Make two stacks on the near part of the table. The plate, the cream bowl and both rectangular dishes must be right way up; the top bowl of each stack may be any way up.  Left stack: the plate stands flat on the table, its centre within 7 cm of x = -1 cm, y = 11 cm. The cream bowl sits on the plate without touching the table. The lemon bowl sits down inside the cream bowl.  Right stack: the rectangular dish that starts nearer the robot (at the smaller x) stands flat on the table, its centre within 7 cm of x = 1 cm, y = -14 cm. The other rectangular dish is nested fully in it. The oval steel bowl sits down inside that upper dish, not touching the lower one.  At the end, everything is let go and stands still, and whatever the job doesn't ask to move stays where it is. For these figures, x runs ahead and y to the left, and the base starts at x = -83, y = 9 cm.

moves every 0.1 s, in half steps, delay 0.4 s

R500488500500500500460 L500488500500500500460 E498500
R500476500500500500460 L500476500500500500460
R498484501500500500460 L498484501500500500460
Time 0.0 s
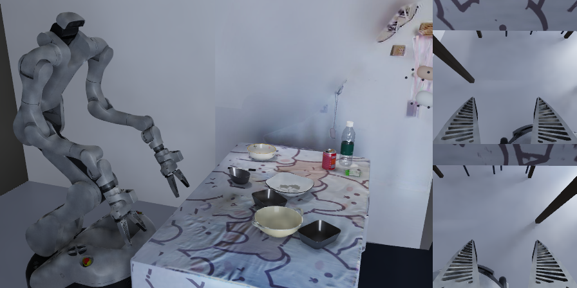C520 R416760663544588482465499406119e313652715 L458757770547586482466499406119e351652821 E500536

R496498501500500500460 L494498502500500500460
R494502502501500502466 L494502502501500502465
R496502501501500502489 L498500501501500502489
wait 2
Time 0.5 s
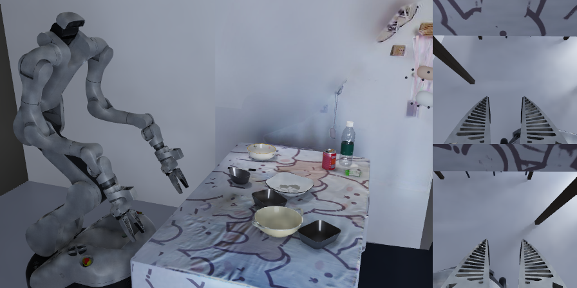C520 R417757663545587482465499406054e312652715 L459754770547586482466499406054e351652821 E500536

L504494505499498498500e498498505
L511480526499494496500e491496516
L519460553496488495500e484492531
L526440576495484491500e477488547
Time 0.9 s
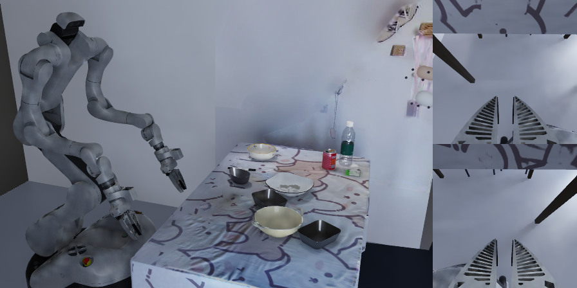C520 R416757663544588482465499406030e312652715 L458754770546587482466499406030e351652822 E500536

L530420587496484489500e470482558
L528398590497484486500e468476565
L524380583496488484500e466468570
L515368571496492482500e465462572
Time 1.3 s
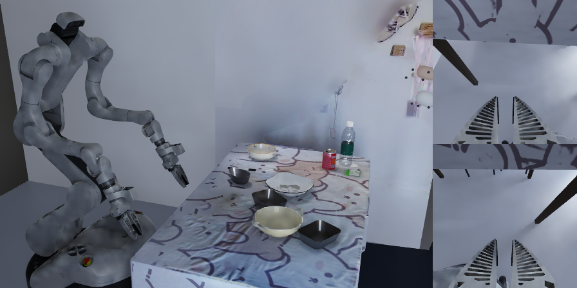C520 R416757663544588482465499406030e312652715 L462747776551584482472497404030e349651826 E500536

L506360551498498484500e468458571
L494360530499504485500e473456567
L484370508499508485500e475456560
L475386494502510489500e479458552
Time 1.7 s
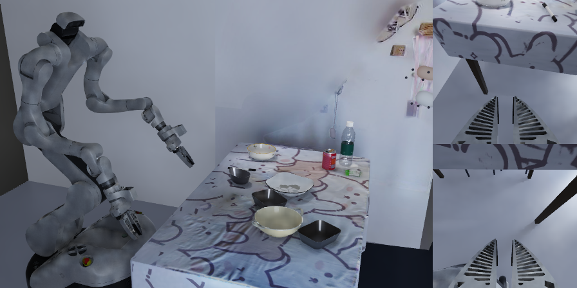C520 R416757663544588482465499406030e312652715 L469724793562577485482495402030e343646838 E500536

L469408486503510490500e484462544
L473434484502510493500e488470532
L481464488501508497500e494482519
L490488497e499492509
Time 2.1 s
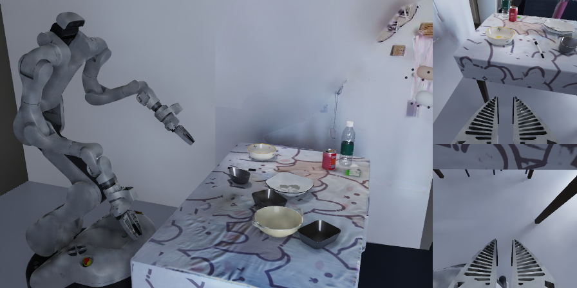C520 R416757663544588482465499406030e312652715 L469695797570569481479495402030e338638851 E500536

L494500502
L496504501
L496504501
L496504501
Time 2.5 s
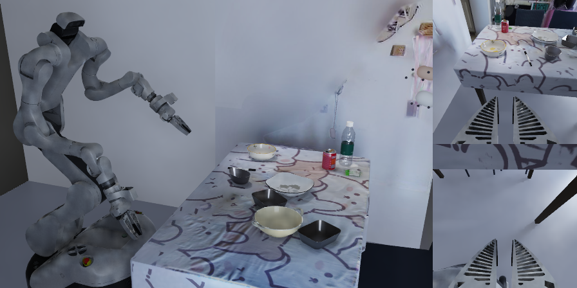C520 R416757663544588482465499406030e312652715 L465683794572566478473496404030e336633856 E500536

L496504501
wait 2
R520478491494494496500e500502494
R573418467483482487500e503504473
R635338444468468477500e512508447
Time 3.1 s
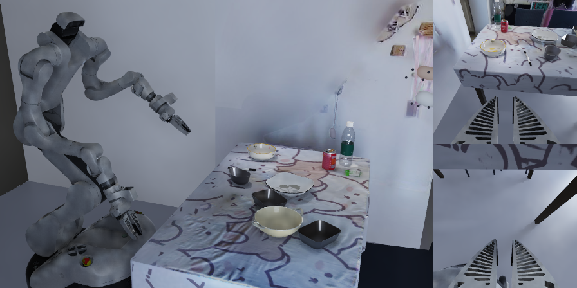C520 R416757663544588482465499406030e312652715 L465683794572566478473497404030e336632857 E500536

R669270438456456471500e521510424
R666230454449452470500e525506412
R640222481449456472500e524500408
R604246505454464474500e524496413
R567296514465472479500e516492428
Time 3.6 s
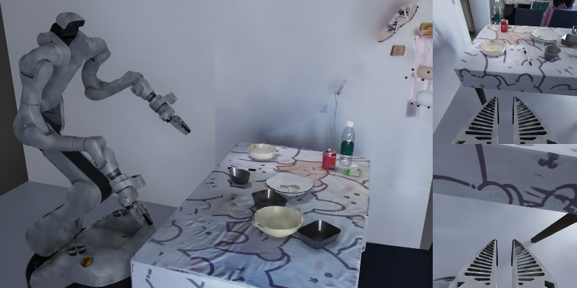C520 R435736657556580478481487403030e313652708 L465683794571566478473497404030e336632857 E500536

R534374511478482487500e509494454
R514446503489494493500e503496480
R503486501
hold
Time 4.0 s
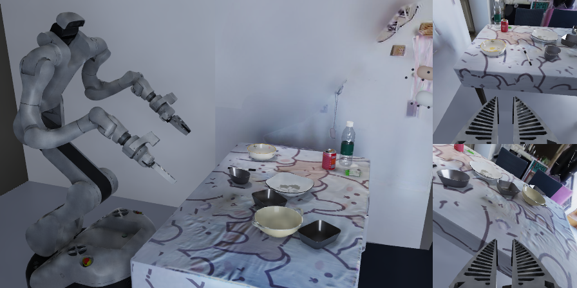C520 R460685656576559475504457410030e318653693 L465683794571566478473497404030e336632857 E500536

hold
hold
hold
B505499500
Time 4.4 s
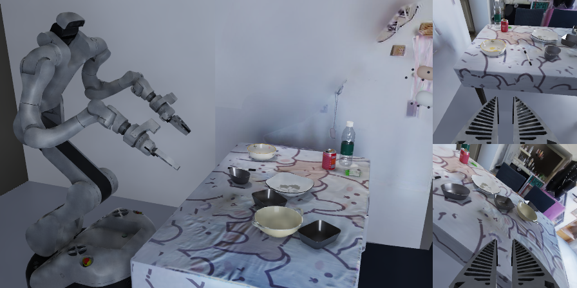C520 R463674657580554474506450413030e319652688 L465683794571566478473497404030e336632857 E500536

B510498500
B514497500
B518496500
B520495500
B521494500
B521494500
B521494500
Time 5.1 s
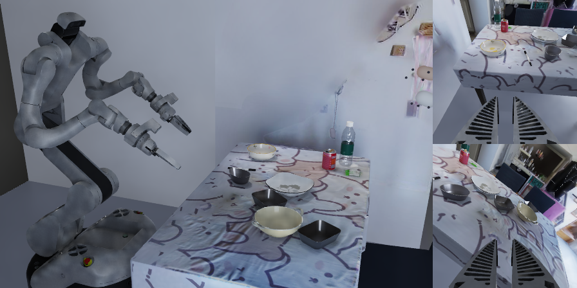C520 R464673656580554474506450413030e320652687 L466683794571566478473497404030e337632856 E500536

B521494500
B521494500
B521494500
B522494500
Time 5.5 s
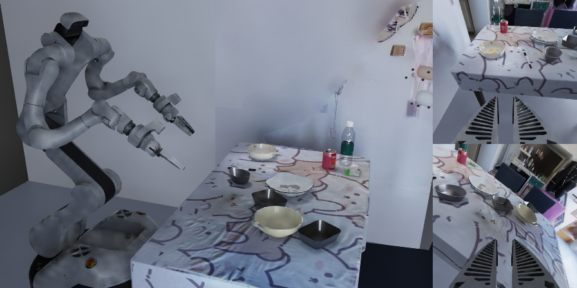C520 R469673654580554474506450413030e324652685 L470683791571566478473497404030e341632854 E500536

B522494500
B522494500
B521494500
B521494500
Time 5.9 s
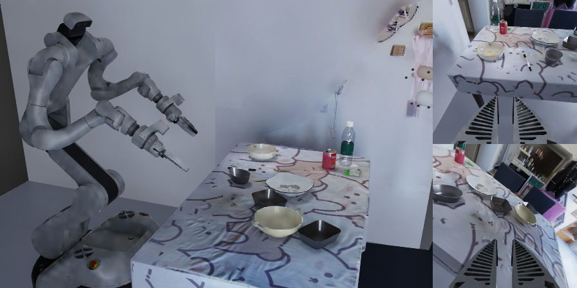C520 R473673651580554474506450413030e329652682 L475683789571566478473497404030e346632851 E500536

B521494500
B521493500
B521493500
B521493500
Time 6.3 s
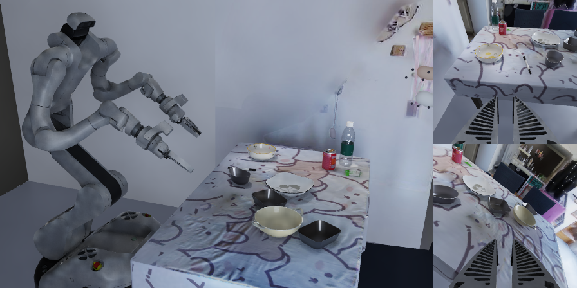C520 R477673649580554474506450413030e333652679 L479683786571566478473497404030e350632848 E500536

B521494500
B522494500
B522494500
B522494500
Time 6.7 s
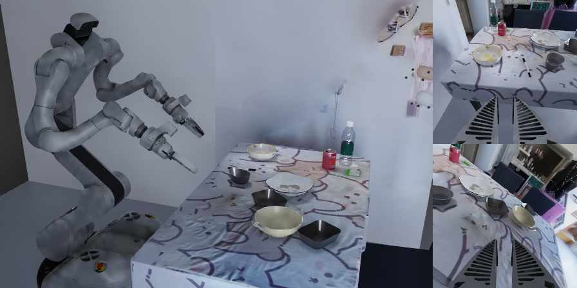C520 R482673646580554474506450413030e337652677 L483683783571566478473497404030e354632846 E500536

B522494500
B521494500
B521494500
B521494500
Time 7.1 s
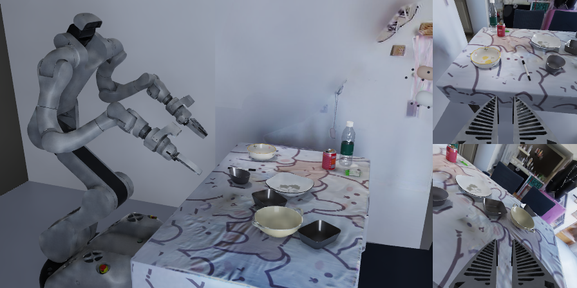C520 R486673643580554474506450413030e342652674 L488683781571566478473497404030e359632843 E500536

B521494500
B521494500
B521494500
B521494500
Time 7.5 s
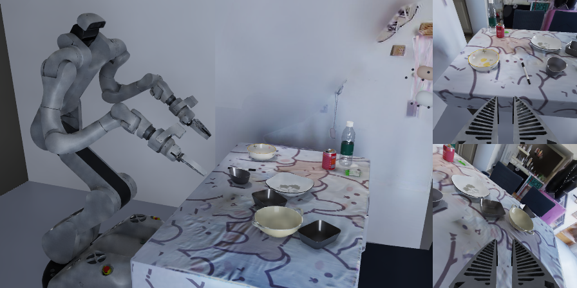C520 R490673641580554474506450413030e346652671 L492683778571566478473497404030e363632840 E500536

B521493500
B522493500
B522493500
B522494500
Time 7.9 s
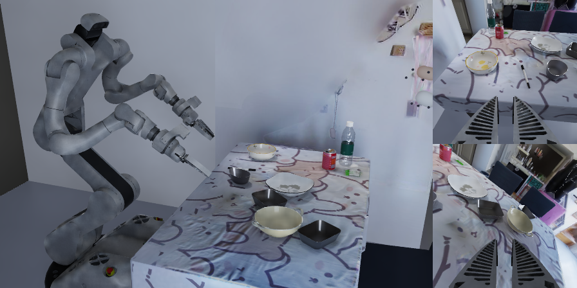C520 R495673638580554474506450413030e350652669 L496683775571566478473497404030e367632838 E500536

B522494500
B521494500
B521494500
B521494500
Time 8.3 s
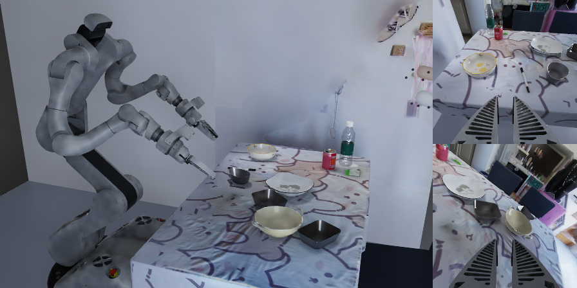C520 R499673635580554474506450413030e355652666 L501683773571566478473497404030e372632835 E500536

B521494500
B521494500
B521494500
B521494500
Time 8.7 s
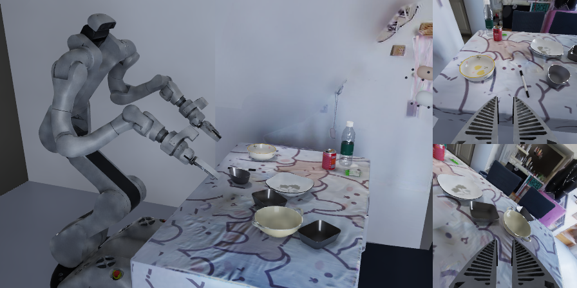C520 R504673633580554474506450413030e359652663 L505683770571566478473497404030e376632832 E500536

B521494500
B521494500
B522494500
B522493500
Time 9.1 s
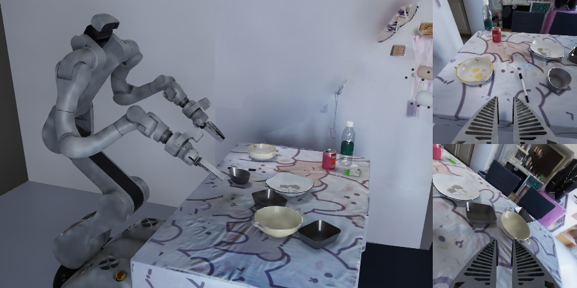C520 R508673630580554474506450413030e364652661 L510683767571566478473497404030e380632830 E500536

B522493500
B521493500
B521494500
B521494500
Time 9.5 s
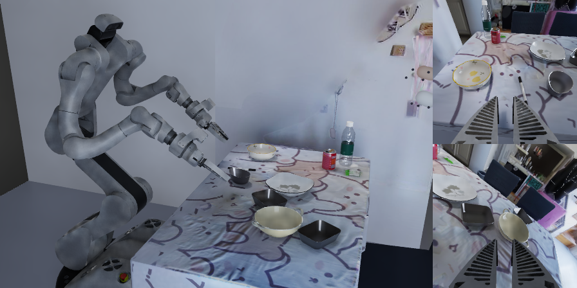C520 R512673627580554475506450413030e368652658 L514683765571566478473497404030e385632827 E500536

B521494500
B521494500
B522494500
B522494500
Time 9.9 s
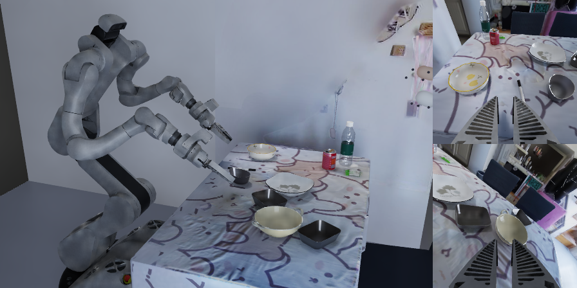C520 R517673624580554475506450413030e372652655 L518683762571566478473497404030e389632824 E500536

B522494500
B521494500
B521494500
B521494500
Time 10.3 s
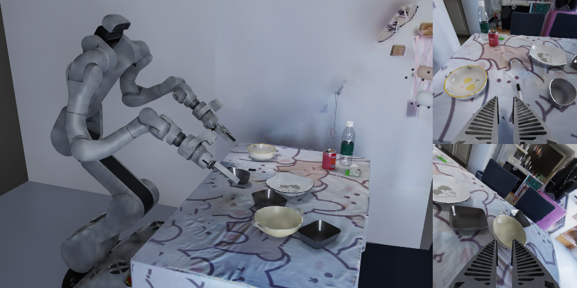C520 R521673622580554475506450413030e377652653 L523683759571566478473497404030e394632822 E500536

B521494500
B521494500
B521494500
B521493500
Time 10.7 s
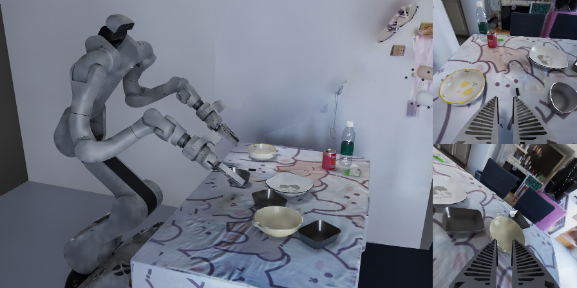C520 R525673619580554475506450413030e381652650 L527683757571566478473497404030e398632819 E500536

B521493500
B522493500
B522494500
B522494500
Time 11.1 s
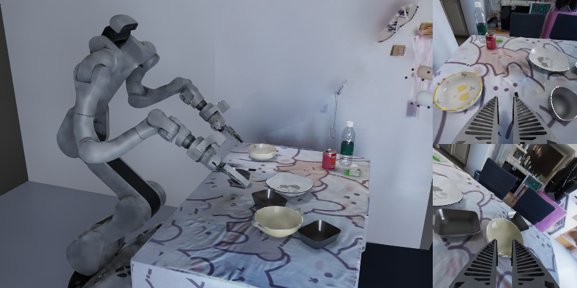C520 R530673617580554475506450413030e385652647 L531683754571566478473497404030e402632816 E500536

B517495500
B512496500
B507497500
hold
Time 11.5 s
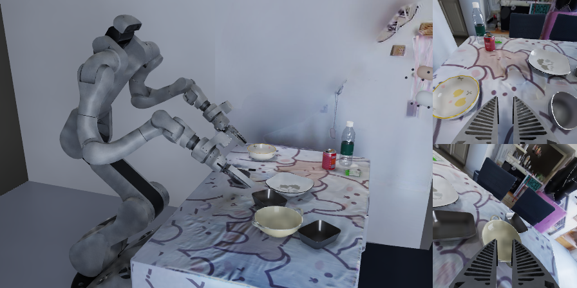C520 R534673614580554475506450413030e390652645 L536683751571566478473497404030e406632814 E500536

hold
hold
hold
R514524561506486504500e504500505
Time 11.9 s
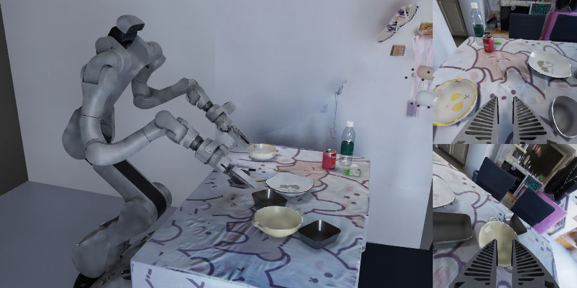C520 R537673612580554475506450413030e393652643 L539683750571566478473497404030e409632812 E500536

R533568701519456512500e513504519
R532590803525434516500e521504529
R512564755519446512500e519502523
R502522612508476505500e512500510
R506498521
R506494498
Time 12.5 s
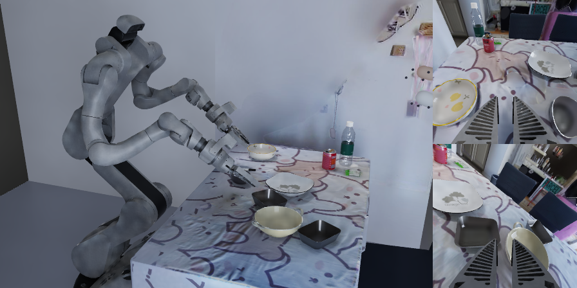C520 R540684640579561496527459413030e394652645 L539683750571566478473497404030e410632812 E500536

R504496494
R504498494
R504498494
R503496497
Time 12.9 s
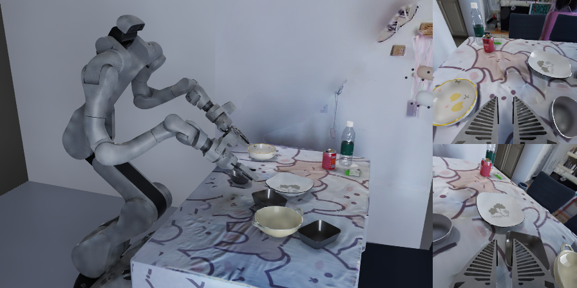C520 R540689664576564514544466417030e396653647 L539683750571566478473497404030e410632812 E500536

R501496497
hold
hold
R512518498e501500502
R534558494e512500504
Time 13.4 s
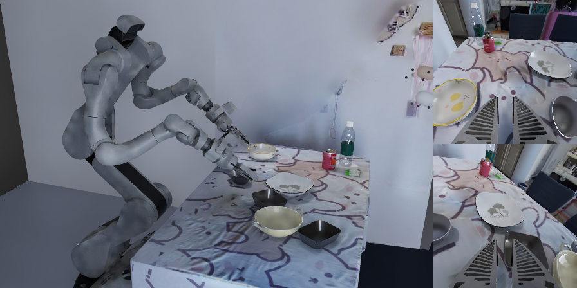C520 R541689663576564514544466417030e397653647 L539683750571566478473497404030e410632812 E500536

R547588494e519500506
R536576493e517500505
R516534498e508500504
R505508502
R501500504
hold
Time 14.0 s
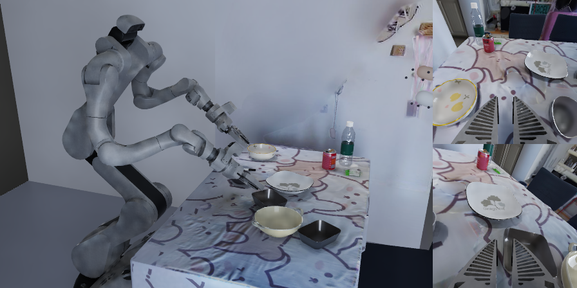C520 R547701661576564513543465417030e399653648 L539683750571566478473497404030e410632812 E500536

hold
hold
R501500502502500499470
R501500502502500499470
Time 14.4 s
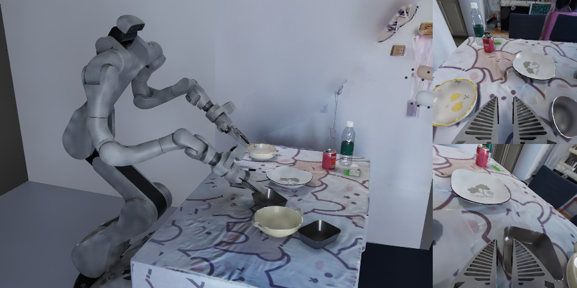C520 R548703661576564513543465417030e400653649 L539683750571566478473497404030e410632812 E500536

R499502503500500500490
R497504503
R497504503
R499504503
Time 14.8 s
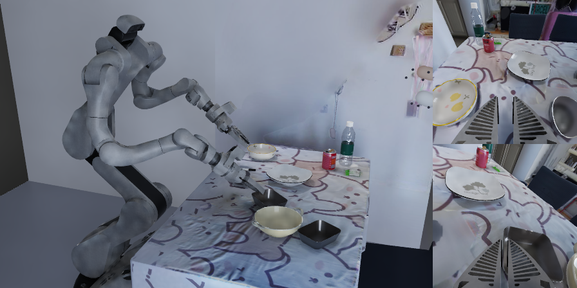C520 R549703661576563514543465417007e400652649 L539683750571566478473497404030e410632812 E500536

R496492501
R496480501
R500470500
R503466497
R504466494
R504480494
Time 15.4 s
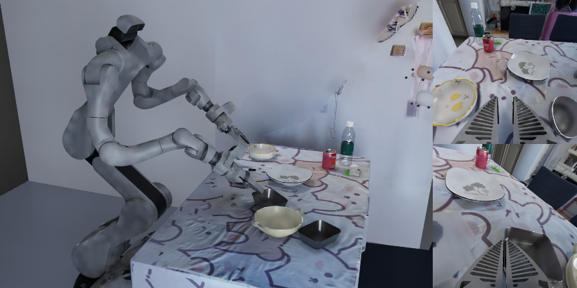C520 R548702661576563514543466417002e400652648 L539683750571566478473497404030e410632812 E500536

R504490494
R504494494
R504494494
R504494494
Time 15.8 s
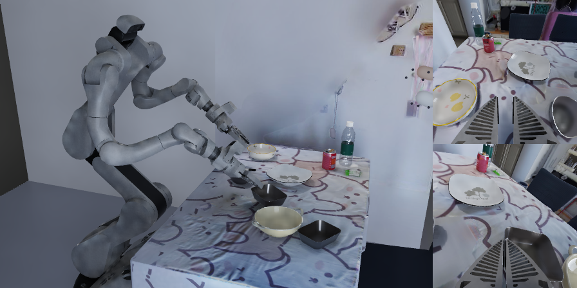C520 R548697662576563514544467416002e401652648 L539683750571566478473497404030e410632812 E500536

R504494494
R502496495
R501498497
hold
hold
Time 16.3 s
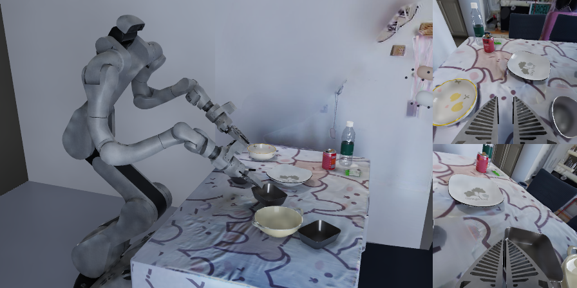C520 R548697662576563514543466417002e401652647 L539683750571566478473497404030e410632812 E500536

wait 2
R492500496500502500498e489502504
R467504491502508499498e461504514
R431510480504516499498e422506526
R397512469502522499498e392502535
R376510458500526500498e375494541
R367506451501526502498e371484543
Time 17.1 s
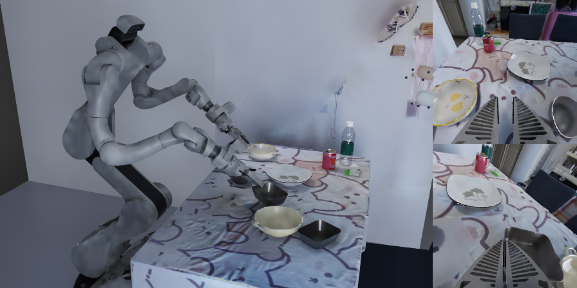C520 R548695661577563513542465416002e399652648 L539683750571566478473497404030e410632812 E500536

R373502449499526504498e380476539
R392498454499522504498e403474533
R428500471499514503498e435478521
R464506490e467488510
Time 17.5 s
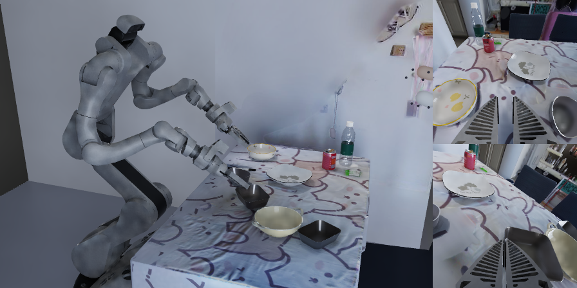C520 R530694652580560500527464411002e381652654 L539683750571566478473497404030e410632812 E500536

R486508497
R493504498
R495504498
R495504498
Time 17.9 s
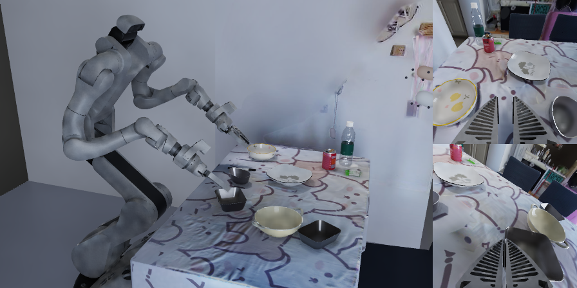C520 R513692645578561490516463408002e365648659 L539683750571566478473497404030e410632812 E500536

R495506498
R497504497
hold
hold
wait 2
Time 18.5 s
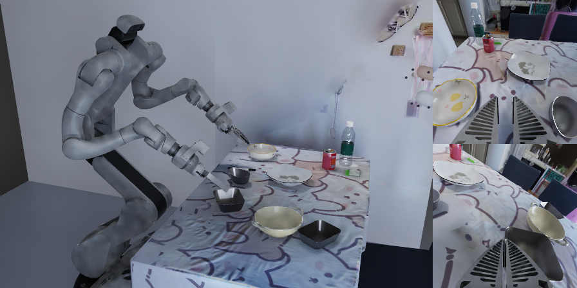C520 R512693644578561489516463408002e364648660 L539683750571566478473497404030e410632812 E500536

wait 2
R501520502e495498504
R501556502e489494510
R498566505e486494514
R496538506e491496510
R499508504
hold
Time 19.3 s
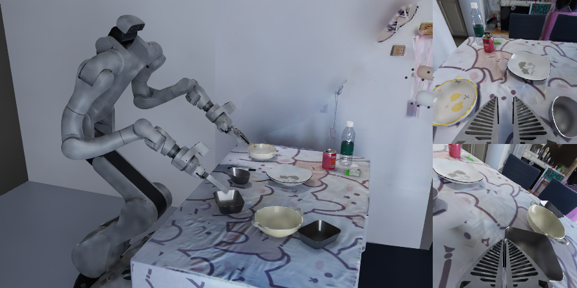C520 R512696644578561489516463408002e363648660 L539683750571566478473497404030e410632812 E500536

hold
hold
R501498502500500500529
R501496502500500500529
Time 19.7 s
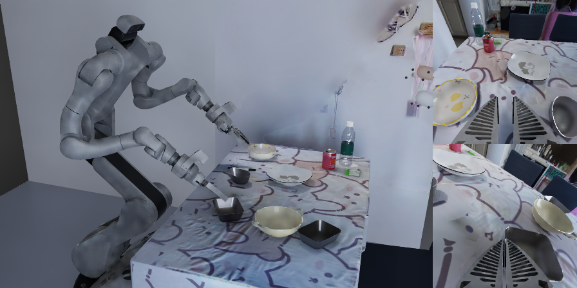C520 R511703644578562489516463408002e362647661 L539683750571566478473497404030e410632812 E500536

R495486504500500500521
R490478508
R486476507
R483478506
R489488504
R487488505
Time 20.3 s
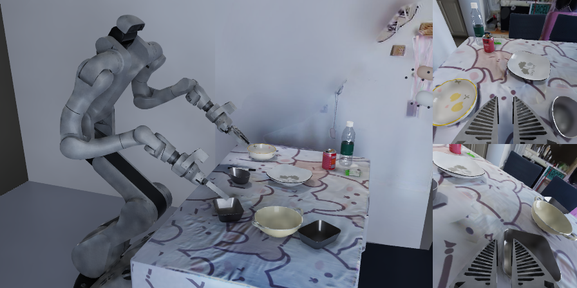C520 R511701645578561489516464408030e361647661 L539683750571566478473497404030e410632812 E500536

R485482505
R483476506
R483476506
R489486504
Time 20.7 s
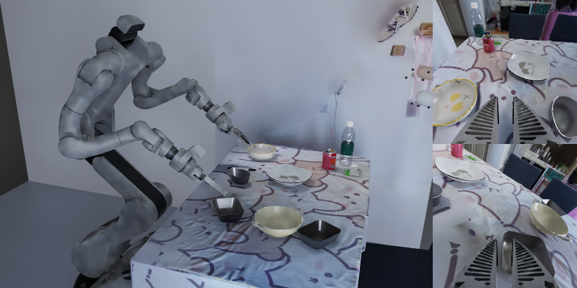C520 R509696646578561489516464408030e360646661 L539683750571566478473497404030e410632812 E500536

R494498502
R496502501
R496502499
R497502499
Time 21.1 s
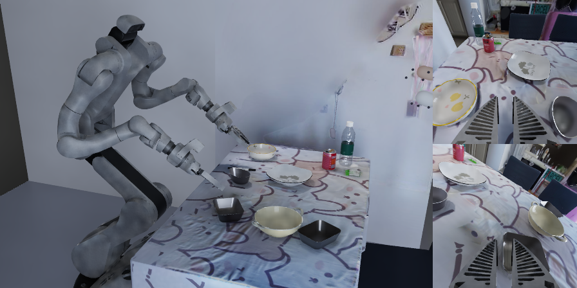C520 R507691647578561489516464408030e358646661 L539683750571566478473497404030e410632812 E500536

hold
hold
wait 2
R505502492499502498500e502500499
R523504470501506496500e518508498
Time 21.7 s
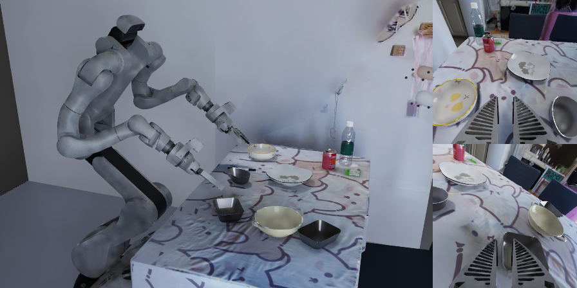C520 R506691647578562489516463408030e359646661 L539683750571566478473497404030e410632812 E500536

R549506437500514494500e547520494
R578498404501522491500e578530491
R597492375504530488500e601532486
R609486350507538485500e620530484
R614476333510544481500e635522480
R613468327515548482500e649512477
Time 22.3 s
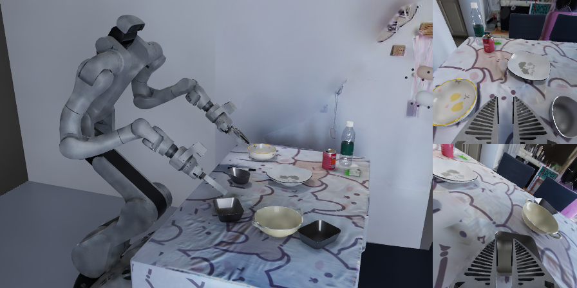C520 R511694638578560483509463408030e364648660 L539683750571566478473497404030e410632812 E500536

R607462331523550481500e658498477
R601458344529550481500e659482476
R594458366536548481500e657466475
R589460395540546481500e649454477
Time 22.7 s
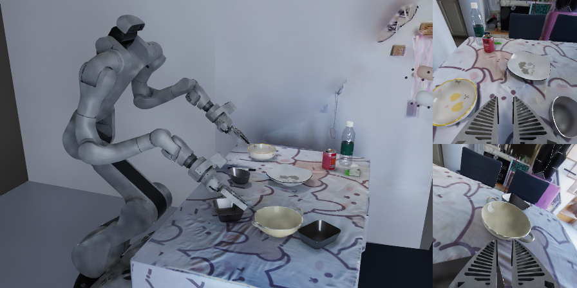C520 R530694607575555465479469407030e387652656 L539683750571566478473497404030e410632812 E500536

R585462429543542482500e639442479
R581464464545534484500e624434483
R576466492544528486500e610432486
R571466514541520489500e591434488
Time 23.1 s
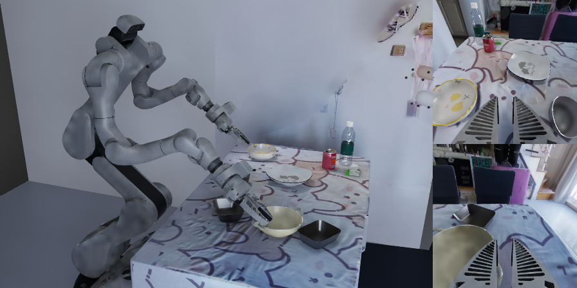C520 R547690577566558451445493417030e417649652 L539683750571566478473497404030e410632812 E500536

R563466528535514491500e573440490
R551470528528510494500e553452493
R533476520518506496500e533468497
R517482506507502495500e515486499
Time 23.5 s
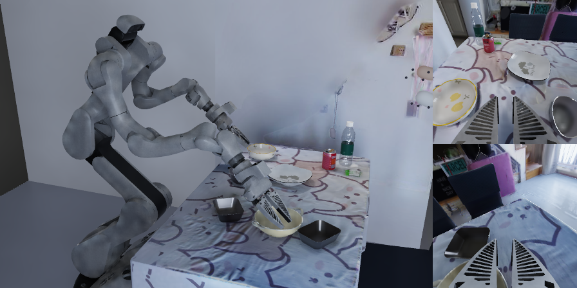C520 R560687570559567456427521435030e439638649 L539683750571566478473497404030e410632812 E500536

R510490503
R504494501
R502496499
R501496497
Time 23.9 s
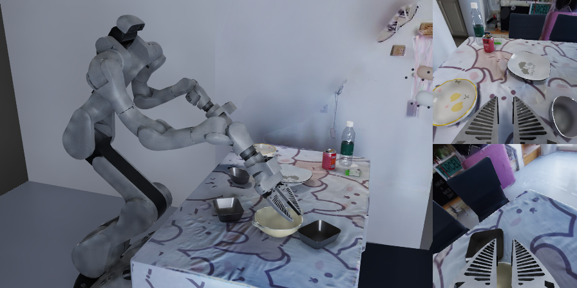C520 R567683575559572464424533444030e449629647 L539683750571566478473497404030e410632812 E500536

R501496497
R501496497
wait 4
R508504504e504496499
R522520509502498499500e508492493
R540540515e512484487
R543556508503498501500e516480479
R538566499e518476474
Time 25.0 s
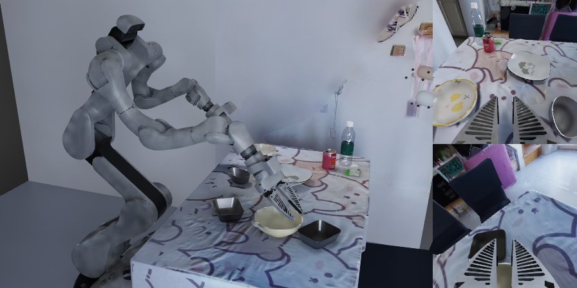C520 R568683575559572464425534444030e449629647 L539683750571566478473497404030e410632812 E500536

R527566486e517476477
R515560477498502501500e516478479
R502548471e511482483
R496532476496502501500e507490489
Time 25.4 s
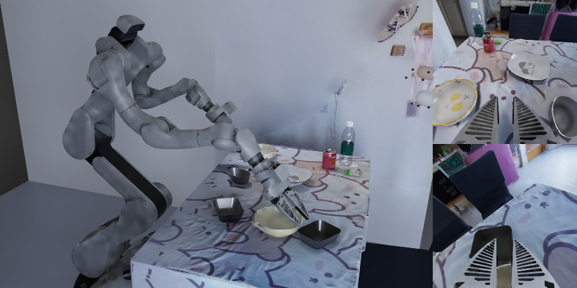C520 R576692578560573466426535443030e452626645 L539683750571566478473497404030e410632812 E500536

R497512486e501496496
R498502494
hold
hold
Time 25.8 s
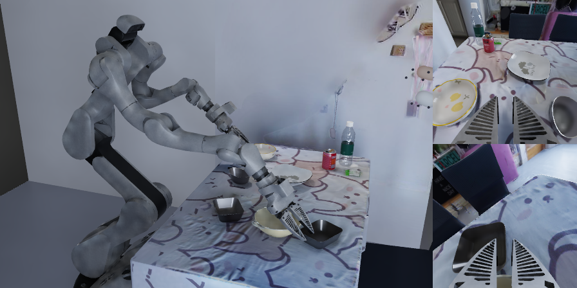C520 R579703574560573466425535443030e454622641 L539683750571566478473497404030e410632812 E500536

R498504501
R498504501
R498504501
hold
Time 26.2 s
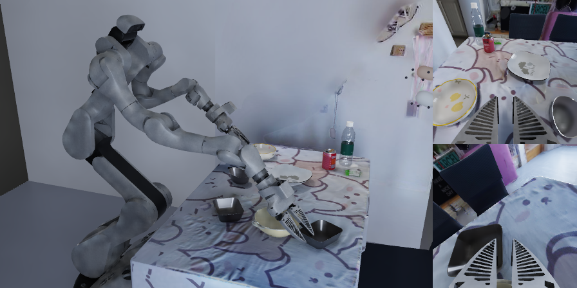C520 R579703573560572464425534443030e455622641 L539683750571566478473497404030e410632812 E500536

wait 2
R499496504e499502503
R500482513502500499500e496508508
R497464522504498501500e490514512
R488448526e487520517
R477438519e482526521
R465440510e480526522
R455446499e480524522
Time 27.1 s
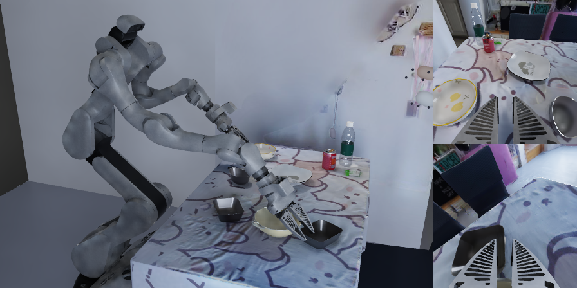C520 R579700574560572465425534443030e454623641 L539683750571566478473497404030e410632812 E500536

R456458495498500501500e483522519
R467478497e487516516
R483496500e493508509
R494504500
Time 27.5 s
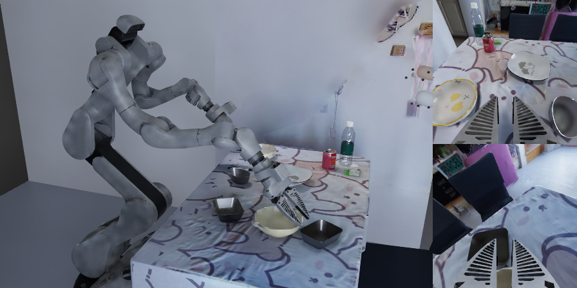C520 R574687576560572466425535444030e451626645 L539683750571566478473497404030e410632812 E500536

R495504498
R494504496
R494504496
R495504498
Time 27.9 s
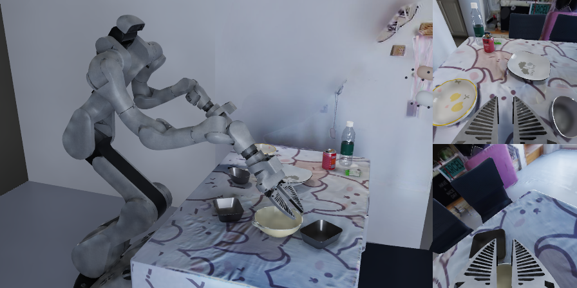C520 R569682575560572465426535443030e449629647 L539683750571566478473497404030e410632812 E500536

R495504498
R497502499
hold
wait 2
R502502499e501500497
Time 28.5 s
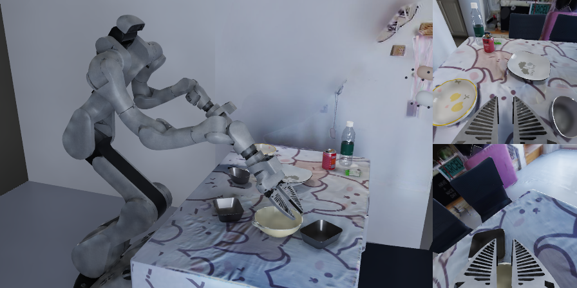C520 R569682575560572465425534443030e449629647 L539683750571566478473497404030e410632812 E500536

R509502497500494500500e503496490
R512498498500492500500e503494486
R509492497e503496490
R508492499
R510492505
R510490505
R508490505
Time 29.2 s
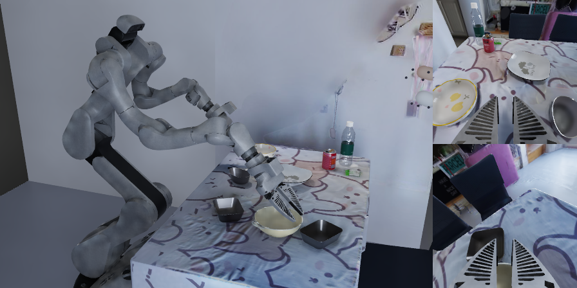C520 R569684574560573467426533441030e450628645 L539683750571566478473497404030e410632812 E500536

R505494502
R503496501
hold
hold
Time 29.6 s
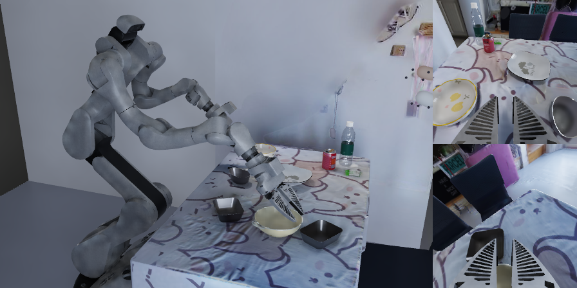C520 R569683574560573467427533441030e450628645 L539683750571566478473497404030e410632812 E500536

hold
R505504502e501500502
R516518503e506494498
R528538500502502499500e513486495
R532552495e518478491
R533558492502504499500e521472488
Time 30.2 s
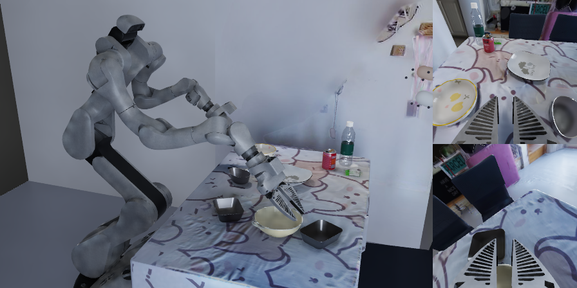C520 R570683575561573467427534441030e450628644 L539683750571566478473497404030e410632812 E500536

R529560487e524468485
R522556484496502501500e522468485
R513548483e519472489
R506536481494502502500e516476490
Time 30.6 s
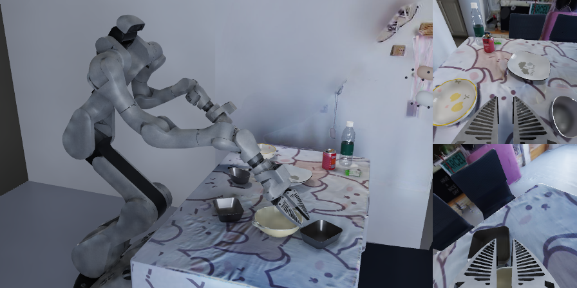C520 R576691576561573469427536441030e453625644 L539683750571566478473497404030e410632812 E500536

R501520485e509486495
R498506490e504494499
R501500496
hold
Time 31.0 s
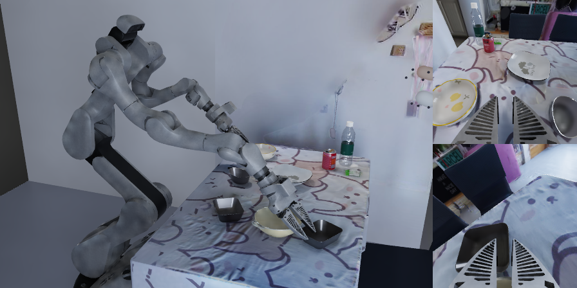C520 R580702575561573468427535441030e457619641 L539683750571566478473497404030e410632812 E500536

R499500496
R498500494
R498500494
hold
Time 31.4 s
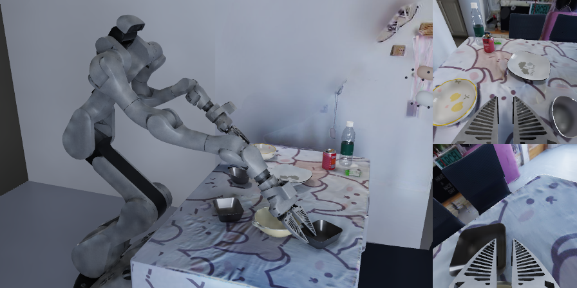C520 R581704574560573467426534441030e458617641 L539683750571566478473497404030e410632812 E500536

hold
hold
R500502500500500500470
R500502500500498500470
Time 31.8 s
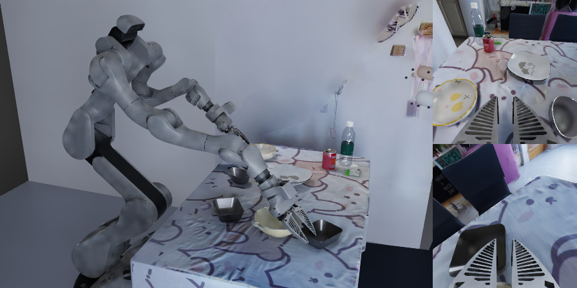C520 R581704574560572466426534441030e458617641 L539683750571566478473497404030e410632812 E500536

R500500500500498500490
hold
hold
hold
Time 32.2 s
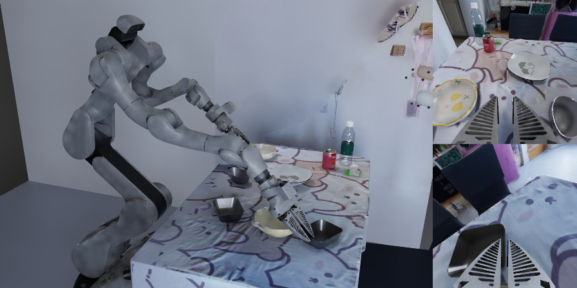C520 R581704574560572466426534441007e458617640 L539683750571566478473497404030e410632812 E500536

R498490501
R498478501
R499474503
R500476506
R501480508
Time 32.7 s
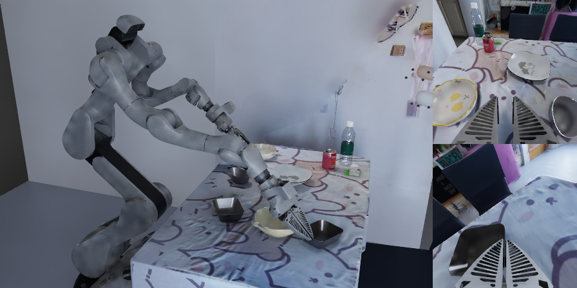C520 R581703573560572466427534441002e458617640 L539683750571566478473497404030e410632812 E500536

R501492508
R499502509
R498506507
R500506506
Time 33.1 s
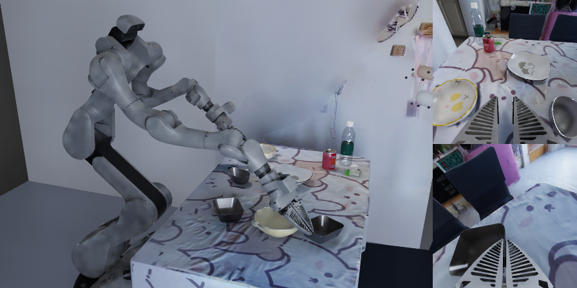C520 R580697572560572466427533440002e457619641 L539683750571566478473497404030e410632812 E500536

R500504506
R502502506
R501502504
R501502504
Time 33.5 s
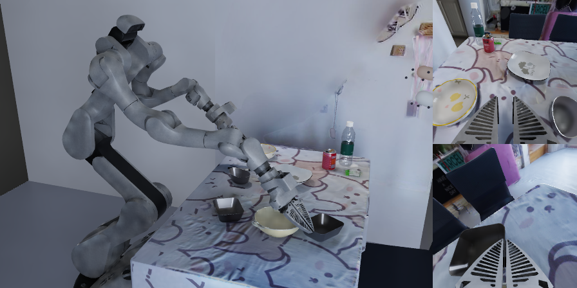C520 R580696573560572466427533440002e457619641 L539683750571566478473497404030e410632812 E500536

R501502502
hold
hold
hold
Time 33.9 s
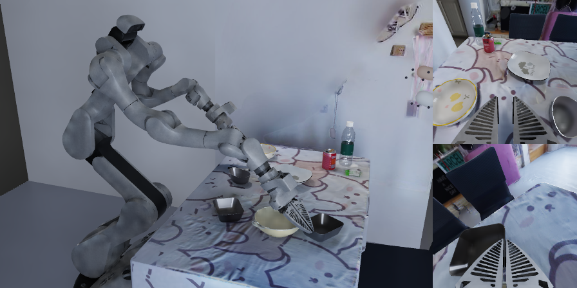C520 R580696573560572466427533441002e457619641 L539683750571566478473497404030e410632812 E500536

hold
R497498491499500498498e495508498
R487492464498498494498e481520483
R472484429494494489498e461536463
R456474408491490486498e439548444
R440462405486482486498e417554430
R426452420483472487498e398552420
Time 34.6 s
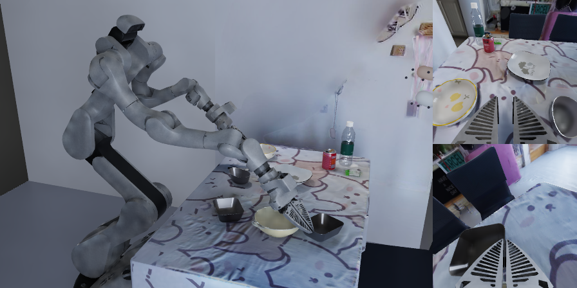C520 R580696572562571467428535440002e455621639 L539683750571566478473497404030e410632812 E500536

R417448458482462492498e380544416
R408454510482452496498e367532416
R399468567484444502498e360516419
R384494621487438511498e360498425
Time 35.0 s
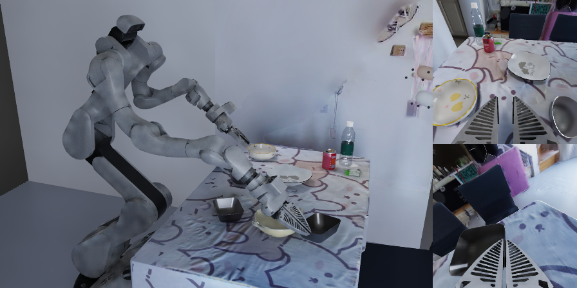C520 R573688557573561470439539431002e442629629 L539683750571566478473497404030e410632812 E500536

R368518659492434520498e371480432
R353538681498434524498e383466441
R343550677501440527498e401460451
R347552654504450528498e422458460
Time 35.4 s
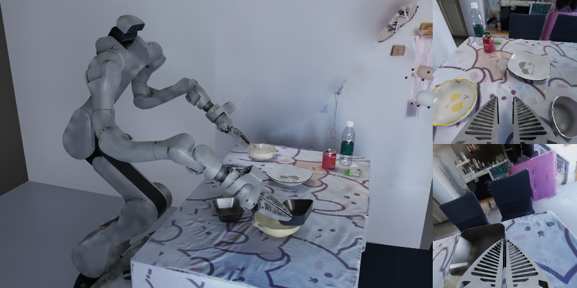C520 R557677565583556494470534411002e418634612 L539683750571566478473497404030e410632812 E500536

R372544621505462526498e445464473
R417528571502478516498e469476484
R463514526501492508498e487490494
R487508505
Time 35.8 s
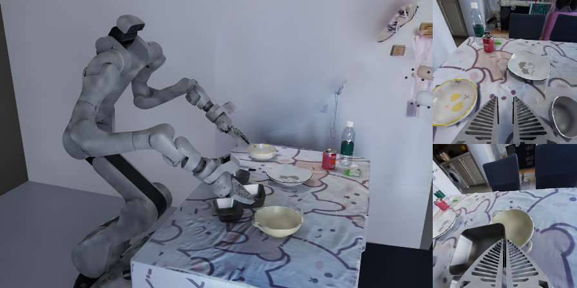C520 R529682601569566529507533406002e396628601 L539683750571566478473497404030e410632812 E500536

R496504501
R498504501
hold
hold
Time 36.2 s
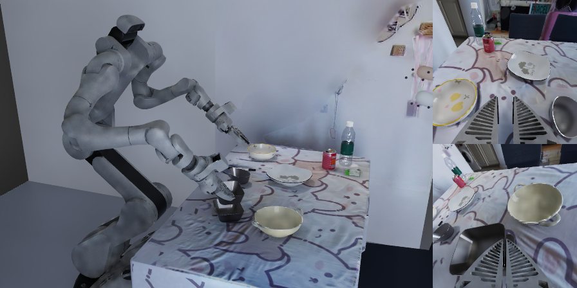C520 R516686614558572539517536408002e390624598 L539683750571566478473497404030e410632812 E500536

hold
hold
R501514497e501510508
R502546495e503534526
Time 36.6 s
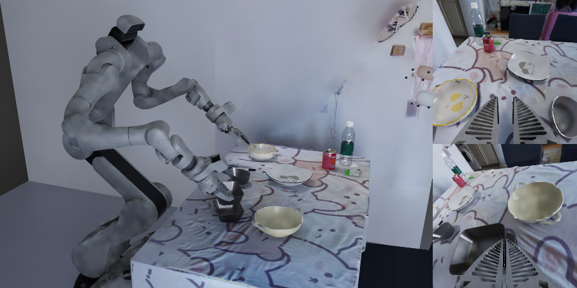C520 R515687614557572539517537408002e390625599 L539683750571566478473497404030e410632812 E500536

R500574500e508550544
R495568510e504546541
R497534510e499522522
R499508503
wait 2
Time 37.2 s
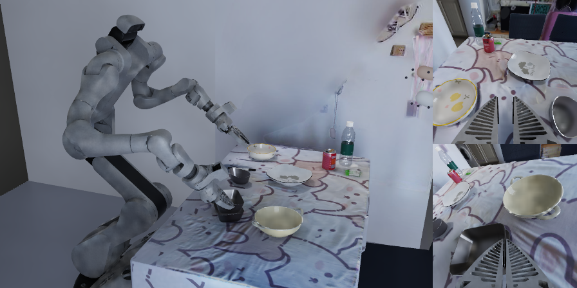C520 R515696613557572539517536408002e392630603 L539683750571566478473497404030e410632812 E500536

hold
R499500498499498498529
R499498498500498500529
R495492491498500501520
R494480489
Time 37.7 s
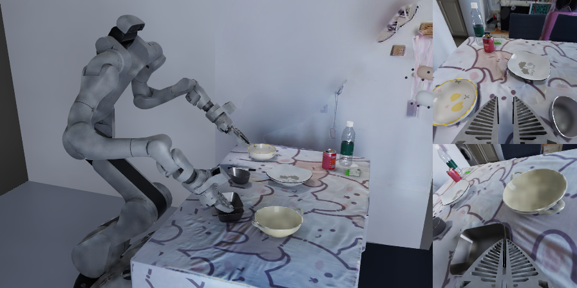C520 R515698614557572539517537409002e391632605 L539683750571566478473497404030e410632812 E500536

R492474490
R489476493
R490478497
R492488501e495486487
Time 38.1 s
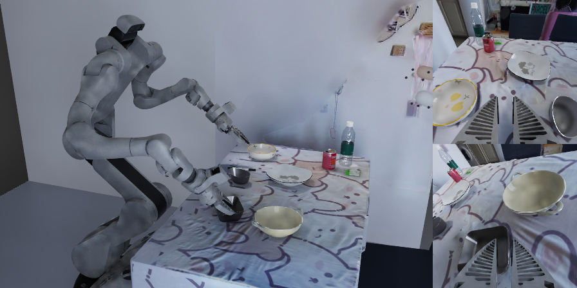C520 R515697613557572539517536408030e391631604 L539683750571566478473497404030e410632812 E500536

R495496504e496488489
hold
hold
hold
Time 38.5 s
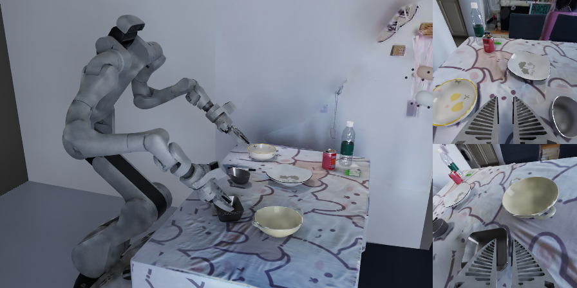C520 R514692611558572539517536408030e390630603 L539683750571566478473497404030e410632812 E500536

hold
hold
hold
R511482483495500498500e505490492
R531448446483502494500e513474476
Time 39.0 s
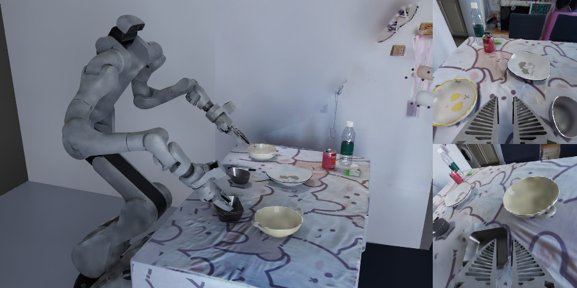C520 R513692611557572539517536408030e390628601 L539683750571566478473497404030e410632812 E500536

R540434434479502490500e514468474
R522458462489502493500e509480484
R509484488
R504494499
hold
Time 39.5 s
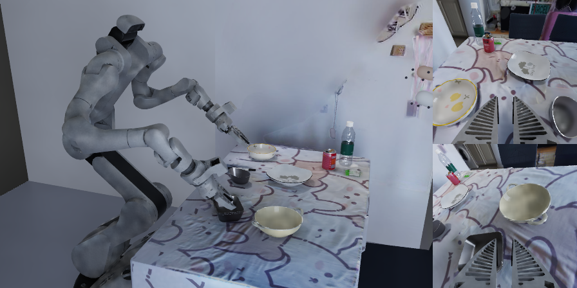C520 R516687605559573534517530406030e390626599 L539683750571566478473497404030e410632812 E500536

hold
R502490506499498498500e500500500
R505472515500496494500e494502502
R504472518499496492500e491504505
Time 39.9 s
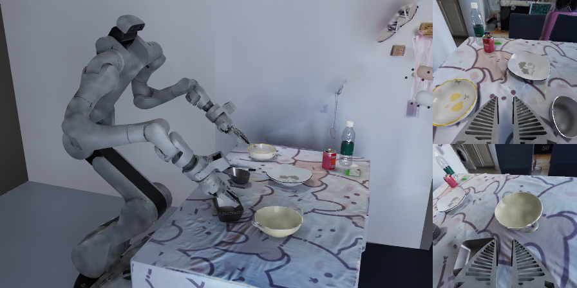C520 R518683602561573531517527405030e391624598 L539683750571566478473497404030e410632812 E500536

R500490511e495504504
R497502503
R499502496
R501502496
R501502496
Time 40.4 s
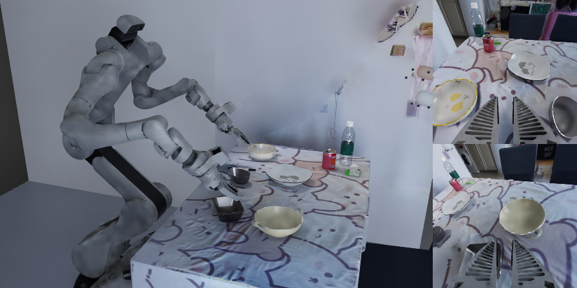C520 R519678605563570533520526405030e390624598 L539683750571566478473497404030e410632812 E500536

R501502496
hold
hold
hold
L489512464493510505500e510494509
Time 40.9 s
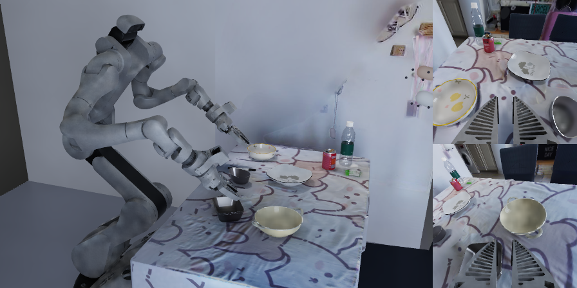C520 R519679605563570532520525405030e390624598 L539683750571566478473497404030e410632812 E500536

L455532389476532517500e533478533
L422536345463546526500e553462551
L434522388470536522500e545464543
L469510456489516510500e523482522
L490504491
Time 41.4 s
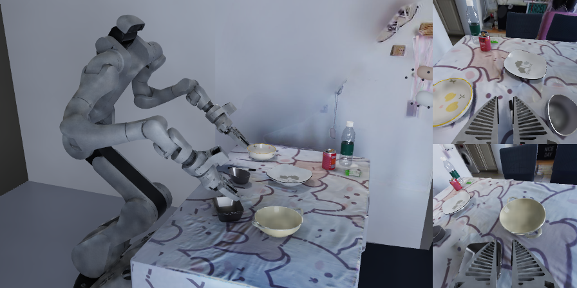C520 R519679605563570532520525405030e390624598 L536685743568568470467491406030e411631813 E500536

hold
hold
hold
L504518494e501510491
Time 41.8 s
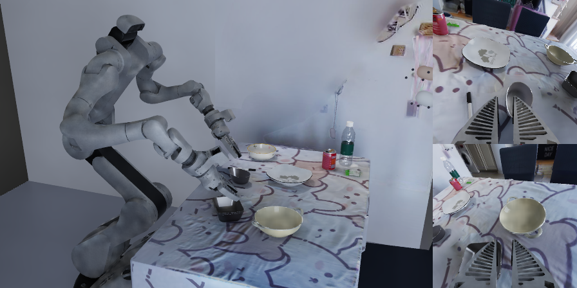C520 R519679605563570532520525405030e390624598 L526689725551568447452472417030e418626820 E500536

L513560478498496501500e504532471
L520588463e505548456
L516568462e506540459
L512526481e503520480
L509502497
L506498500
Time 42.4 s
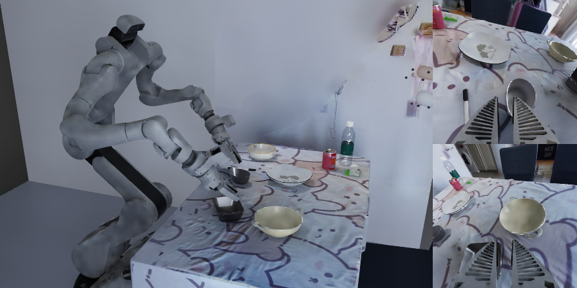C520 R519679605563570532520525405030e390624598 L527698722551568448453472417030e418629817 E500536

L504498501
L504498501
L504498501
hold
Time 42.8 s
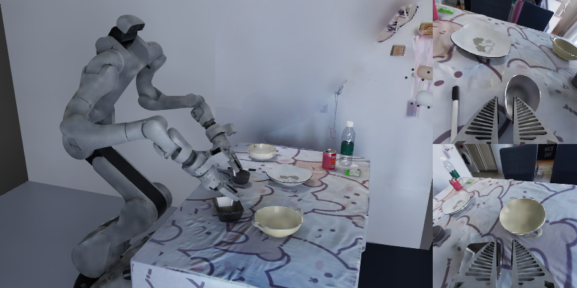C520 R519679605563570532520525405030e390624598 L528704718552568448453471416030e419634813 E500536

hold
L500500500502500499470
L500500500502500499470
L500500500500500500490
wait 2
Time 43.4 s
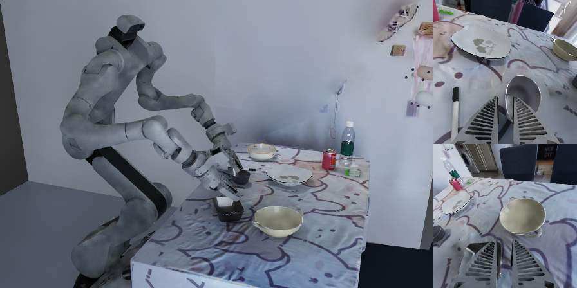C520 R519679605563570532520525405030e390624598 L528704718552568448453471416020e419634813 E500536

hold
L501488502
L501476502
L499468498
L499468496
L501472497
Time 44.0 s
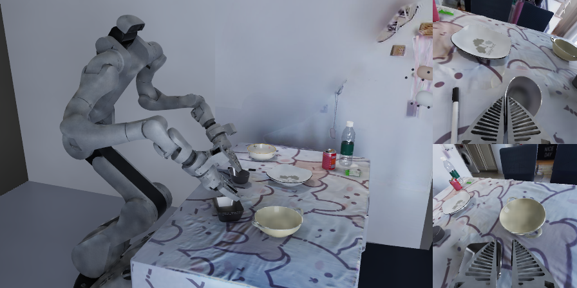C520 R519679605563570532520525405030e390624598 L528703718552568448453472416003e419634813 E500536

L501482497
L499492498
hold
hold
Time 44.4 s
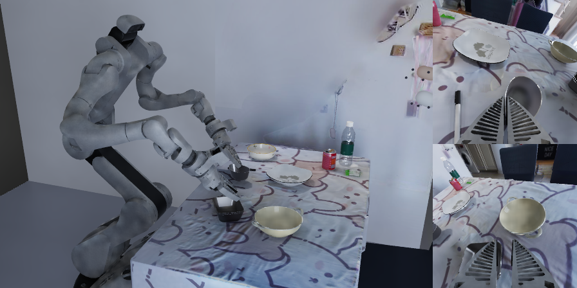C520 R519679605563570532520525405030e390624598 L528698718552568448453472416003e419634812 E500536

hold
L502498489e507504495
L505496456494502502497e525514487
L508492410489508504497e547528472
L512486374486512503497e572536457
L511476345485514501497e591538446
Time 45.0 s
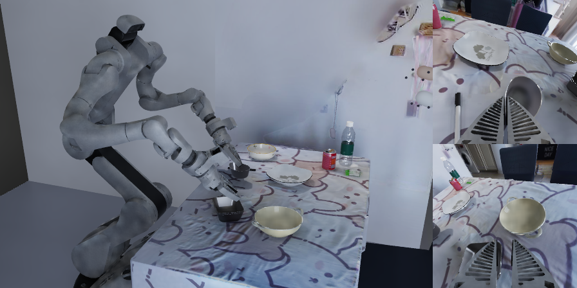C520 R519679605563570532520525405030e390624598 L529697718552568448453472416003e420635811 E500536

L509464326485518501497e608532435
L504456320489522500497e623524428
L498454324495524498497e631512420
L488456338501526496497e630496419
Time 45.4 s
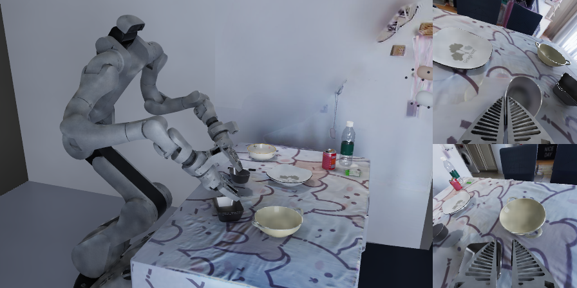C520 R519679605563570532520525405030e390624598 L528696698546565440449464422003e430640805 E500536

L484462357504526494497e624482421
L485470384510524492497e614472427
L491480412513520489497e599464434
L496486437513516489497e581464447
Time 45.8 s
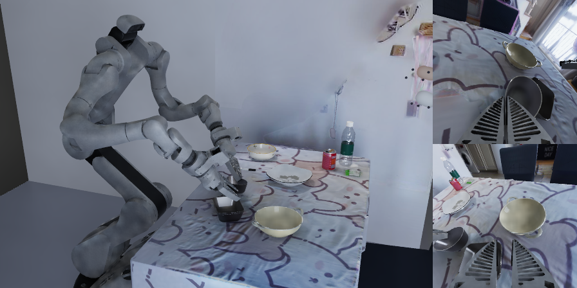C520 R519679605563570532520525405030e390624598 L524691661534563430438459433003e453644791 E500536

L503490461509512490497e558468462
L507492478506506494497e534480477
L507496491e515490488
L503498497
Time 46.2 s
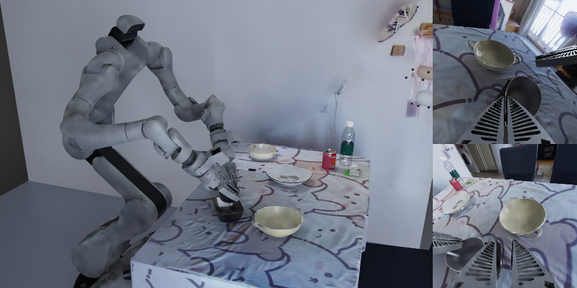C520 R519679605563570532520525405030e390624598 L518688640525567430425467442003e473639777 E500536

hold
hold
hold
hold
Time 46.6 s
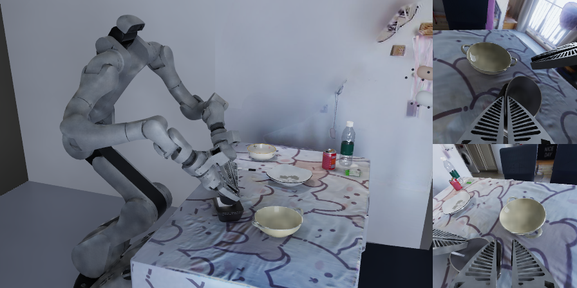C520 R519679605563570532520525405030e390624598 L519686636524569432422472444003e480636773 E500536

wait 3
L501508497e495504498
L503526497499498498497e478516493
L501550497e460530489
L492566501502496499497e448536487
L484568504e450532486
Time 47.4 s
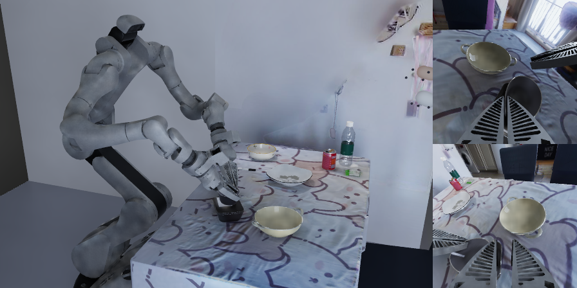C520 R519679605563570532520525405030e390624598 L518687635524569432422472444003e479636773 E500536

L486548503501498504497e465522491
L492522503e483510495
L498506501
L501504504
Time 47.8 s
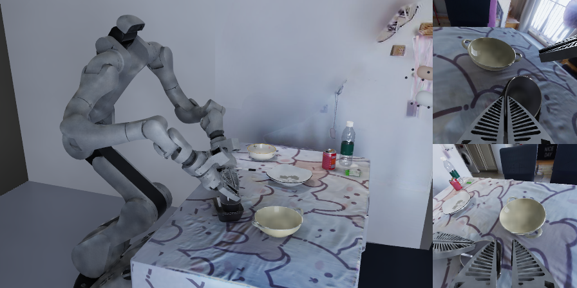C520 R519679605563570532520525405030e390624598 L519696635527569433422474443003e473641771 E500536

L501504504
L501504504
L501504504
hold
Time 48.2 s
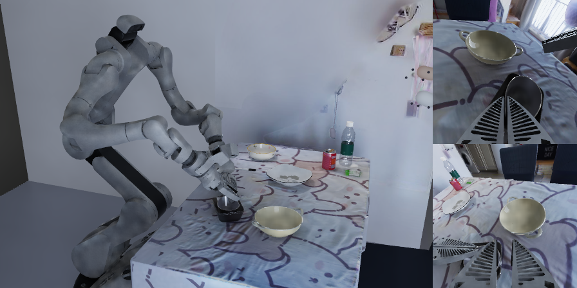C520 R519679605563570532520525405030e390624598 L518700635527569433423473442003e470643770 E500536

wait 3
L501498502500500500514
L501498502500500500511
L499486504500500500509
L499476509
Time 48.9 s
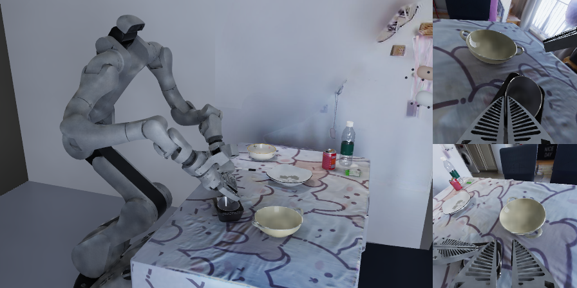C520 R519679605563570532520525405030e390624598 L518700635527569433423473442003e470643770 E500536

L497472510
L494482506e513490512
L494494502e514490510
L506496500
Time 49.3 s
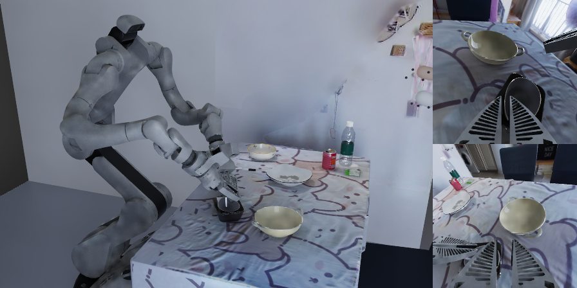C520 R519679605563570532520525405030e390624598 L519699636527570433423474441013e470643770 E500536

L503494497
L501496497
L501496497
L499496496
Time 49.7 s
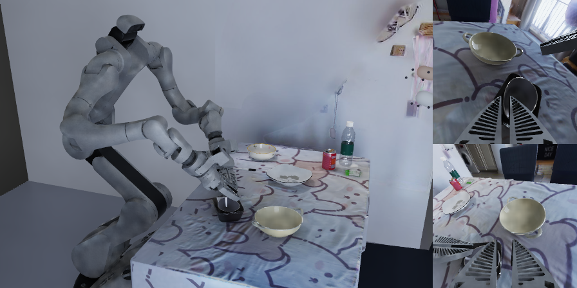C520 R519679605563570532520525405030e390624598 L518697638526570433423473442013e471642772 E500536

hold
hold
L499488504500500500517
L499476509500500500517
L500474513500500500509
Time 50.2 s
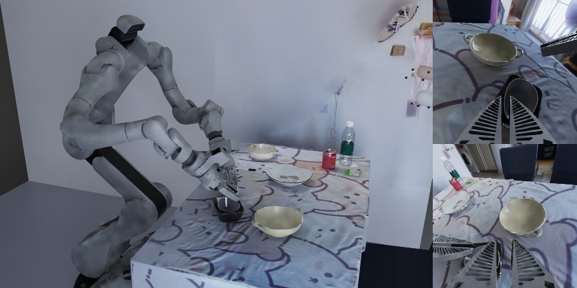C520 R519679605563570532520525405030e390624598 L518696638527570433423474442013e471642772 E500536

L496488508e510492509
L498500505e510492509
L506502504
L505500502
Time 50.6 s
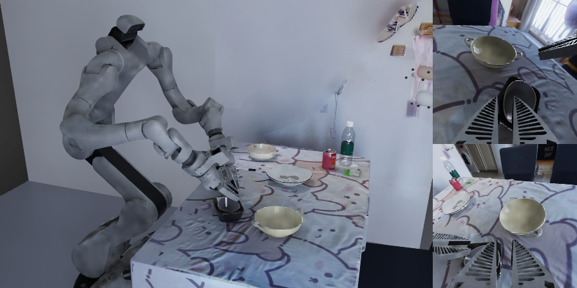C520 R519679605563570532520525405030e390624598 L518692638527569433423474442029e471642772 E500536

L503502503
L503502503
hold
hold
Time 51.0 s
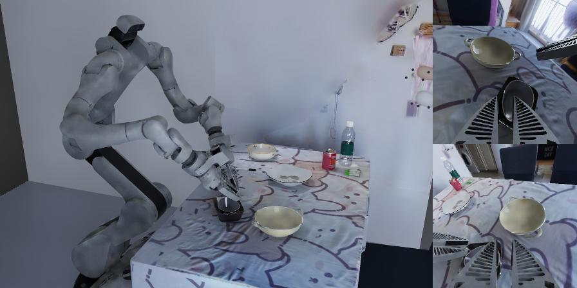C520 R519679605563570532520525405030e390624598 L517692639526569433423473442029e472641773 E500536

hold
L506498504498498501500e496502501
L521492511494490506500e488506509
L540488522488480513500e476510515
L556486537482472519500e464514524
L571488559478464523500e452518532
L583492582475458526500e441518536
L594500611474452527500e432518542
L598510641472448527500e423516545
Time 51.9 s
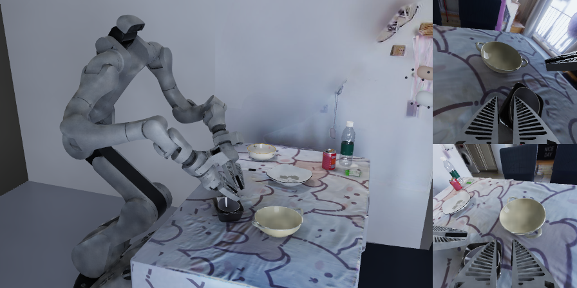C520 R519679605563570532520525405030e390624598 L525689643530567432431465436029e469642776 E500536

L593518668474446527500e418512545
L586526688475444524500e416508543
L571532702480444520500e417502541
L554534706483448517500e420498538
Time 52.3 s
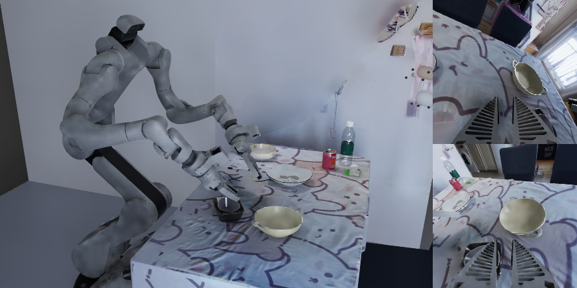C520 R519679605563570532520525405030e390624598 L547685663542559431461443427029e458645783 E500536

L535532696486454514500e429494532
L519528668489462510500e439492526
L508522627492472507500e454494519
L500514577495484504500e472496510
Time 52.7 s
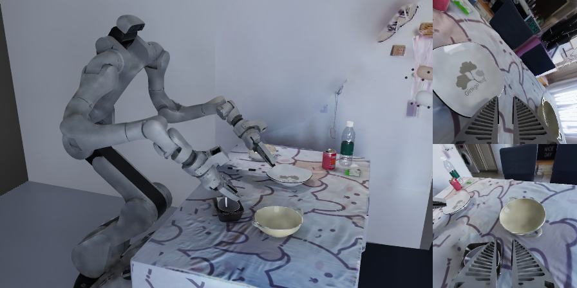C520 R519679605563570532520525405030e390624598 L566688703560555442500428431029e442646792 E500536

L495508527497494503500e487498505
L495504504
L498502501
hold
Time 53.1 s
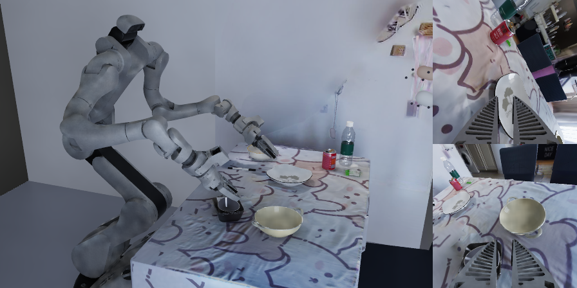C520 R519679605563570532520525405030e390624598 L571691735570555455520424439029e432645797 E500536

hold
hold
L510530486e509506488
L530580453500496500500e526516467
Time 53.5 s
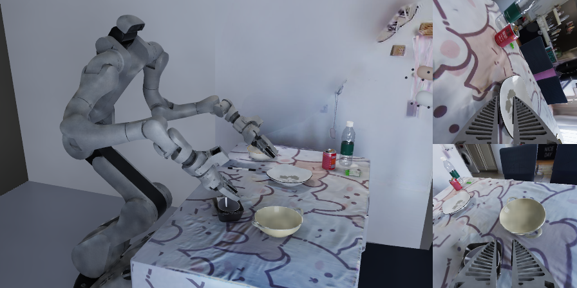C520 R519679605563570532520525405030e390624598 L571692737570556455522423440029e431645797 E500536

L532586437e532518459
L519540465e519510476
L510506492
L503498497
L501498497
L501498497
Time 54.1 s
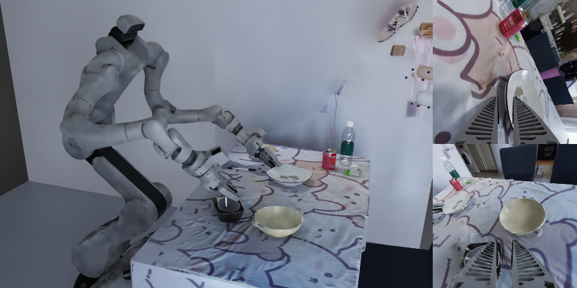C520 R519679605563570532520525405030e390624598 L575705729570556456524424440029e434647793 E500536

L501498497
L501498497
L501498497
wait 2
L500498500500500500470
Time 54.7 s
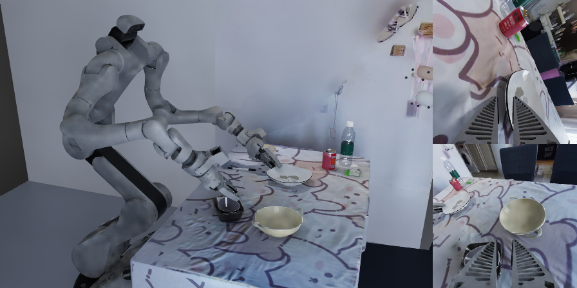C520 R519679605563570532520525405030e390624598 L575706729571556456524423440029e435647792 E500536

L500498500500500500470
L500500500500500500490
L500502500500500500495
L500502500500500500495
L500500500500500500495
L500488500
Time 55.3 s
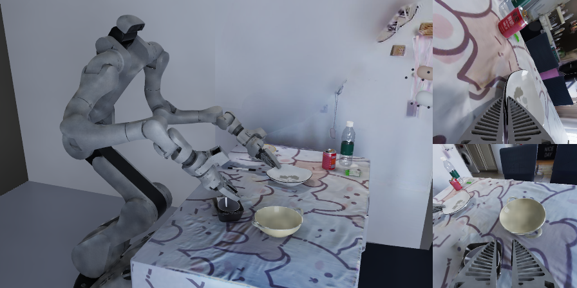C520 R519679605563570532520525405030e390624598 L575705729571556456523423440005e435647792 E500536

L500476500
L499468498
L501464497
L501468497
L501478497
L501488497
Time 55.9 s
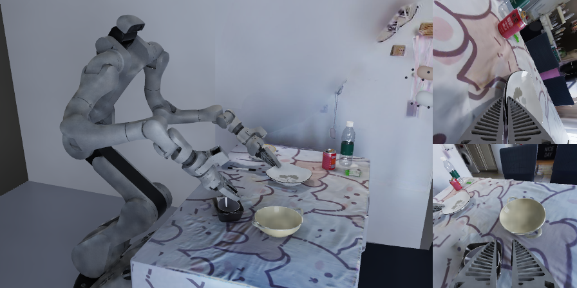C520 R519679605563570532520525405030e390624598 L575703729570556457524424439005e435648792 E500536

L501492497
L502492499
L502492499
L502492499
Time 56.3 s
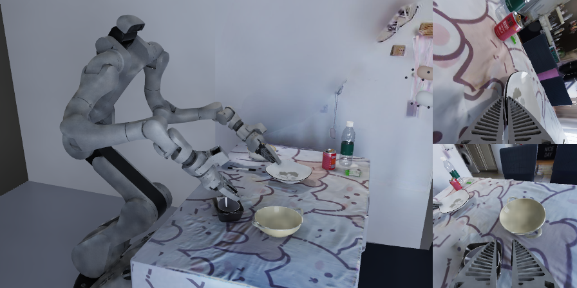C520 R519679605563570532520525405030e390624598 L575700729570556457524424439005e435648792 E500536

L501494497
L502496499
hold
hold
hold
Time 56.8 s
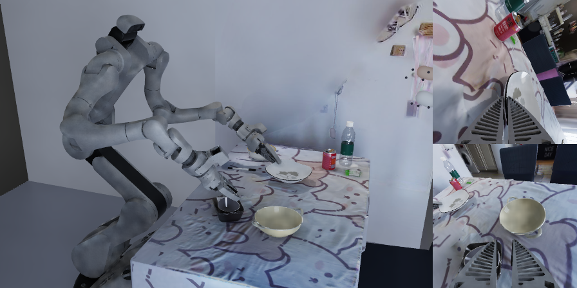C520 R519679605563570532520525405030e390624598 L575699729571556457524424440005e434647792 E500536

hold
L482498492503508497495e491496512
L431500470512526491495e467484538
L362510442521546488495e440468564
L303524421522560490495e427456575
L289530424518560496495e434450571
L339530450513542502495e456462550
L424520483507518502495e480482522
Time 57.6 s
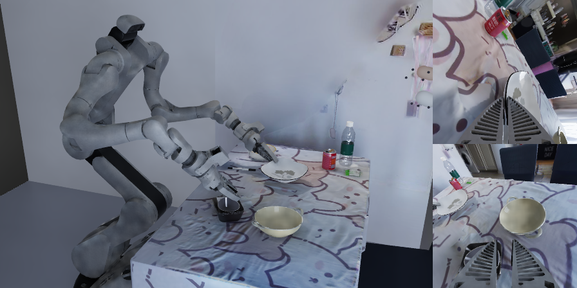C520 R519679605563570532520525405030e390624598 L567696724568554450511425435005e431645796 E500536

L479512501
L493512505
L495510504
L495510504
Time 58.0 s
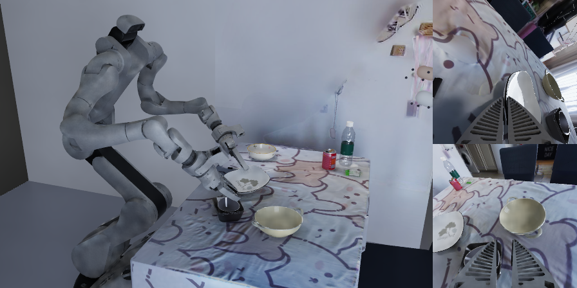C520 R519679605563570532520525405030e390624598 L535699710550557435485431429005e421638808 E500536

L497508503
L497506503
L499504503
hold
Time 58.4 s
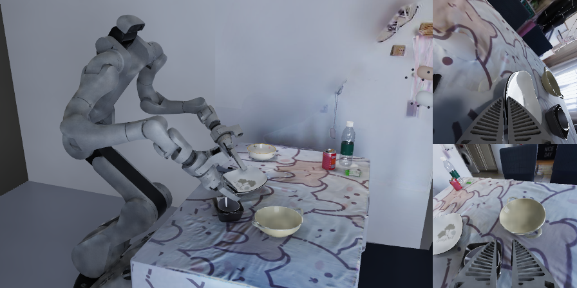C520 R519679605563570532520525405030e390624598 L533699710550557435484432429005e420638808 E500536

hold
hold
L499512498498502505495e513500502
L498528494489508517495e542502504
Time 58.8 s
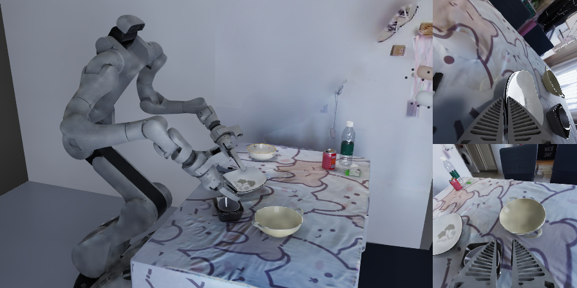C520 R519679605563570532520525405030e390624598 L533700710550557435485432428005e420638808 E500536

L501524491479512525495e566500506
L513508500482508520495e557498505
L515494501492502507495e529498502
L509492501
L506492498
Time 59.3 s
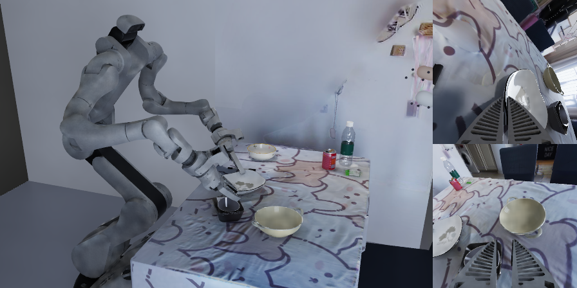C520 R519679605563570532520525405030e390624598 L531705710542558431488428432005e424638809 E500536

L506492498
L506492498
L506492498
L504492499
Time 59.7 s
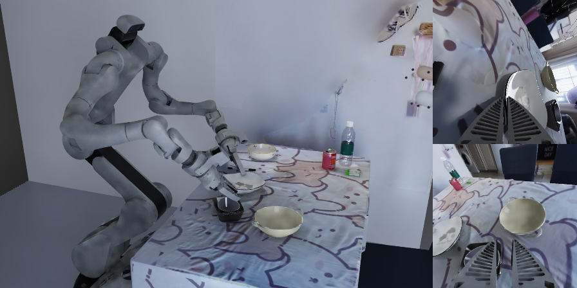C520 R519679605563570532520525405030e390624598 L533706710537557427491424436005e430637809 E500536

L502494499
L502496499
hold
hold
L500496500498500501526
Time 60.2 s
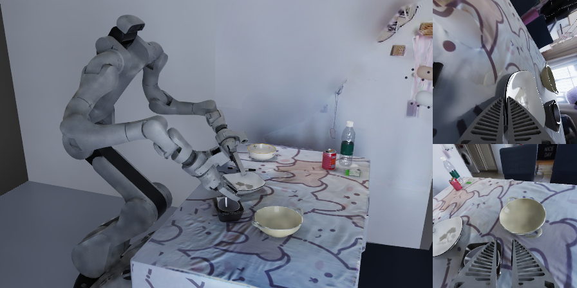C520 R519679605563570532520525405030e390624598 L533705710538557427491424436005e430637809 E500536

L500496500498500501526
L497494510500500500518
L496486518
L490484521
L489488521
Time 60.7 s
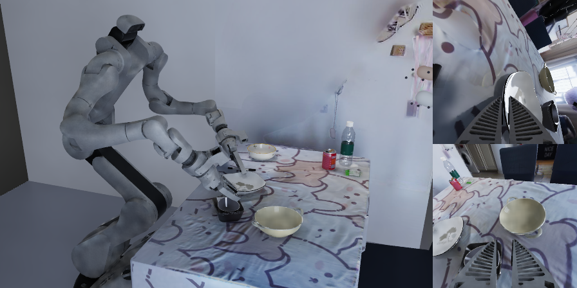C520 R519679605563570532520525405030e390624598 L533704710538556426491423437020e430637810 E500536

L489490521
L489490521
L489488521e498478524
L489488521e499476526
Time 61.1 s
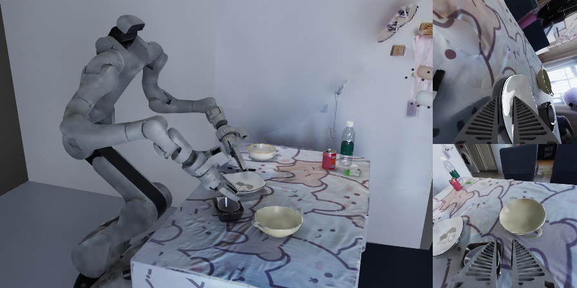C520 R519679605563570532520525405030e390624598 L534700713539555426491422438029e429636811 E500536

L493488526
L492488524
L490498514
L491506505
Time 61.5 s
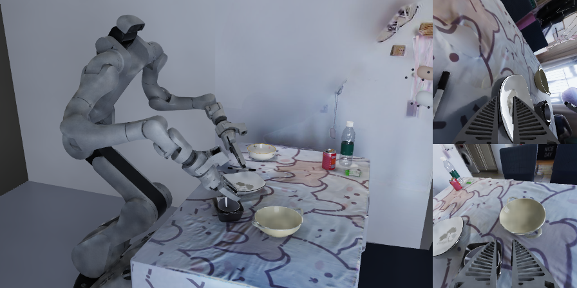C520 R519679605563570532520525405030e390624598 L533696716538555426491422438029e428633814 E500536

L492508503
L494508502
L494506502
L494506502
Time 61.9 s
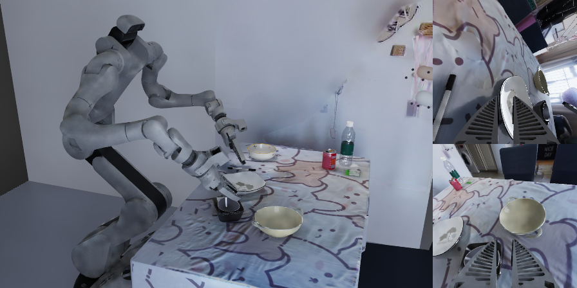C520 R519679605563570532520525405030e390624598 L533693719539555426491422438029e427631817 E500536

L494506502
L496504501
hold
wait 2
L502500495e506502498
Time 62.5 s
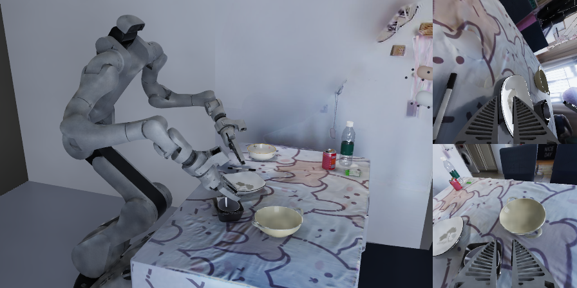C520 R519679605563570532520525405030e390624598 L532693719538556426491423437029e427631817 E500536

L510494475496500501500e514508493
L521482446488500502500e528516483
L537470420484498502500e542522474
L544460399480498503500e553528466
L549450378476498504500e566530454
L552444362475498507500e578528446
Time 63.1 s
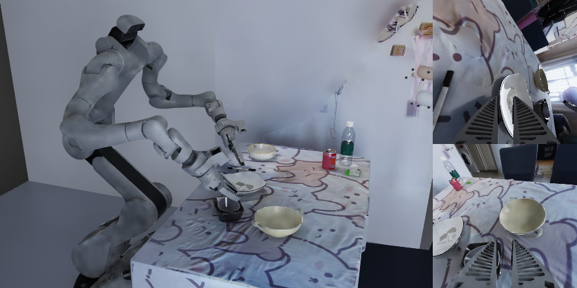C520 R519679605563570532520525405030e390624598 L532694716537555425492422439029e430632815 E500536

L549436348476500509500e589524440
L544432339478502510500e599516432
L537432333481504513500e607508425
L526434333487506516500e613496418
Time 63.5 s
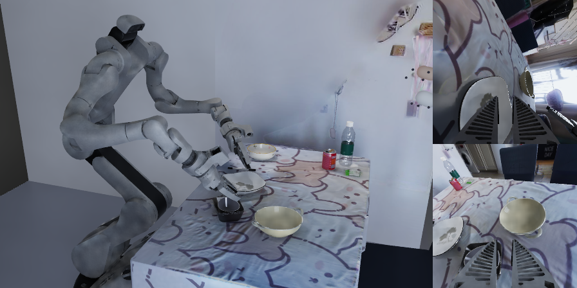C520 R519679605563570532520525405030e390624598 L537688693534545418496413450029e441637808 E500536

L514440335491510516500e613482414
L504450341499512515500e615468411
L496462355507510514500e610454411
L492474373513510512500e603442414
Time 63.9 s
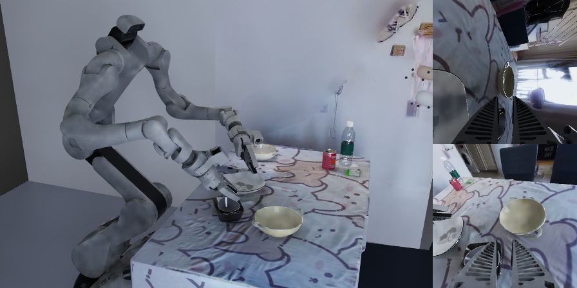C520 R519679605563570532520525405030e390624598 L541678660526537411505407463029e460640794 E500536

L493492398519508510500e595432416
L499506422526506507500e586422420
L511518447531504504500e576416423
L526522471532502501500e566412431
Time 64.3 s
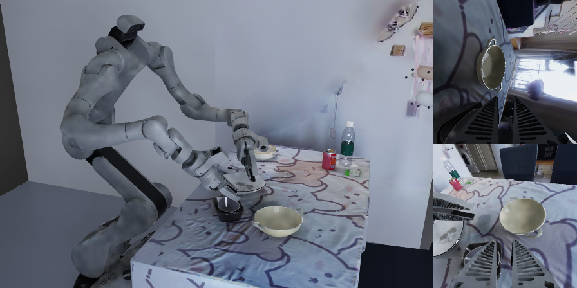C520 R519679605563570532520525405030e390624598 L536674628512542410515410459029e481633777 E500536

L538524494533498498500e556412439
L552522513534494494500e545414447
L563518528531490493500e537418455
L569512537529490492500e529426462
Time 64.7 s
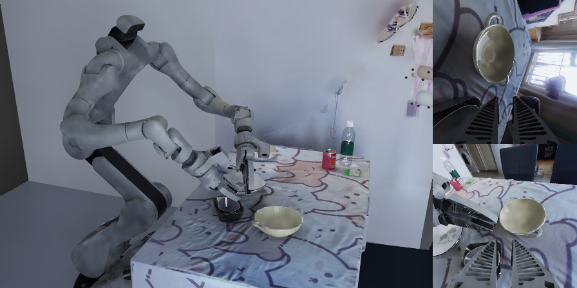C520 R519679605563570532520525405030e390624598 L532681615503561420518421441029e497619762 E500536

L569504539524490491500e520436467
L560498536521490492500e514448474
L549492529514492493500e510460481
L533490514507494495500e507474489
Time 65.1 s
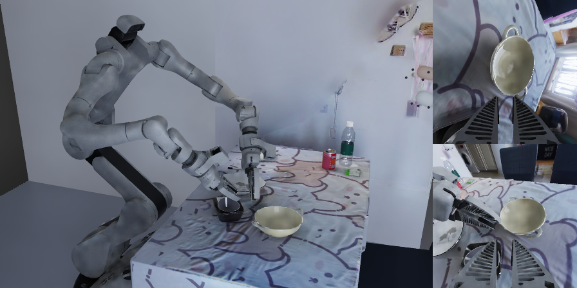C520 R519679605563570532520525405030e390624598 L539689619506578438520438424029e505604751 E500536

L518492504e502488495
L509496501
hold
hold
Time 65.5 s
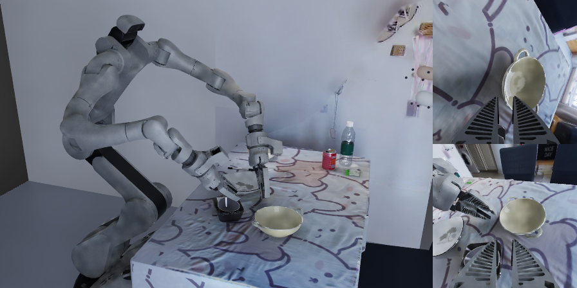C520 R519679605563570532520525405030e390624598 L548691626512585449522448417029e508595747 E500536

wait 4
L505496492e497500492
L521490475496500495500e493510481
L535488457494502489500e485522469
L531508457495502491500e476534458
L510538464e470540452
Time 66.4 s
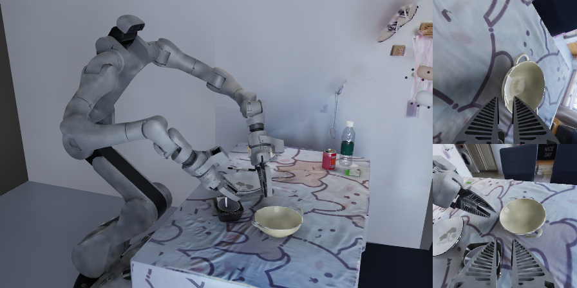C520 R519679605563570532520525405030e390624598 L550690627513586450523448417029e508594746 E500536

L484568480502500506500e466542453
L455588493506502511500e466540459
L441588500507504512500e471534468
L449564501504504511500e481522482
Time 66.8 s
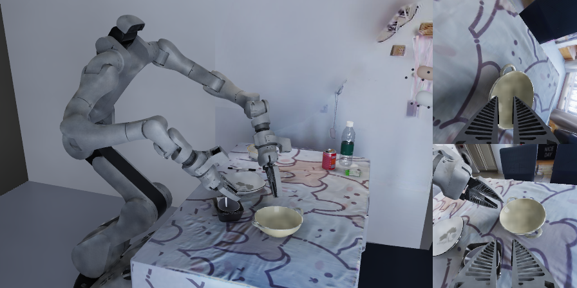C520 R519679605563570532520525405030e390624598 L559688620520583447519444419029e505597740 E500536

L467538502502502506500e491512493
L485514499
L501504504
L501504504
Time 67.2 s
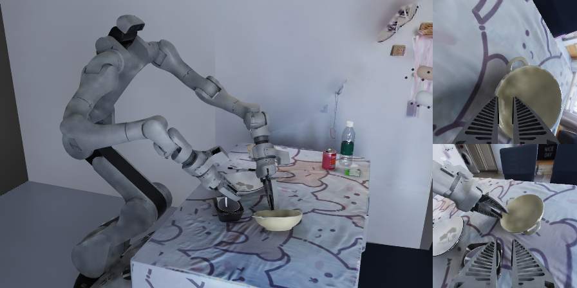C520 R519679605563570532520525405030e390624598 L554701619515585450522447418029e499603732 E500536

L499504503
L498504501
L498504501
L498504501
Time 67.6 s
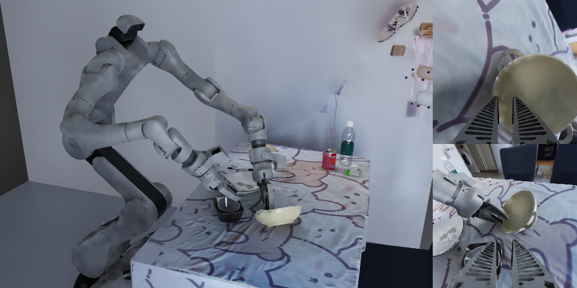C520 R519679605563570532520525405030e390624598 L552704619514585450522448417029e499605732 E500536

hold
hold
hold
hold
L508490499e504494501
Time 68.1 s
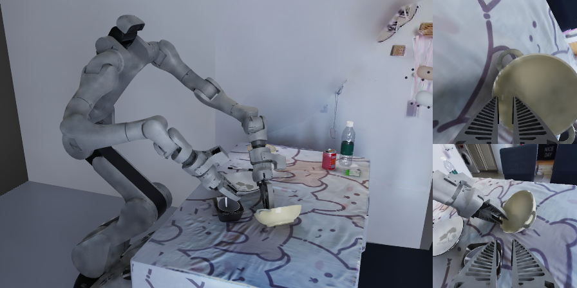C520 R519679605563570532520525405030e390624598 L551704619514586450522448417029e499605732 E500536

L524464496498500494500e512486510
L536434493494500489500e524476525
L539420503494498489500e532468541
L528430519498498494500e534462547
L501452532502500499500e532462548
L483474542505500502500e529464549
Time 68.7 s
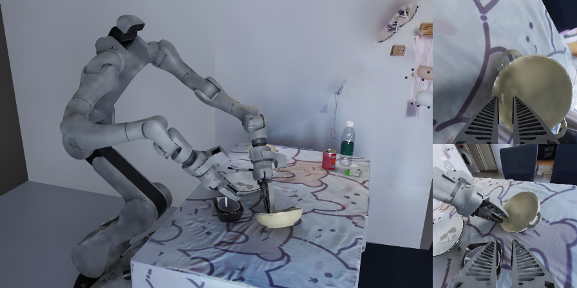C520 R519679605563570532520525405030e390624598 L552701618515585449521447418029e500603733 E500536

L480490545506500504500e522470543
L489494534503500503500e515478529
L499494515e507488512
L505492502
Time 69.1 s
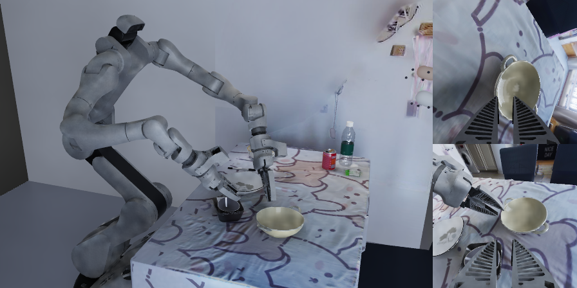C520 R519679605563570532520525405030e390624598 L552691622515584448521446418029e505597741 E500536

L504494499
L504494499
L503494497
L501494497
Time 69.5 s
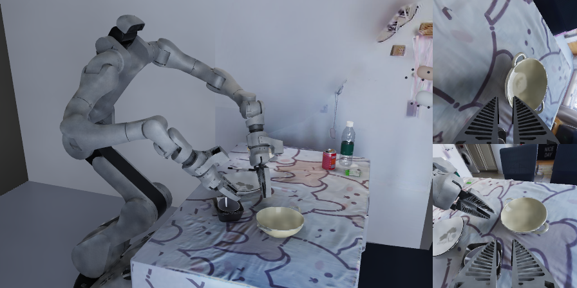C520 R519679605563570532520525405030e390624598 L549691627513586450522448417029e508594747 E500536

hold
hold
hold
hold
L506500498e500498494
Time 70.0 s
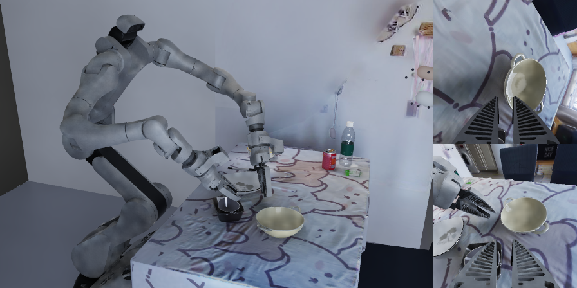C520 R519679605563570532520525405030e390624598 L549690627513586450522448417029e508594747 E500536

L511502494500502500500e498494484
L510502492e498492482
L504500494e500496487
hold
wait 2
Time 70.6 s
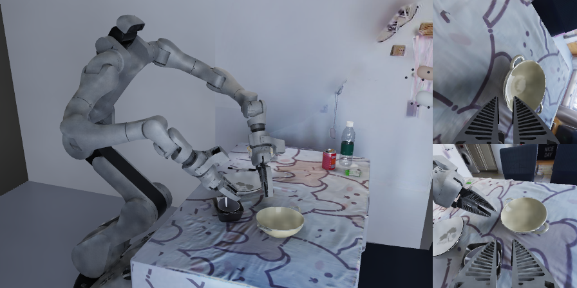C520 R519679605563570532520525405030e390624598 L551690627513586450522448417029e508593746 E500536

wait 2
L501504496e499498492
L506516487e493500475
L510530479e486504456
L507542474e478504440
L503550473e473504431
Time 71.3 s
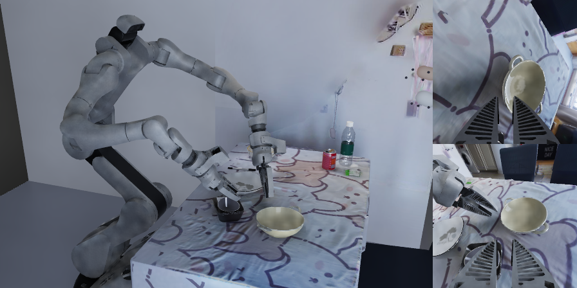C520 R519679605563570532520525405030e390624598 L551690626513585450521448417029e508592744 E500536

L500548477e468504431
L497540480e468502435
L495532487e470502447
L494518489e478502463
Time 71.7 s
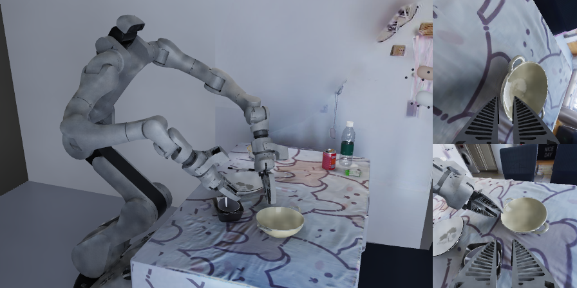C520 R519679605563570532520525405030e390624598 L553697622513585449522448418029e505593736 E500536

L496506495e489502481
hold
hold
hold
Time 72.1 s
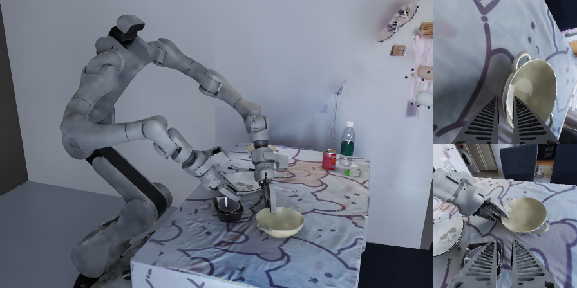C520 R519679605563570532520525405030e390624598 L553704619513585450521448417029e500593725 E500536

hold
hold
L500502500500502500470e494496489
L500502500500502500470e494496489
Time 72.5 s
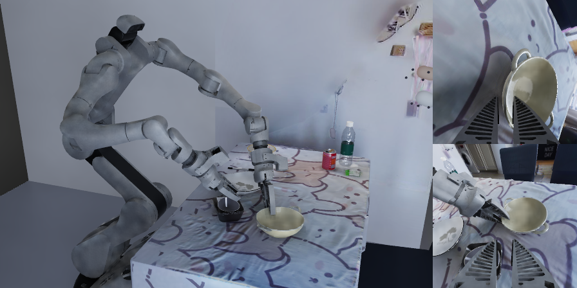C520 R519679605563570532520525405030e390624598 L552705618513585450521448417029e499592724 E500536

L499498498500500500490
L499498498500500500494
L502500499500500500494
L503500501500500500494
L499486498
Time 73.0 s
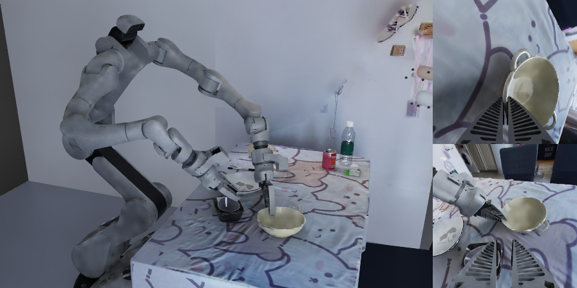C520 R519679605563570532520525405030e390624598 L553705618513586450521448417006e499592723 E500536

L499474498
L504470501
L504468501
L504472501
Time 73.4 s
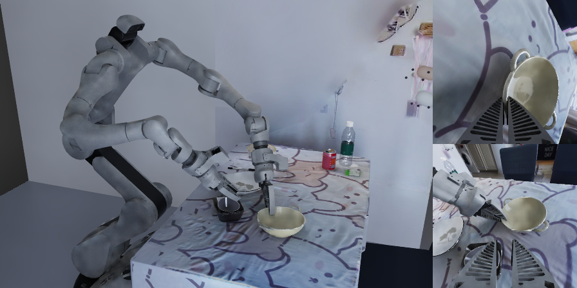C520 R519679605563570532520525405030e390624598 L552704618513586450521448417006e499592723 E500536

L504484501e505508513
L504494501e500510506
L495510504
L496510506
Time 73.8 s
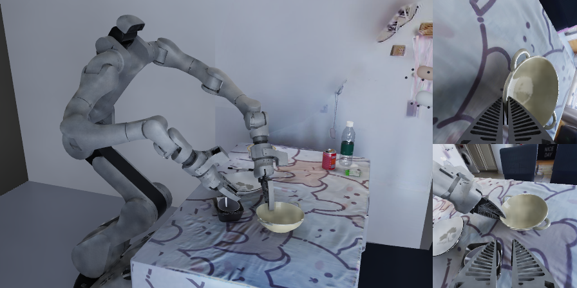C520 R519679605563570532520525405030e390624598 L552699618512586450520448417006e502590728 E500536

L498506505
L499506503
L501504502
hold
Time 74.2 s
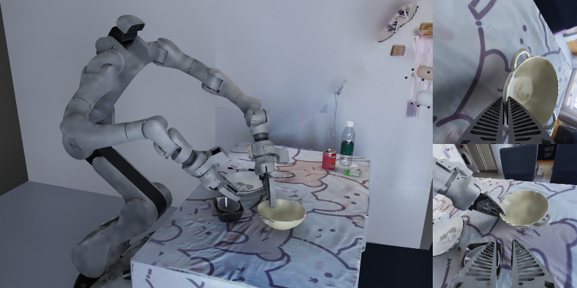C520 R519679605563570532520525405030e390624598 L553697618513585449521448417006e503591729 E500536

hold
hold
hold
L502500506e501500502
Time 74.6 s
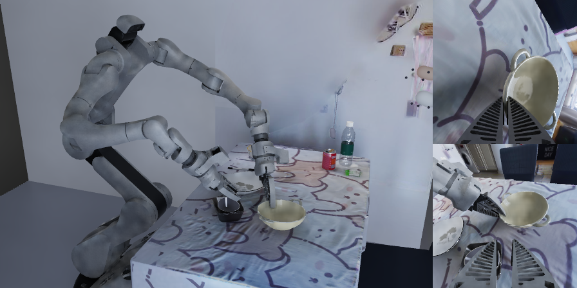C520 R519679605563570532520525405030e390624598 L553697618513586450521448417006e503591729 E500536

L507498519500504500494e508500516
L517492534497508499494e517498536
L522488554497512499494e526498559
L524486577497516497494e529496579
L522482594495518498494e529494598
L516480615497520497494e524490613
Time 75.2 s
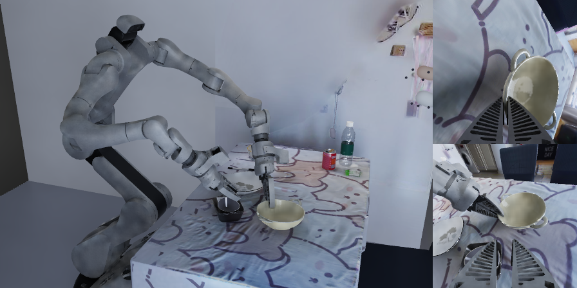C520 R519679605563570532520525405030e390624598 L553698621512586450519448416006e504591732 E500536

L509472629497522497494e517484624
L494470641499524496494e509480629
L483468651501524496494e497474631
L471466653501522497494e485470629
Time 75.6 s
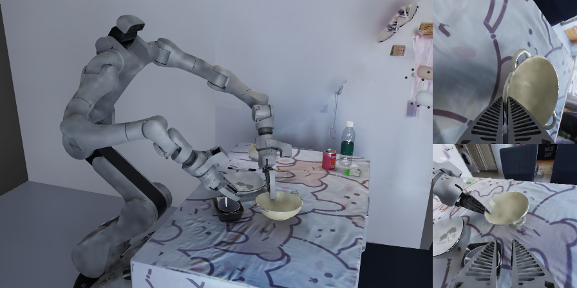C520 R519679605563570532520525405030e390624598 L555696637506584447507446416006e509591748 E500536

L462466652501522497494e476468622
L453466645502522499494e468466612
L447470634504520499494e464468598
L450472618504516499494e461468585
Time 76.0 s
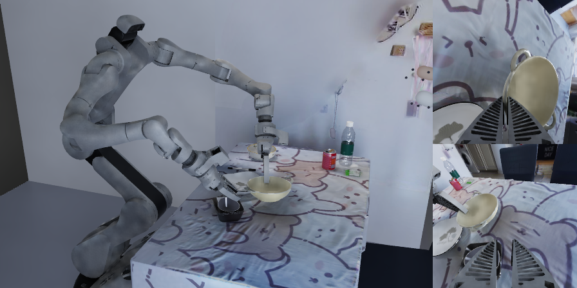C520 R519679605563570532520525405030e390624598 L551691665498584446491446416006e510587773 E500536

L453476598503512501494e465472566
L463480573503510501494e471478549
L477486542502506499494e482488528
L494490513e491494512
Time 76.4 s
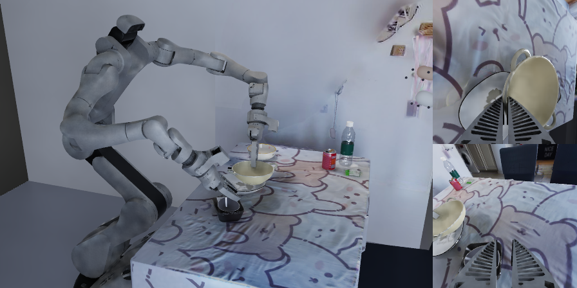C520 R519679605563570532520525405030e390624598 L540686693490586450477449417006e504581793 E500536

L501494502
L502496499
L502496499
L501496497
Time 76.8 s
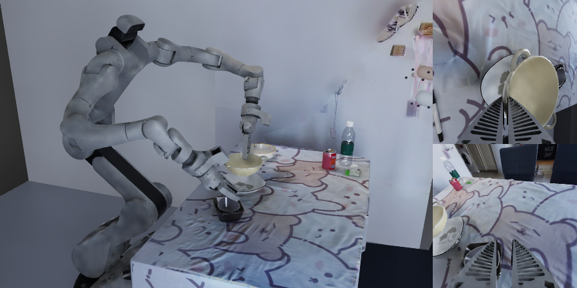C520 R519679605563570532520525405030e390624598 L533684706487587452472450418006e499578802 E500536

L501496497
L501496497
L501498497
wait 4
L503520497e504510492
L505568496e511530479
L499610503501504502494e514550469
L487600505501504504494e513546472
L482552502e505524485
L490518502
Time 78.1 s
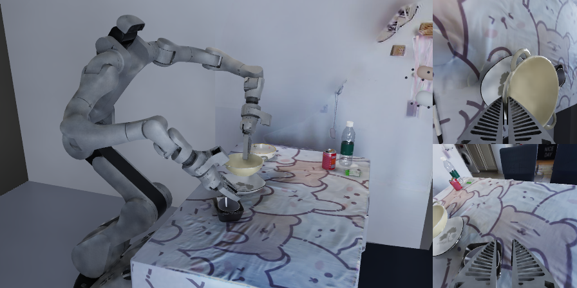C520 R519679605563570532520525405030e390624598 L534686705488586451472450418006e499579802 E500536

L499508503
L499508503
L499508503
L499504503
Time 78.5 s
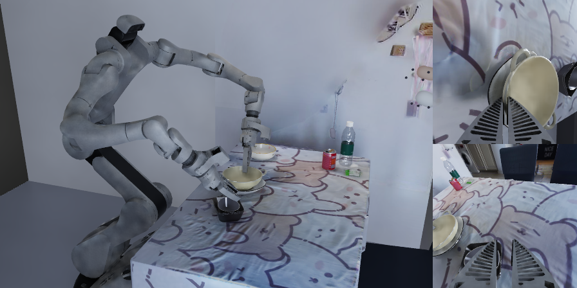C520 R519679605563570532520525405030e390624598 L533700705486586451471449419006e501585798 E500536

hold
hold
hold
L501500502500500500525
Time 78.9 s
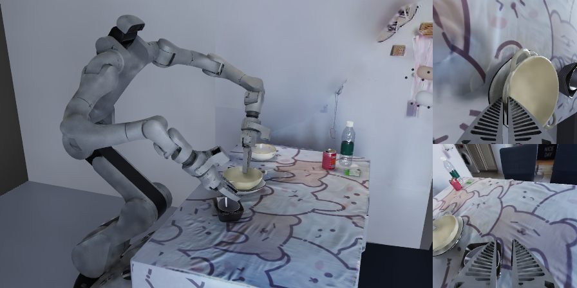C520 R519679605563570532520525405030e390624598 L533700705486586452471450419006e501585798 E500536

L501500502500500500525
L501490508500500500519
L503480514
L503470514
L507466512
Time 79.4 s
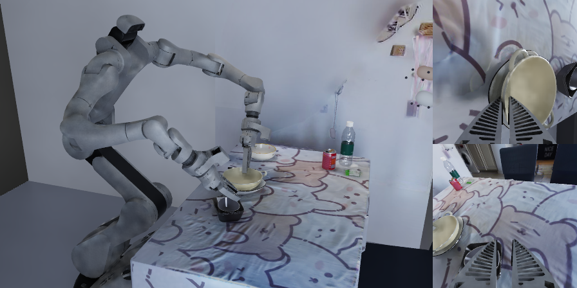C520 R519679605563570532520525405030e390624598 L533700705486586452471449419020e501585798 E500536

L505476509
L505476509
L504472511
L507468512
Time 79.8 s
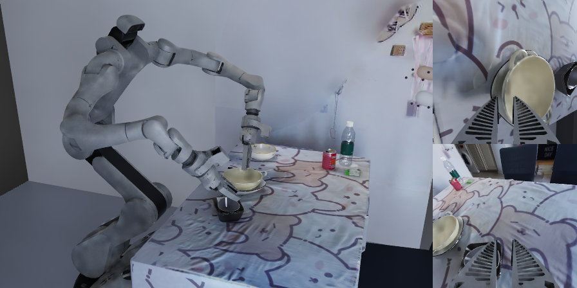C520 R519679605563570532520525405030e390624598 L533697708485586452471450418030e500583799 E500536

L507468512
L505474509
L503486503e502484499
L500492500e503488497
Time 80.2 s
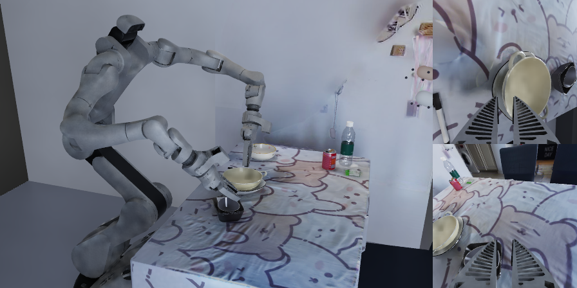C520 R519679605563570532520525405030e390624598 L534693710485586452472450418030e499581801 E500536

L507490495
L506494498
L504496499
L504496499
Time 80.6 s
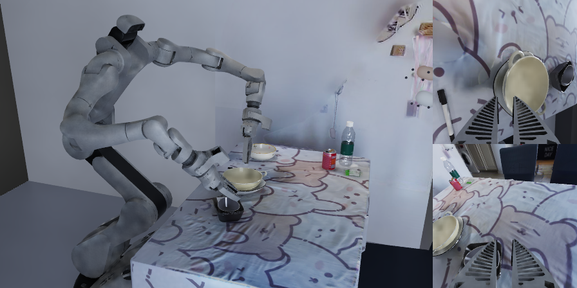C520 R519679605563570532520525405030e390624598 L534690712485586452471450418030e499579802 E500536

hold
hold
hold
hold
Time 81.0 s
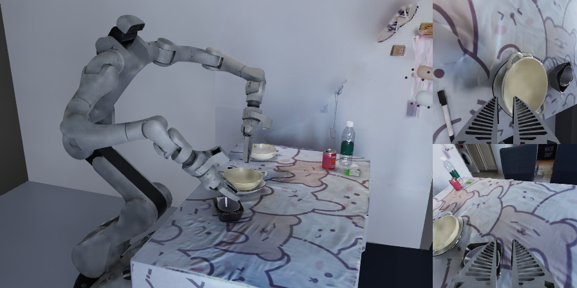C520 R519679605563570532520525405030e390624598 L535689712485586452471450419030e499578802 E500536

L498502505504502499500e501496497
L495510521511508494500e503488497
L492520543518514491500e503480497
L501524568526518484500e504470499
L504522588533524479500e502460499
L514514601534526477500e499452503
L523504609535528474500e495450504
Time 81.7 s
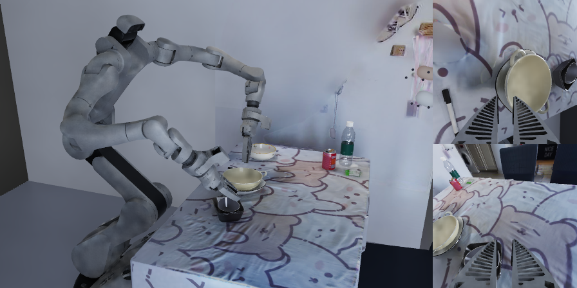C520 R519679605563570532520525405030e390624598 L534691715486589457467454417030e499576802 E500536

L531492614537528472500e492448507
L536482610535526472500e488450509
L539474601531526474500e485454512
L537470589527524475500e483458512
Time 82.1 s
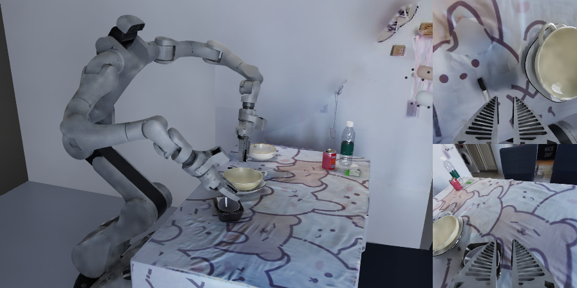C520 R519679605563570532520525405030e390624598 L533698735492598482448480417030e499569802 E500536

L530468576522520479500e481462513
L528468554517516481500e483470512
L524474536512512485500e487478511
L514484520507508491500e492488507
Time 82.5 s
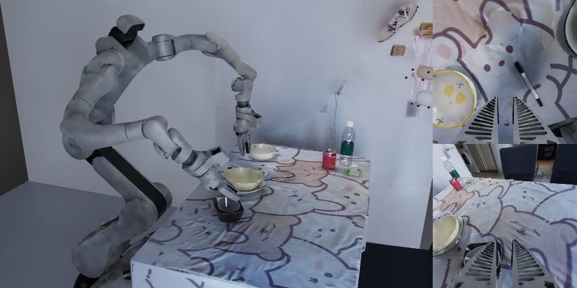C520 R519679605563570532520525405030e390624598 L537697759508599507432511427030e498560803 E500536

L509490507502504495500e495494504
hold
hold
hold
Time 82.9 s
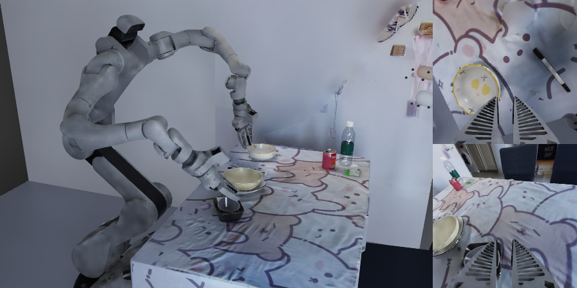C520 R519679605563570532520525405030e390624598 L541692770520597517427526437030e495555805 E500536

hold
hold
hold
L501504497e502504499
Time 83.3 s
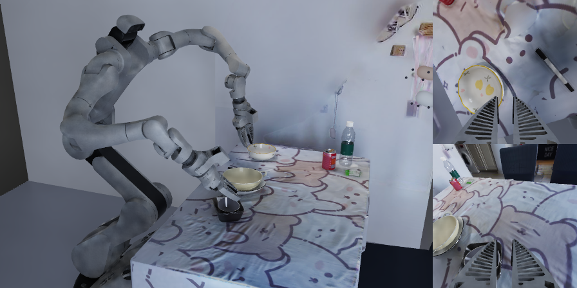C520 R519679605563570532520525405030e390624598 L542691771521596518427528438030e495555806 E500536

L504514492e504516501
L508528493498502501500e507532502
L501544504e504546505
L495552510e501556508
L491558522502500506500e498558511
L484562538503498508500e492556514
L482554545505496507500e490548514
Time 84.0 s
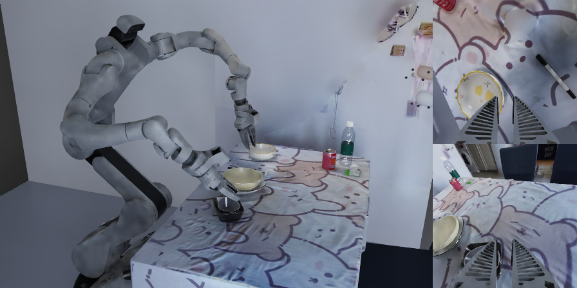C520 R519679605563570532520525405030e390624598 L545693768523596516426528438030e495558806 E500536

L480544544506496506500e490538512
L480532533504498505500e493524509
L484520521e495510504
L492506507
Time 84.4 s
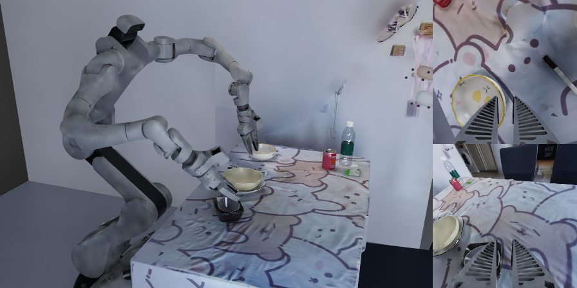C520 R519679605563570532520525405030e390624598 L548701770523596515427528438030e495568808 E500536

hold
hold
hold
hold
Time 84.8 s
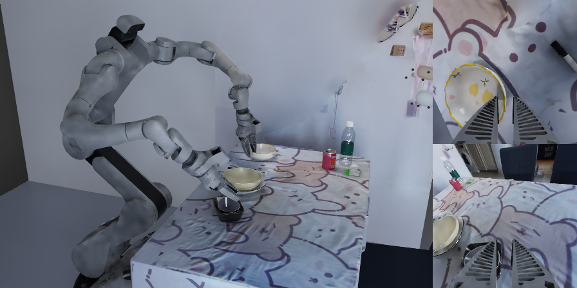C520 R519679605563570532520525405030e390624598 L546706775521596517427527438030e493572809 E500536

hold
hold
L498500501500500500470
L500500500500500500470
L500500500500500500489
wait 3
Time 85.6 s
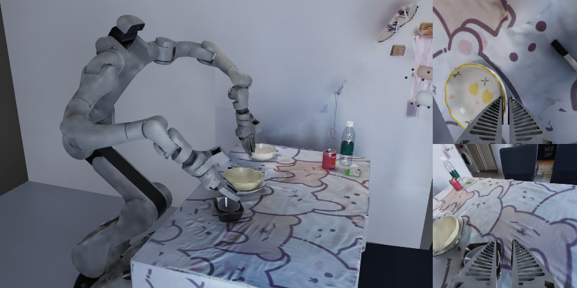C520 R519679605563570532520525405030e390624598 L546706775521596518427528438007e493572809 E500536

L500488500
L500476500
L506466500
L511464500
L508468499
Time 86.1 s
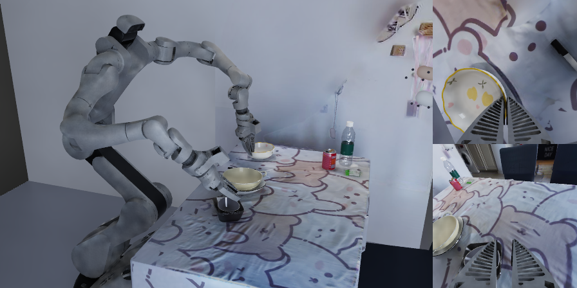C520 R519679605563570532520525405030e390624598 L545706775521596518427527438004e493572810 E500536

L506480500
L506490500e503486497
L506494500e505488496
L518486491
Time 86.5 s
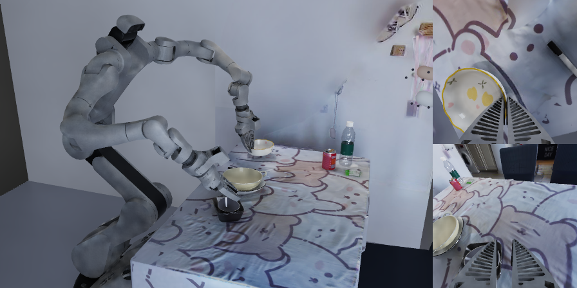C520 R519679605563570532520525405030e390624598 L545701775520596518427527438004e492570810 E500536

L512490493
L508494497
hold
hold
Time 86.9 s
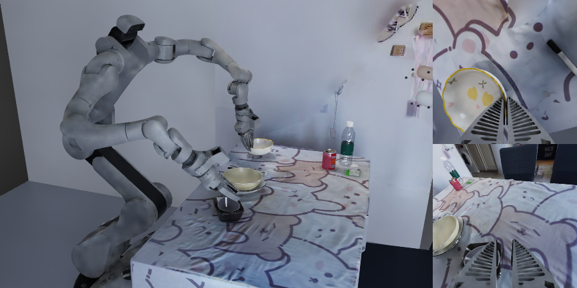C520 R519679605563570532520525405030e390624598 L544700776520596518427527438004e492569810 E500536

hold
hold
L505496479497504499496e508498493
L511488419493516498496e523492475
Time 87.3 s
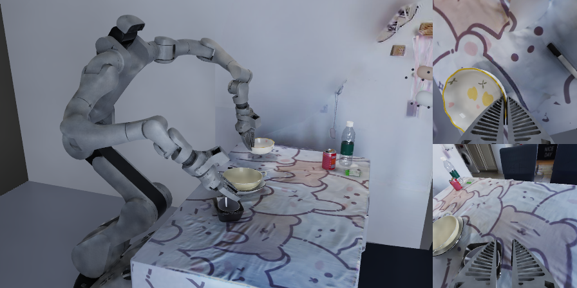C520 R519679605563570532520525405030e390624598 L545699775521596518427527438004e492568810 E500536

L512470340487534498496e543482448
L502452278482550498496e557466422
L482434247482562496496e559448400
L456420246487570494496e553430383
L429416268494574494496e539414369
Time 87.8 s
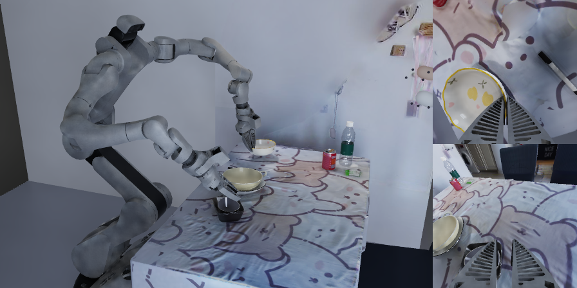C520 R519679605563570532520525405030e390624598 L546698765522597513422525442004e495567806 E500536

L406426313502576495496e521404365
L402438365510572492496e499400368
L408454416514562493496e480406382
L427468458516552492496e470418400
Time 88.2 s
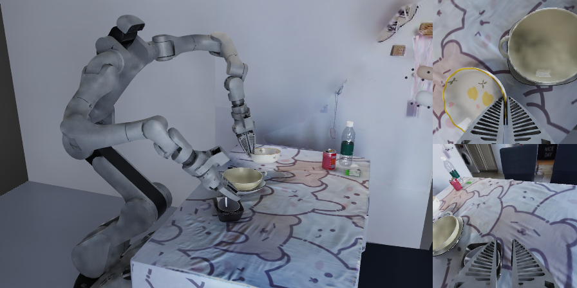C520 R519679605563570532520525405030e390624598 L539686718524597493405522478004e505556787 E500536

L451480484516538492496e470438424
L473488495511522494496e478462451
L489494500506510498496e489484481
L496498501
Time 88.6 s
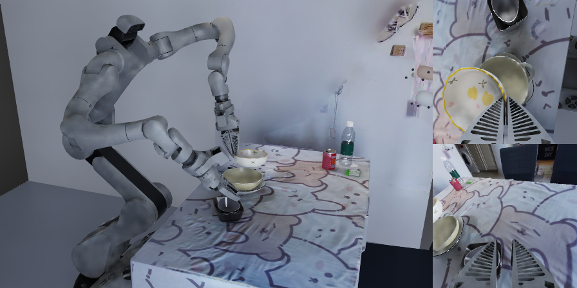C520 R519679605563570532520525405030e390624598 L519677695522597489406524524004e506539764 E500536

hold
hold
hold
hold
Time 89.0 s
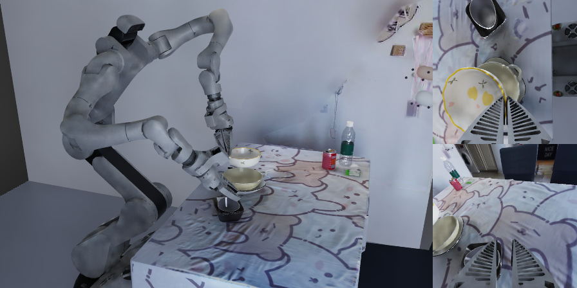C520 R519679605563570532520525405030e390624598 L514675694523597492411524539004e502532754 E500536

hold
hold
hold
L503526497e513524495
L505588496498498501496e536580487
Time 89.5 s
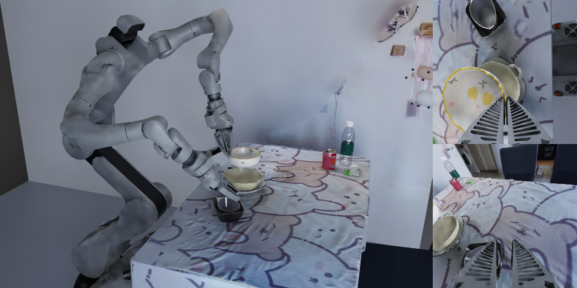C520 R519679605563570532520525405030e390624598 L514674694523597492411524539004e503533754 E500536

L497638503e549626482
L483628512e538616486
L479570514e516562492
L490522508
L499504503
hold
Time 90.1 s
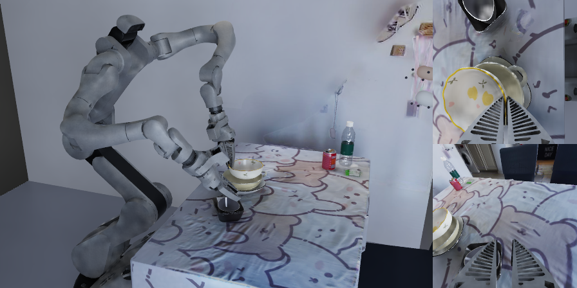C520 R519679605563570532520525405030e390624598 L516691692525597491411526538004e508546752 E500536

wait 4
L498500501500498500514
L498500501500500500511
L496488499500500500509
L494476500e492470496
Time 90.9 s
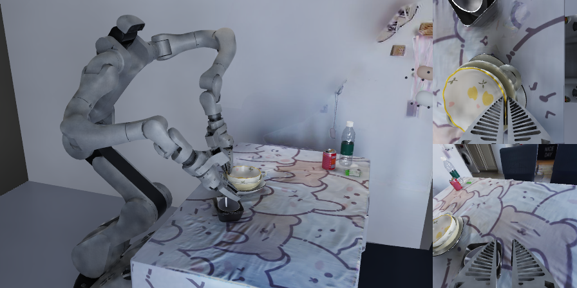C520 R519679605563570532520525405030e390624598 L515696693523597492411525538004e510552751 E500536

L494468502e488460496
L497464499
L500474500
L502486499
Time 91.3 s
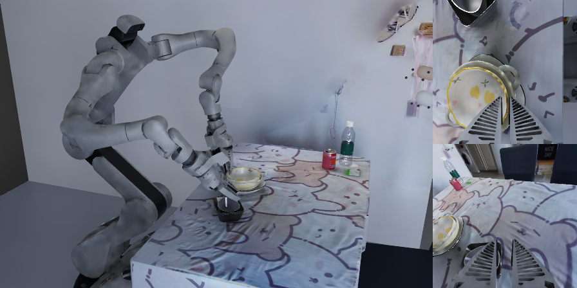C520 R519679605563570532520525405030e390624598 L514696694523597492411524538014e509551751 E500536

L503494501
L500496500
L500496500
L501496502
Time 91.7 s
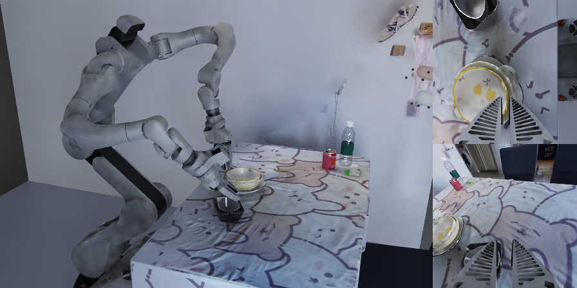C520 R519679605563570532520525405030e390624598 L513691694523597492411525538014e508546751 E500536

hold
hold
hold
hold
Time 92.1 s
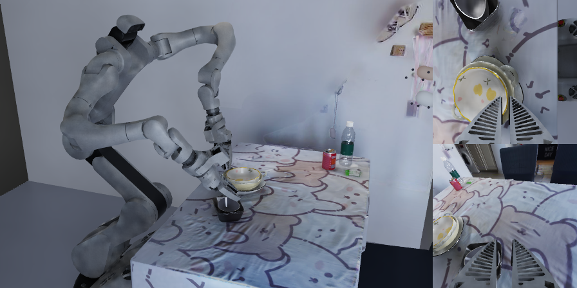C520 R519679605563570532520525405030e390624598 L513691694523597492411525538014e508545752 E500536

L557466498498490490500e492478503
L656398496496470472500e478442510
L680374498497466467500e474434511
L603422497497482480500e483462506
L528478501498496494500
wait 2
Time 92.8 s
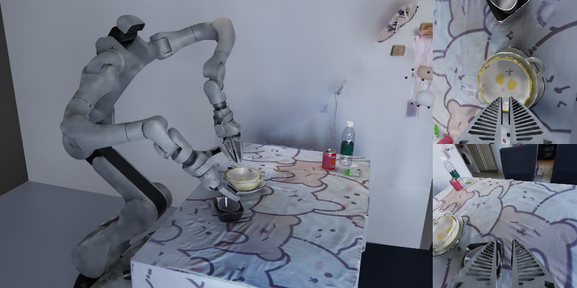C520 R519679605563570532520525405030e390624598 L530679694535594494410535526014e506540752 E500536

hold
hold
hold
hold
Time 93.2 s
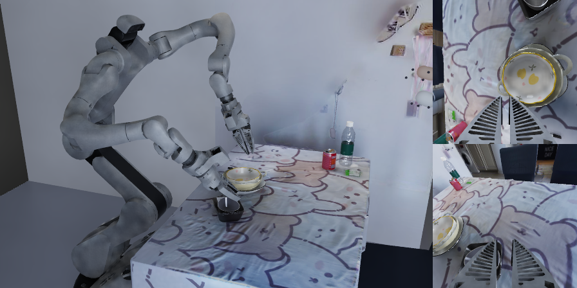C520 R519679605563570532520525405030e390624598 L538672694540592495411540521014e504536754 E500536

hold
hold
hold
hold
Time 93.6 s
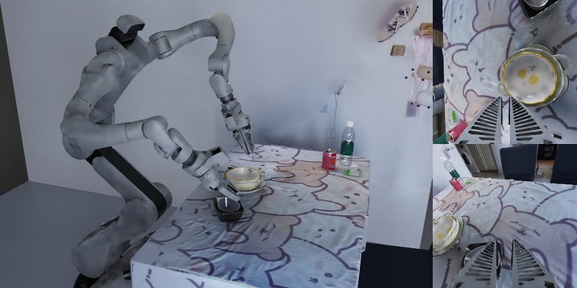C520 R519679605563570532520525405030e390624598 L538672694540591495411540522014e504536754 E500536

hold
hold
hold
hold
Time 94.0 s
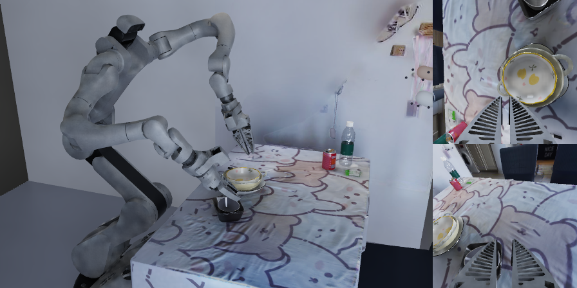C520 R519679605563570532520525405030e390624598 L538672694540591495411540522014e504536754 E500536

hold
hold
hold
hold
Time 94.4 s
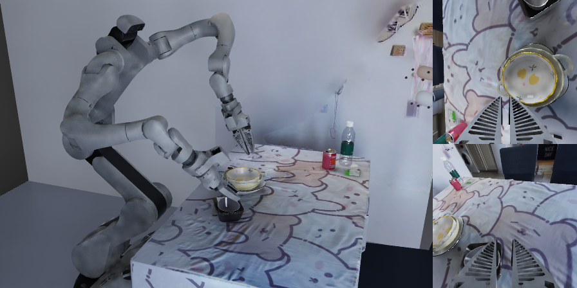C520 R519679605563570532520525405030e390624598 L538672694540591495411540522014e504536754 E500536

done
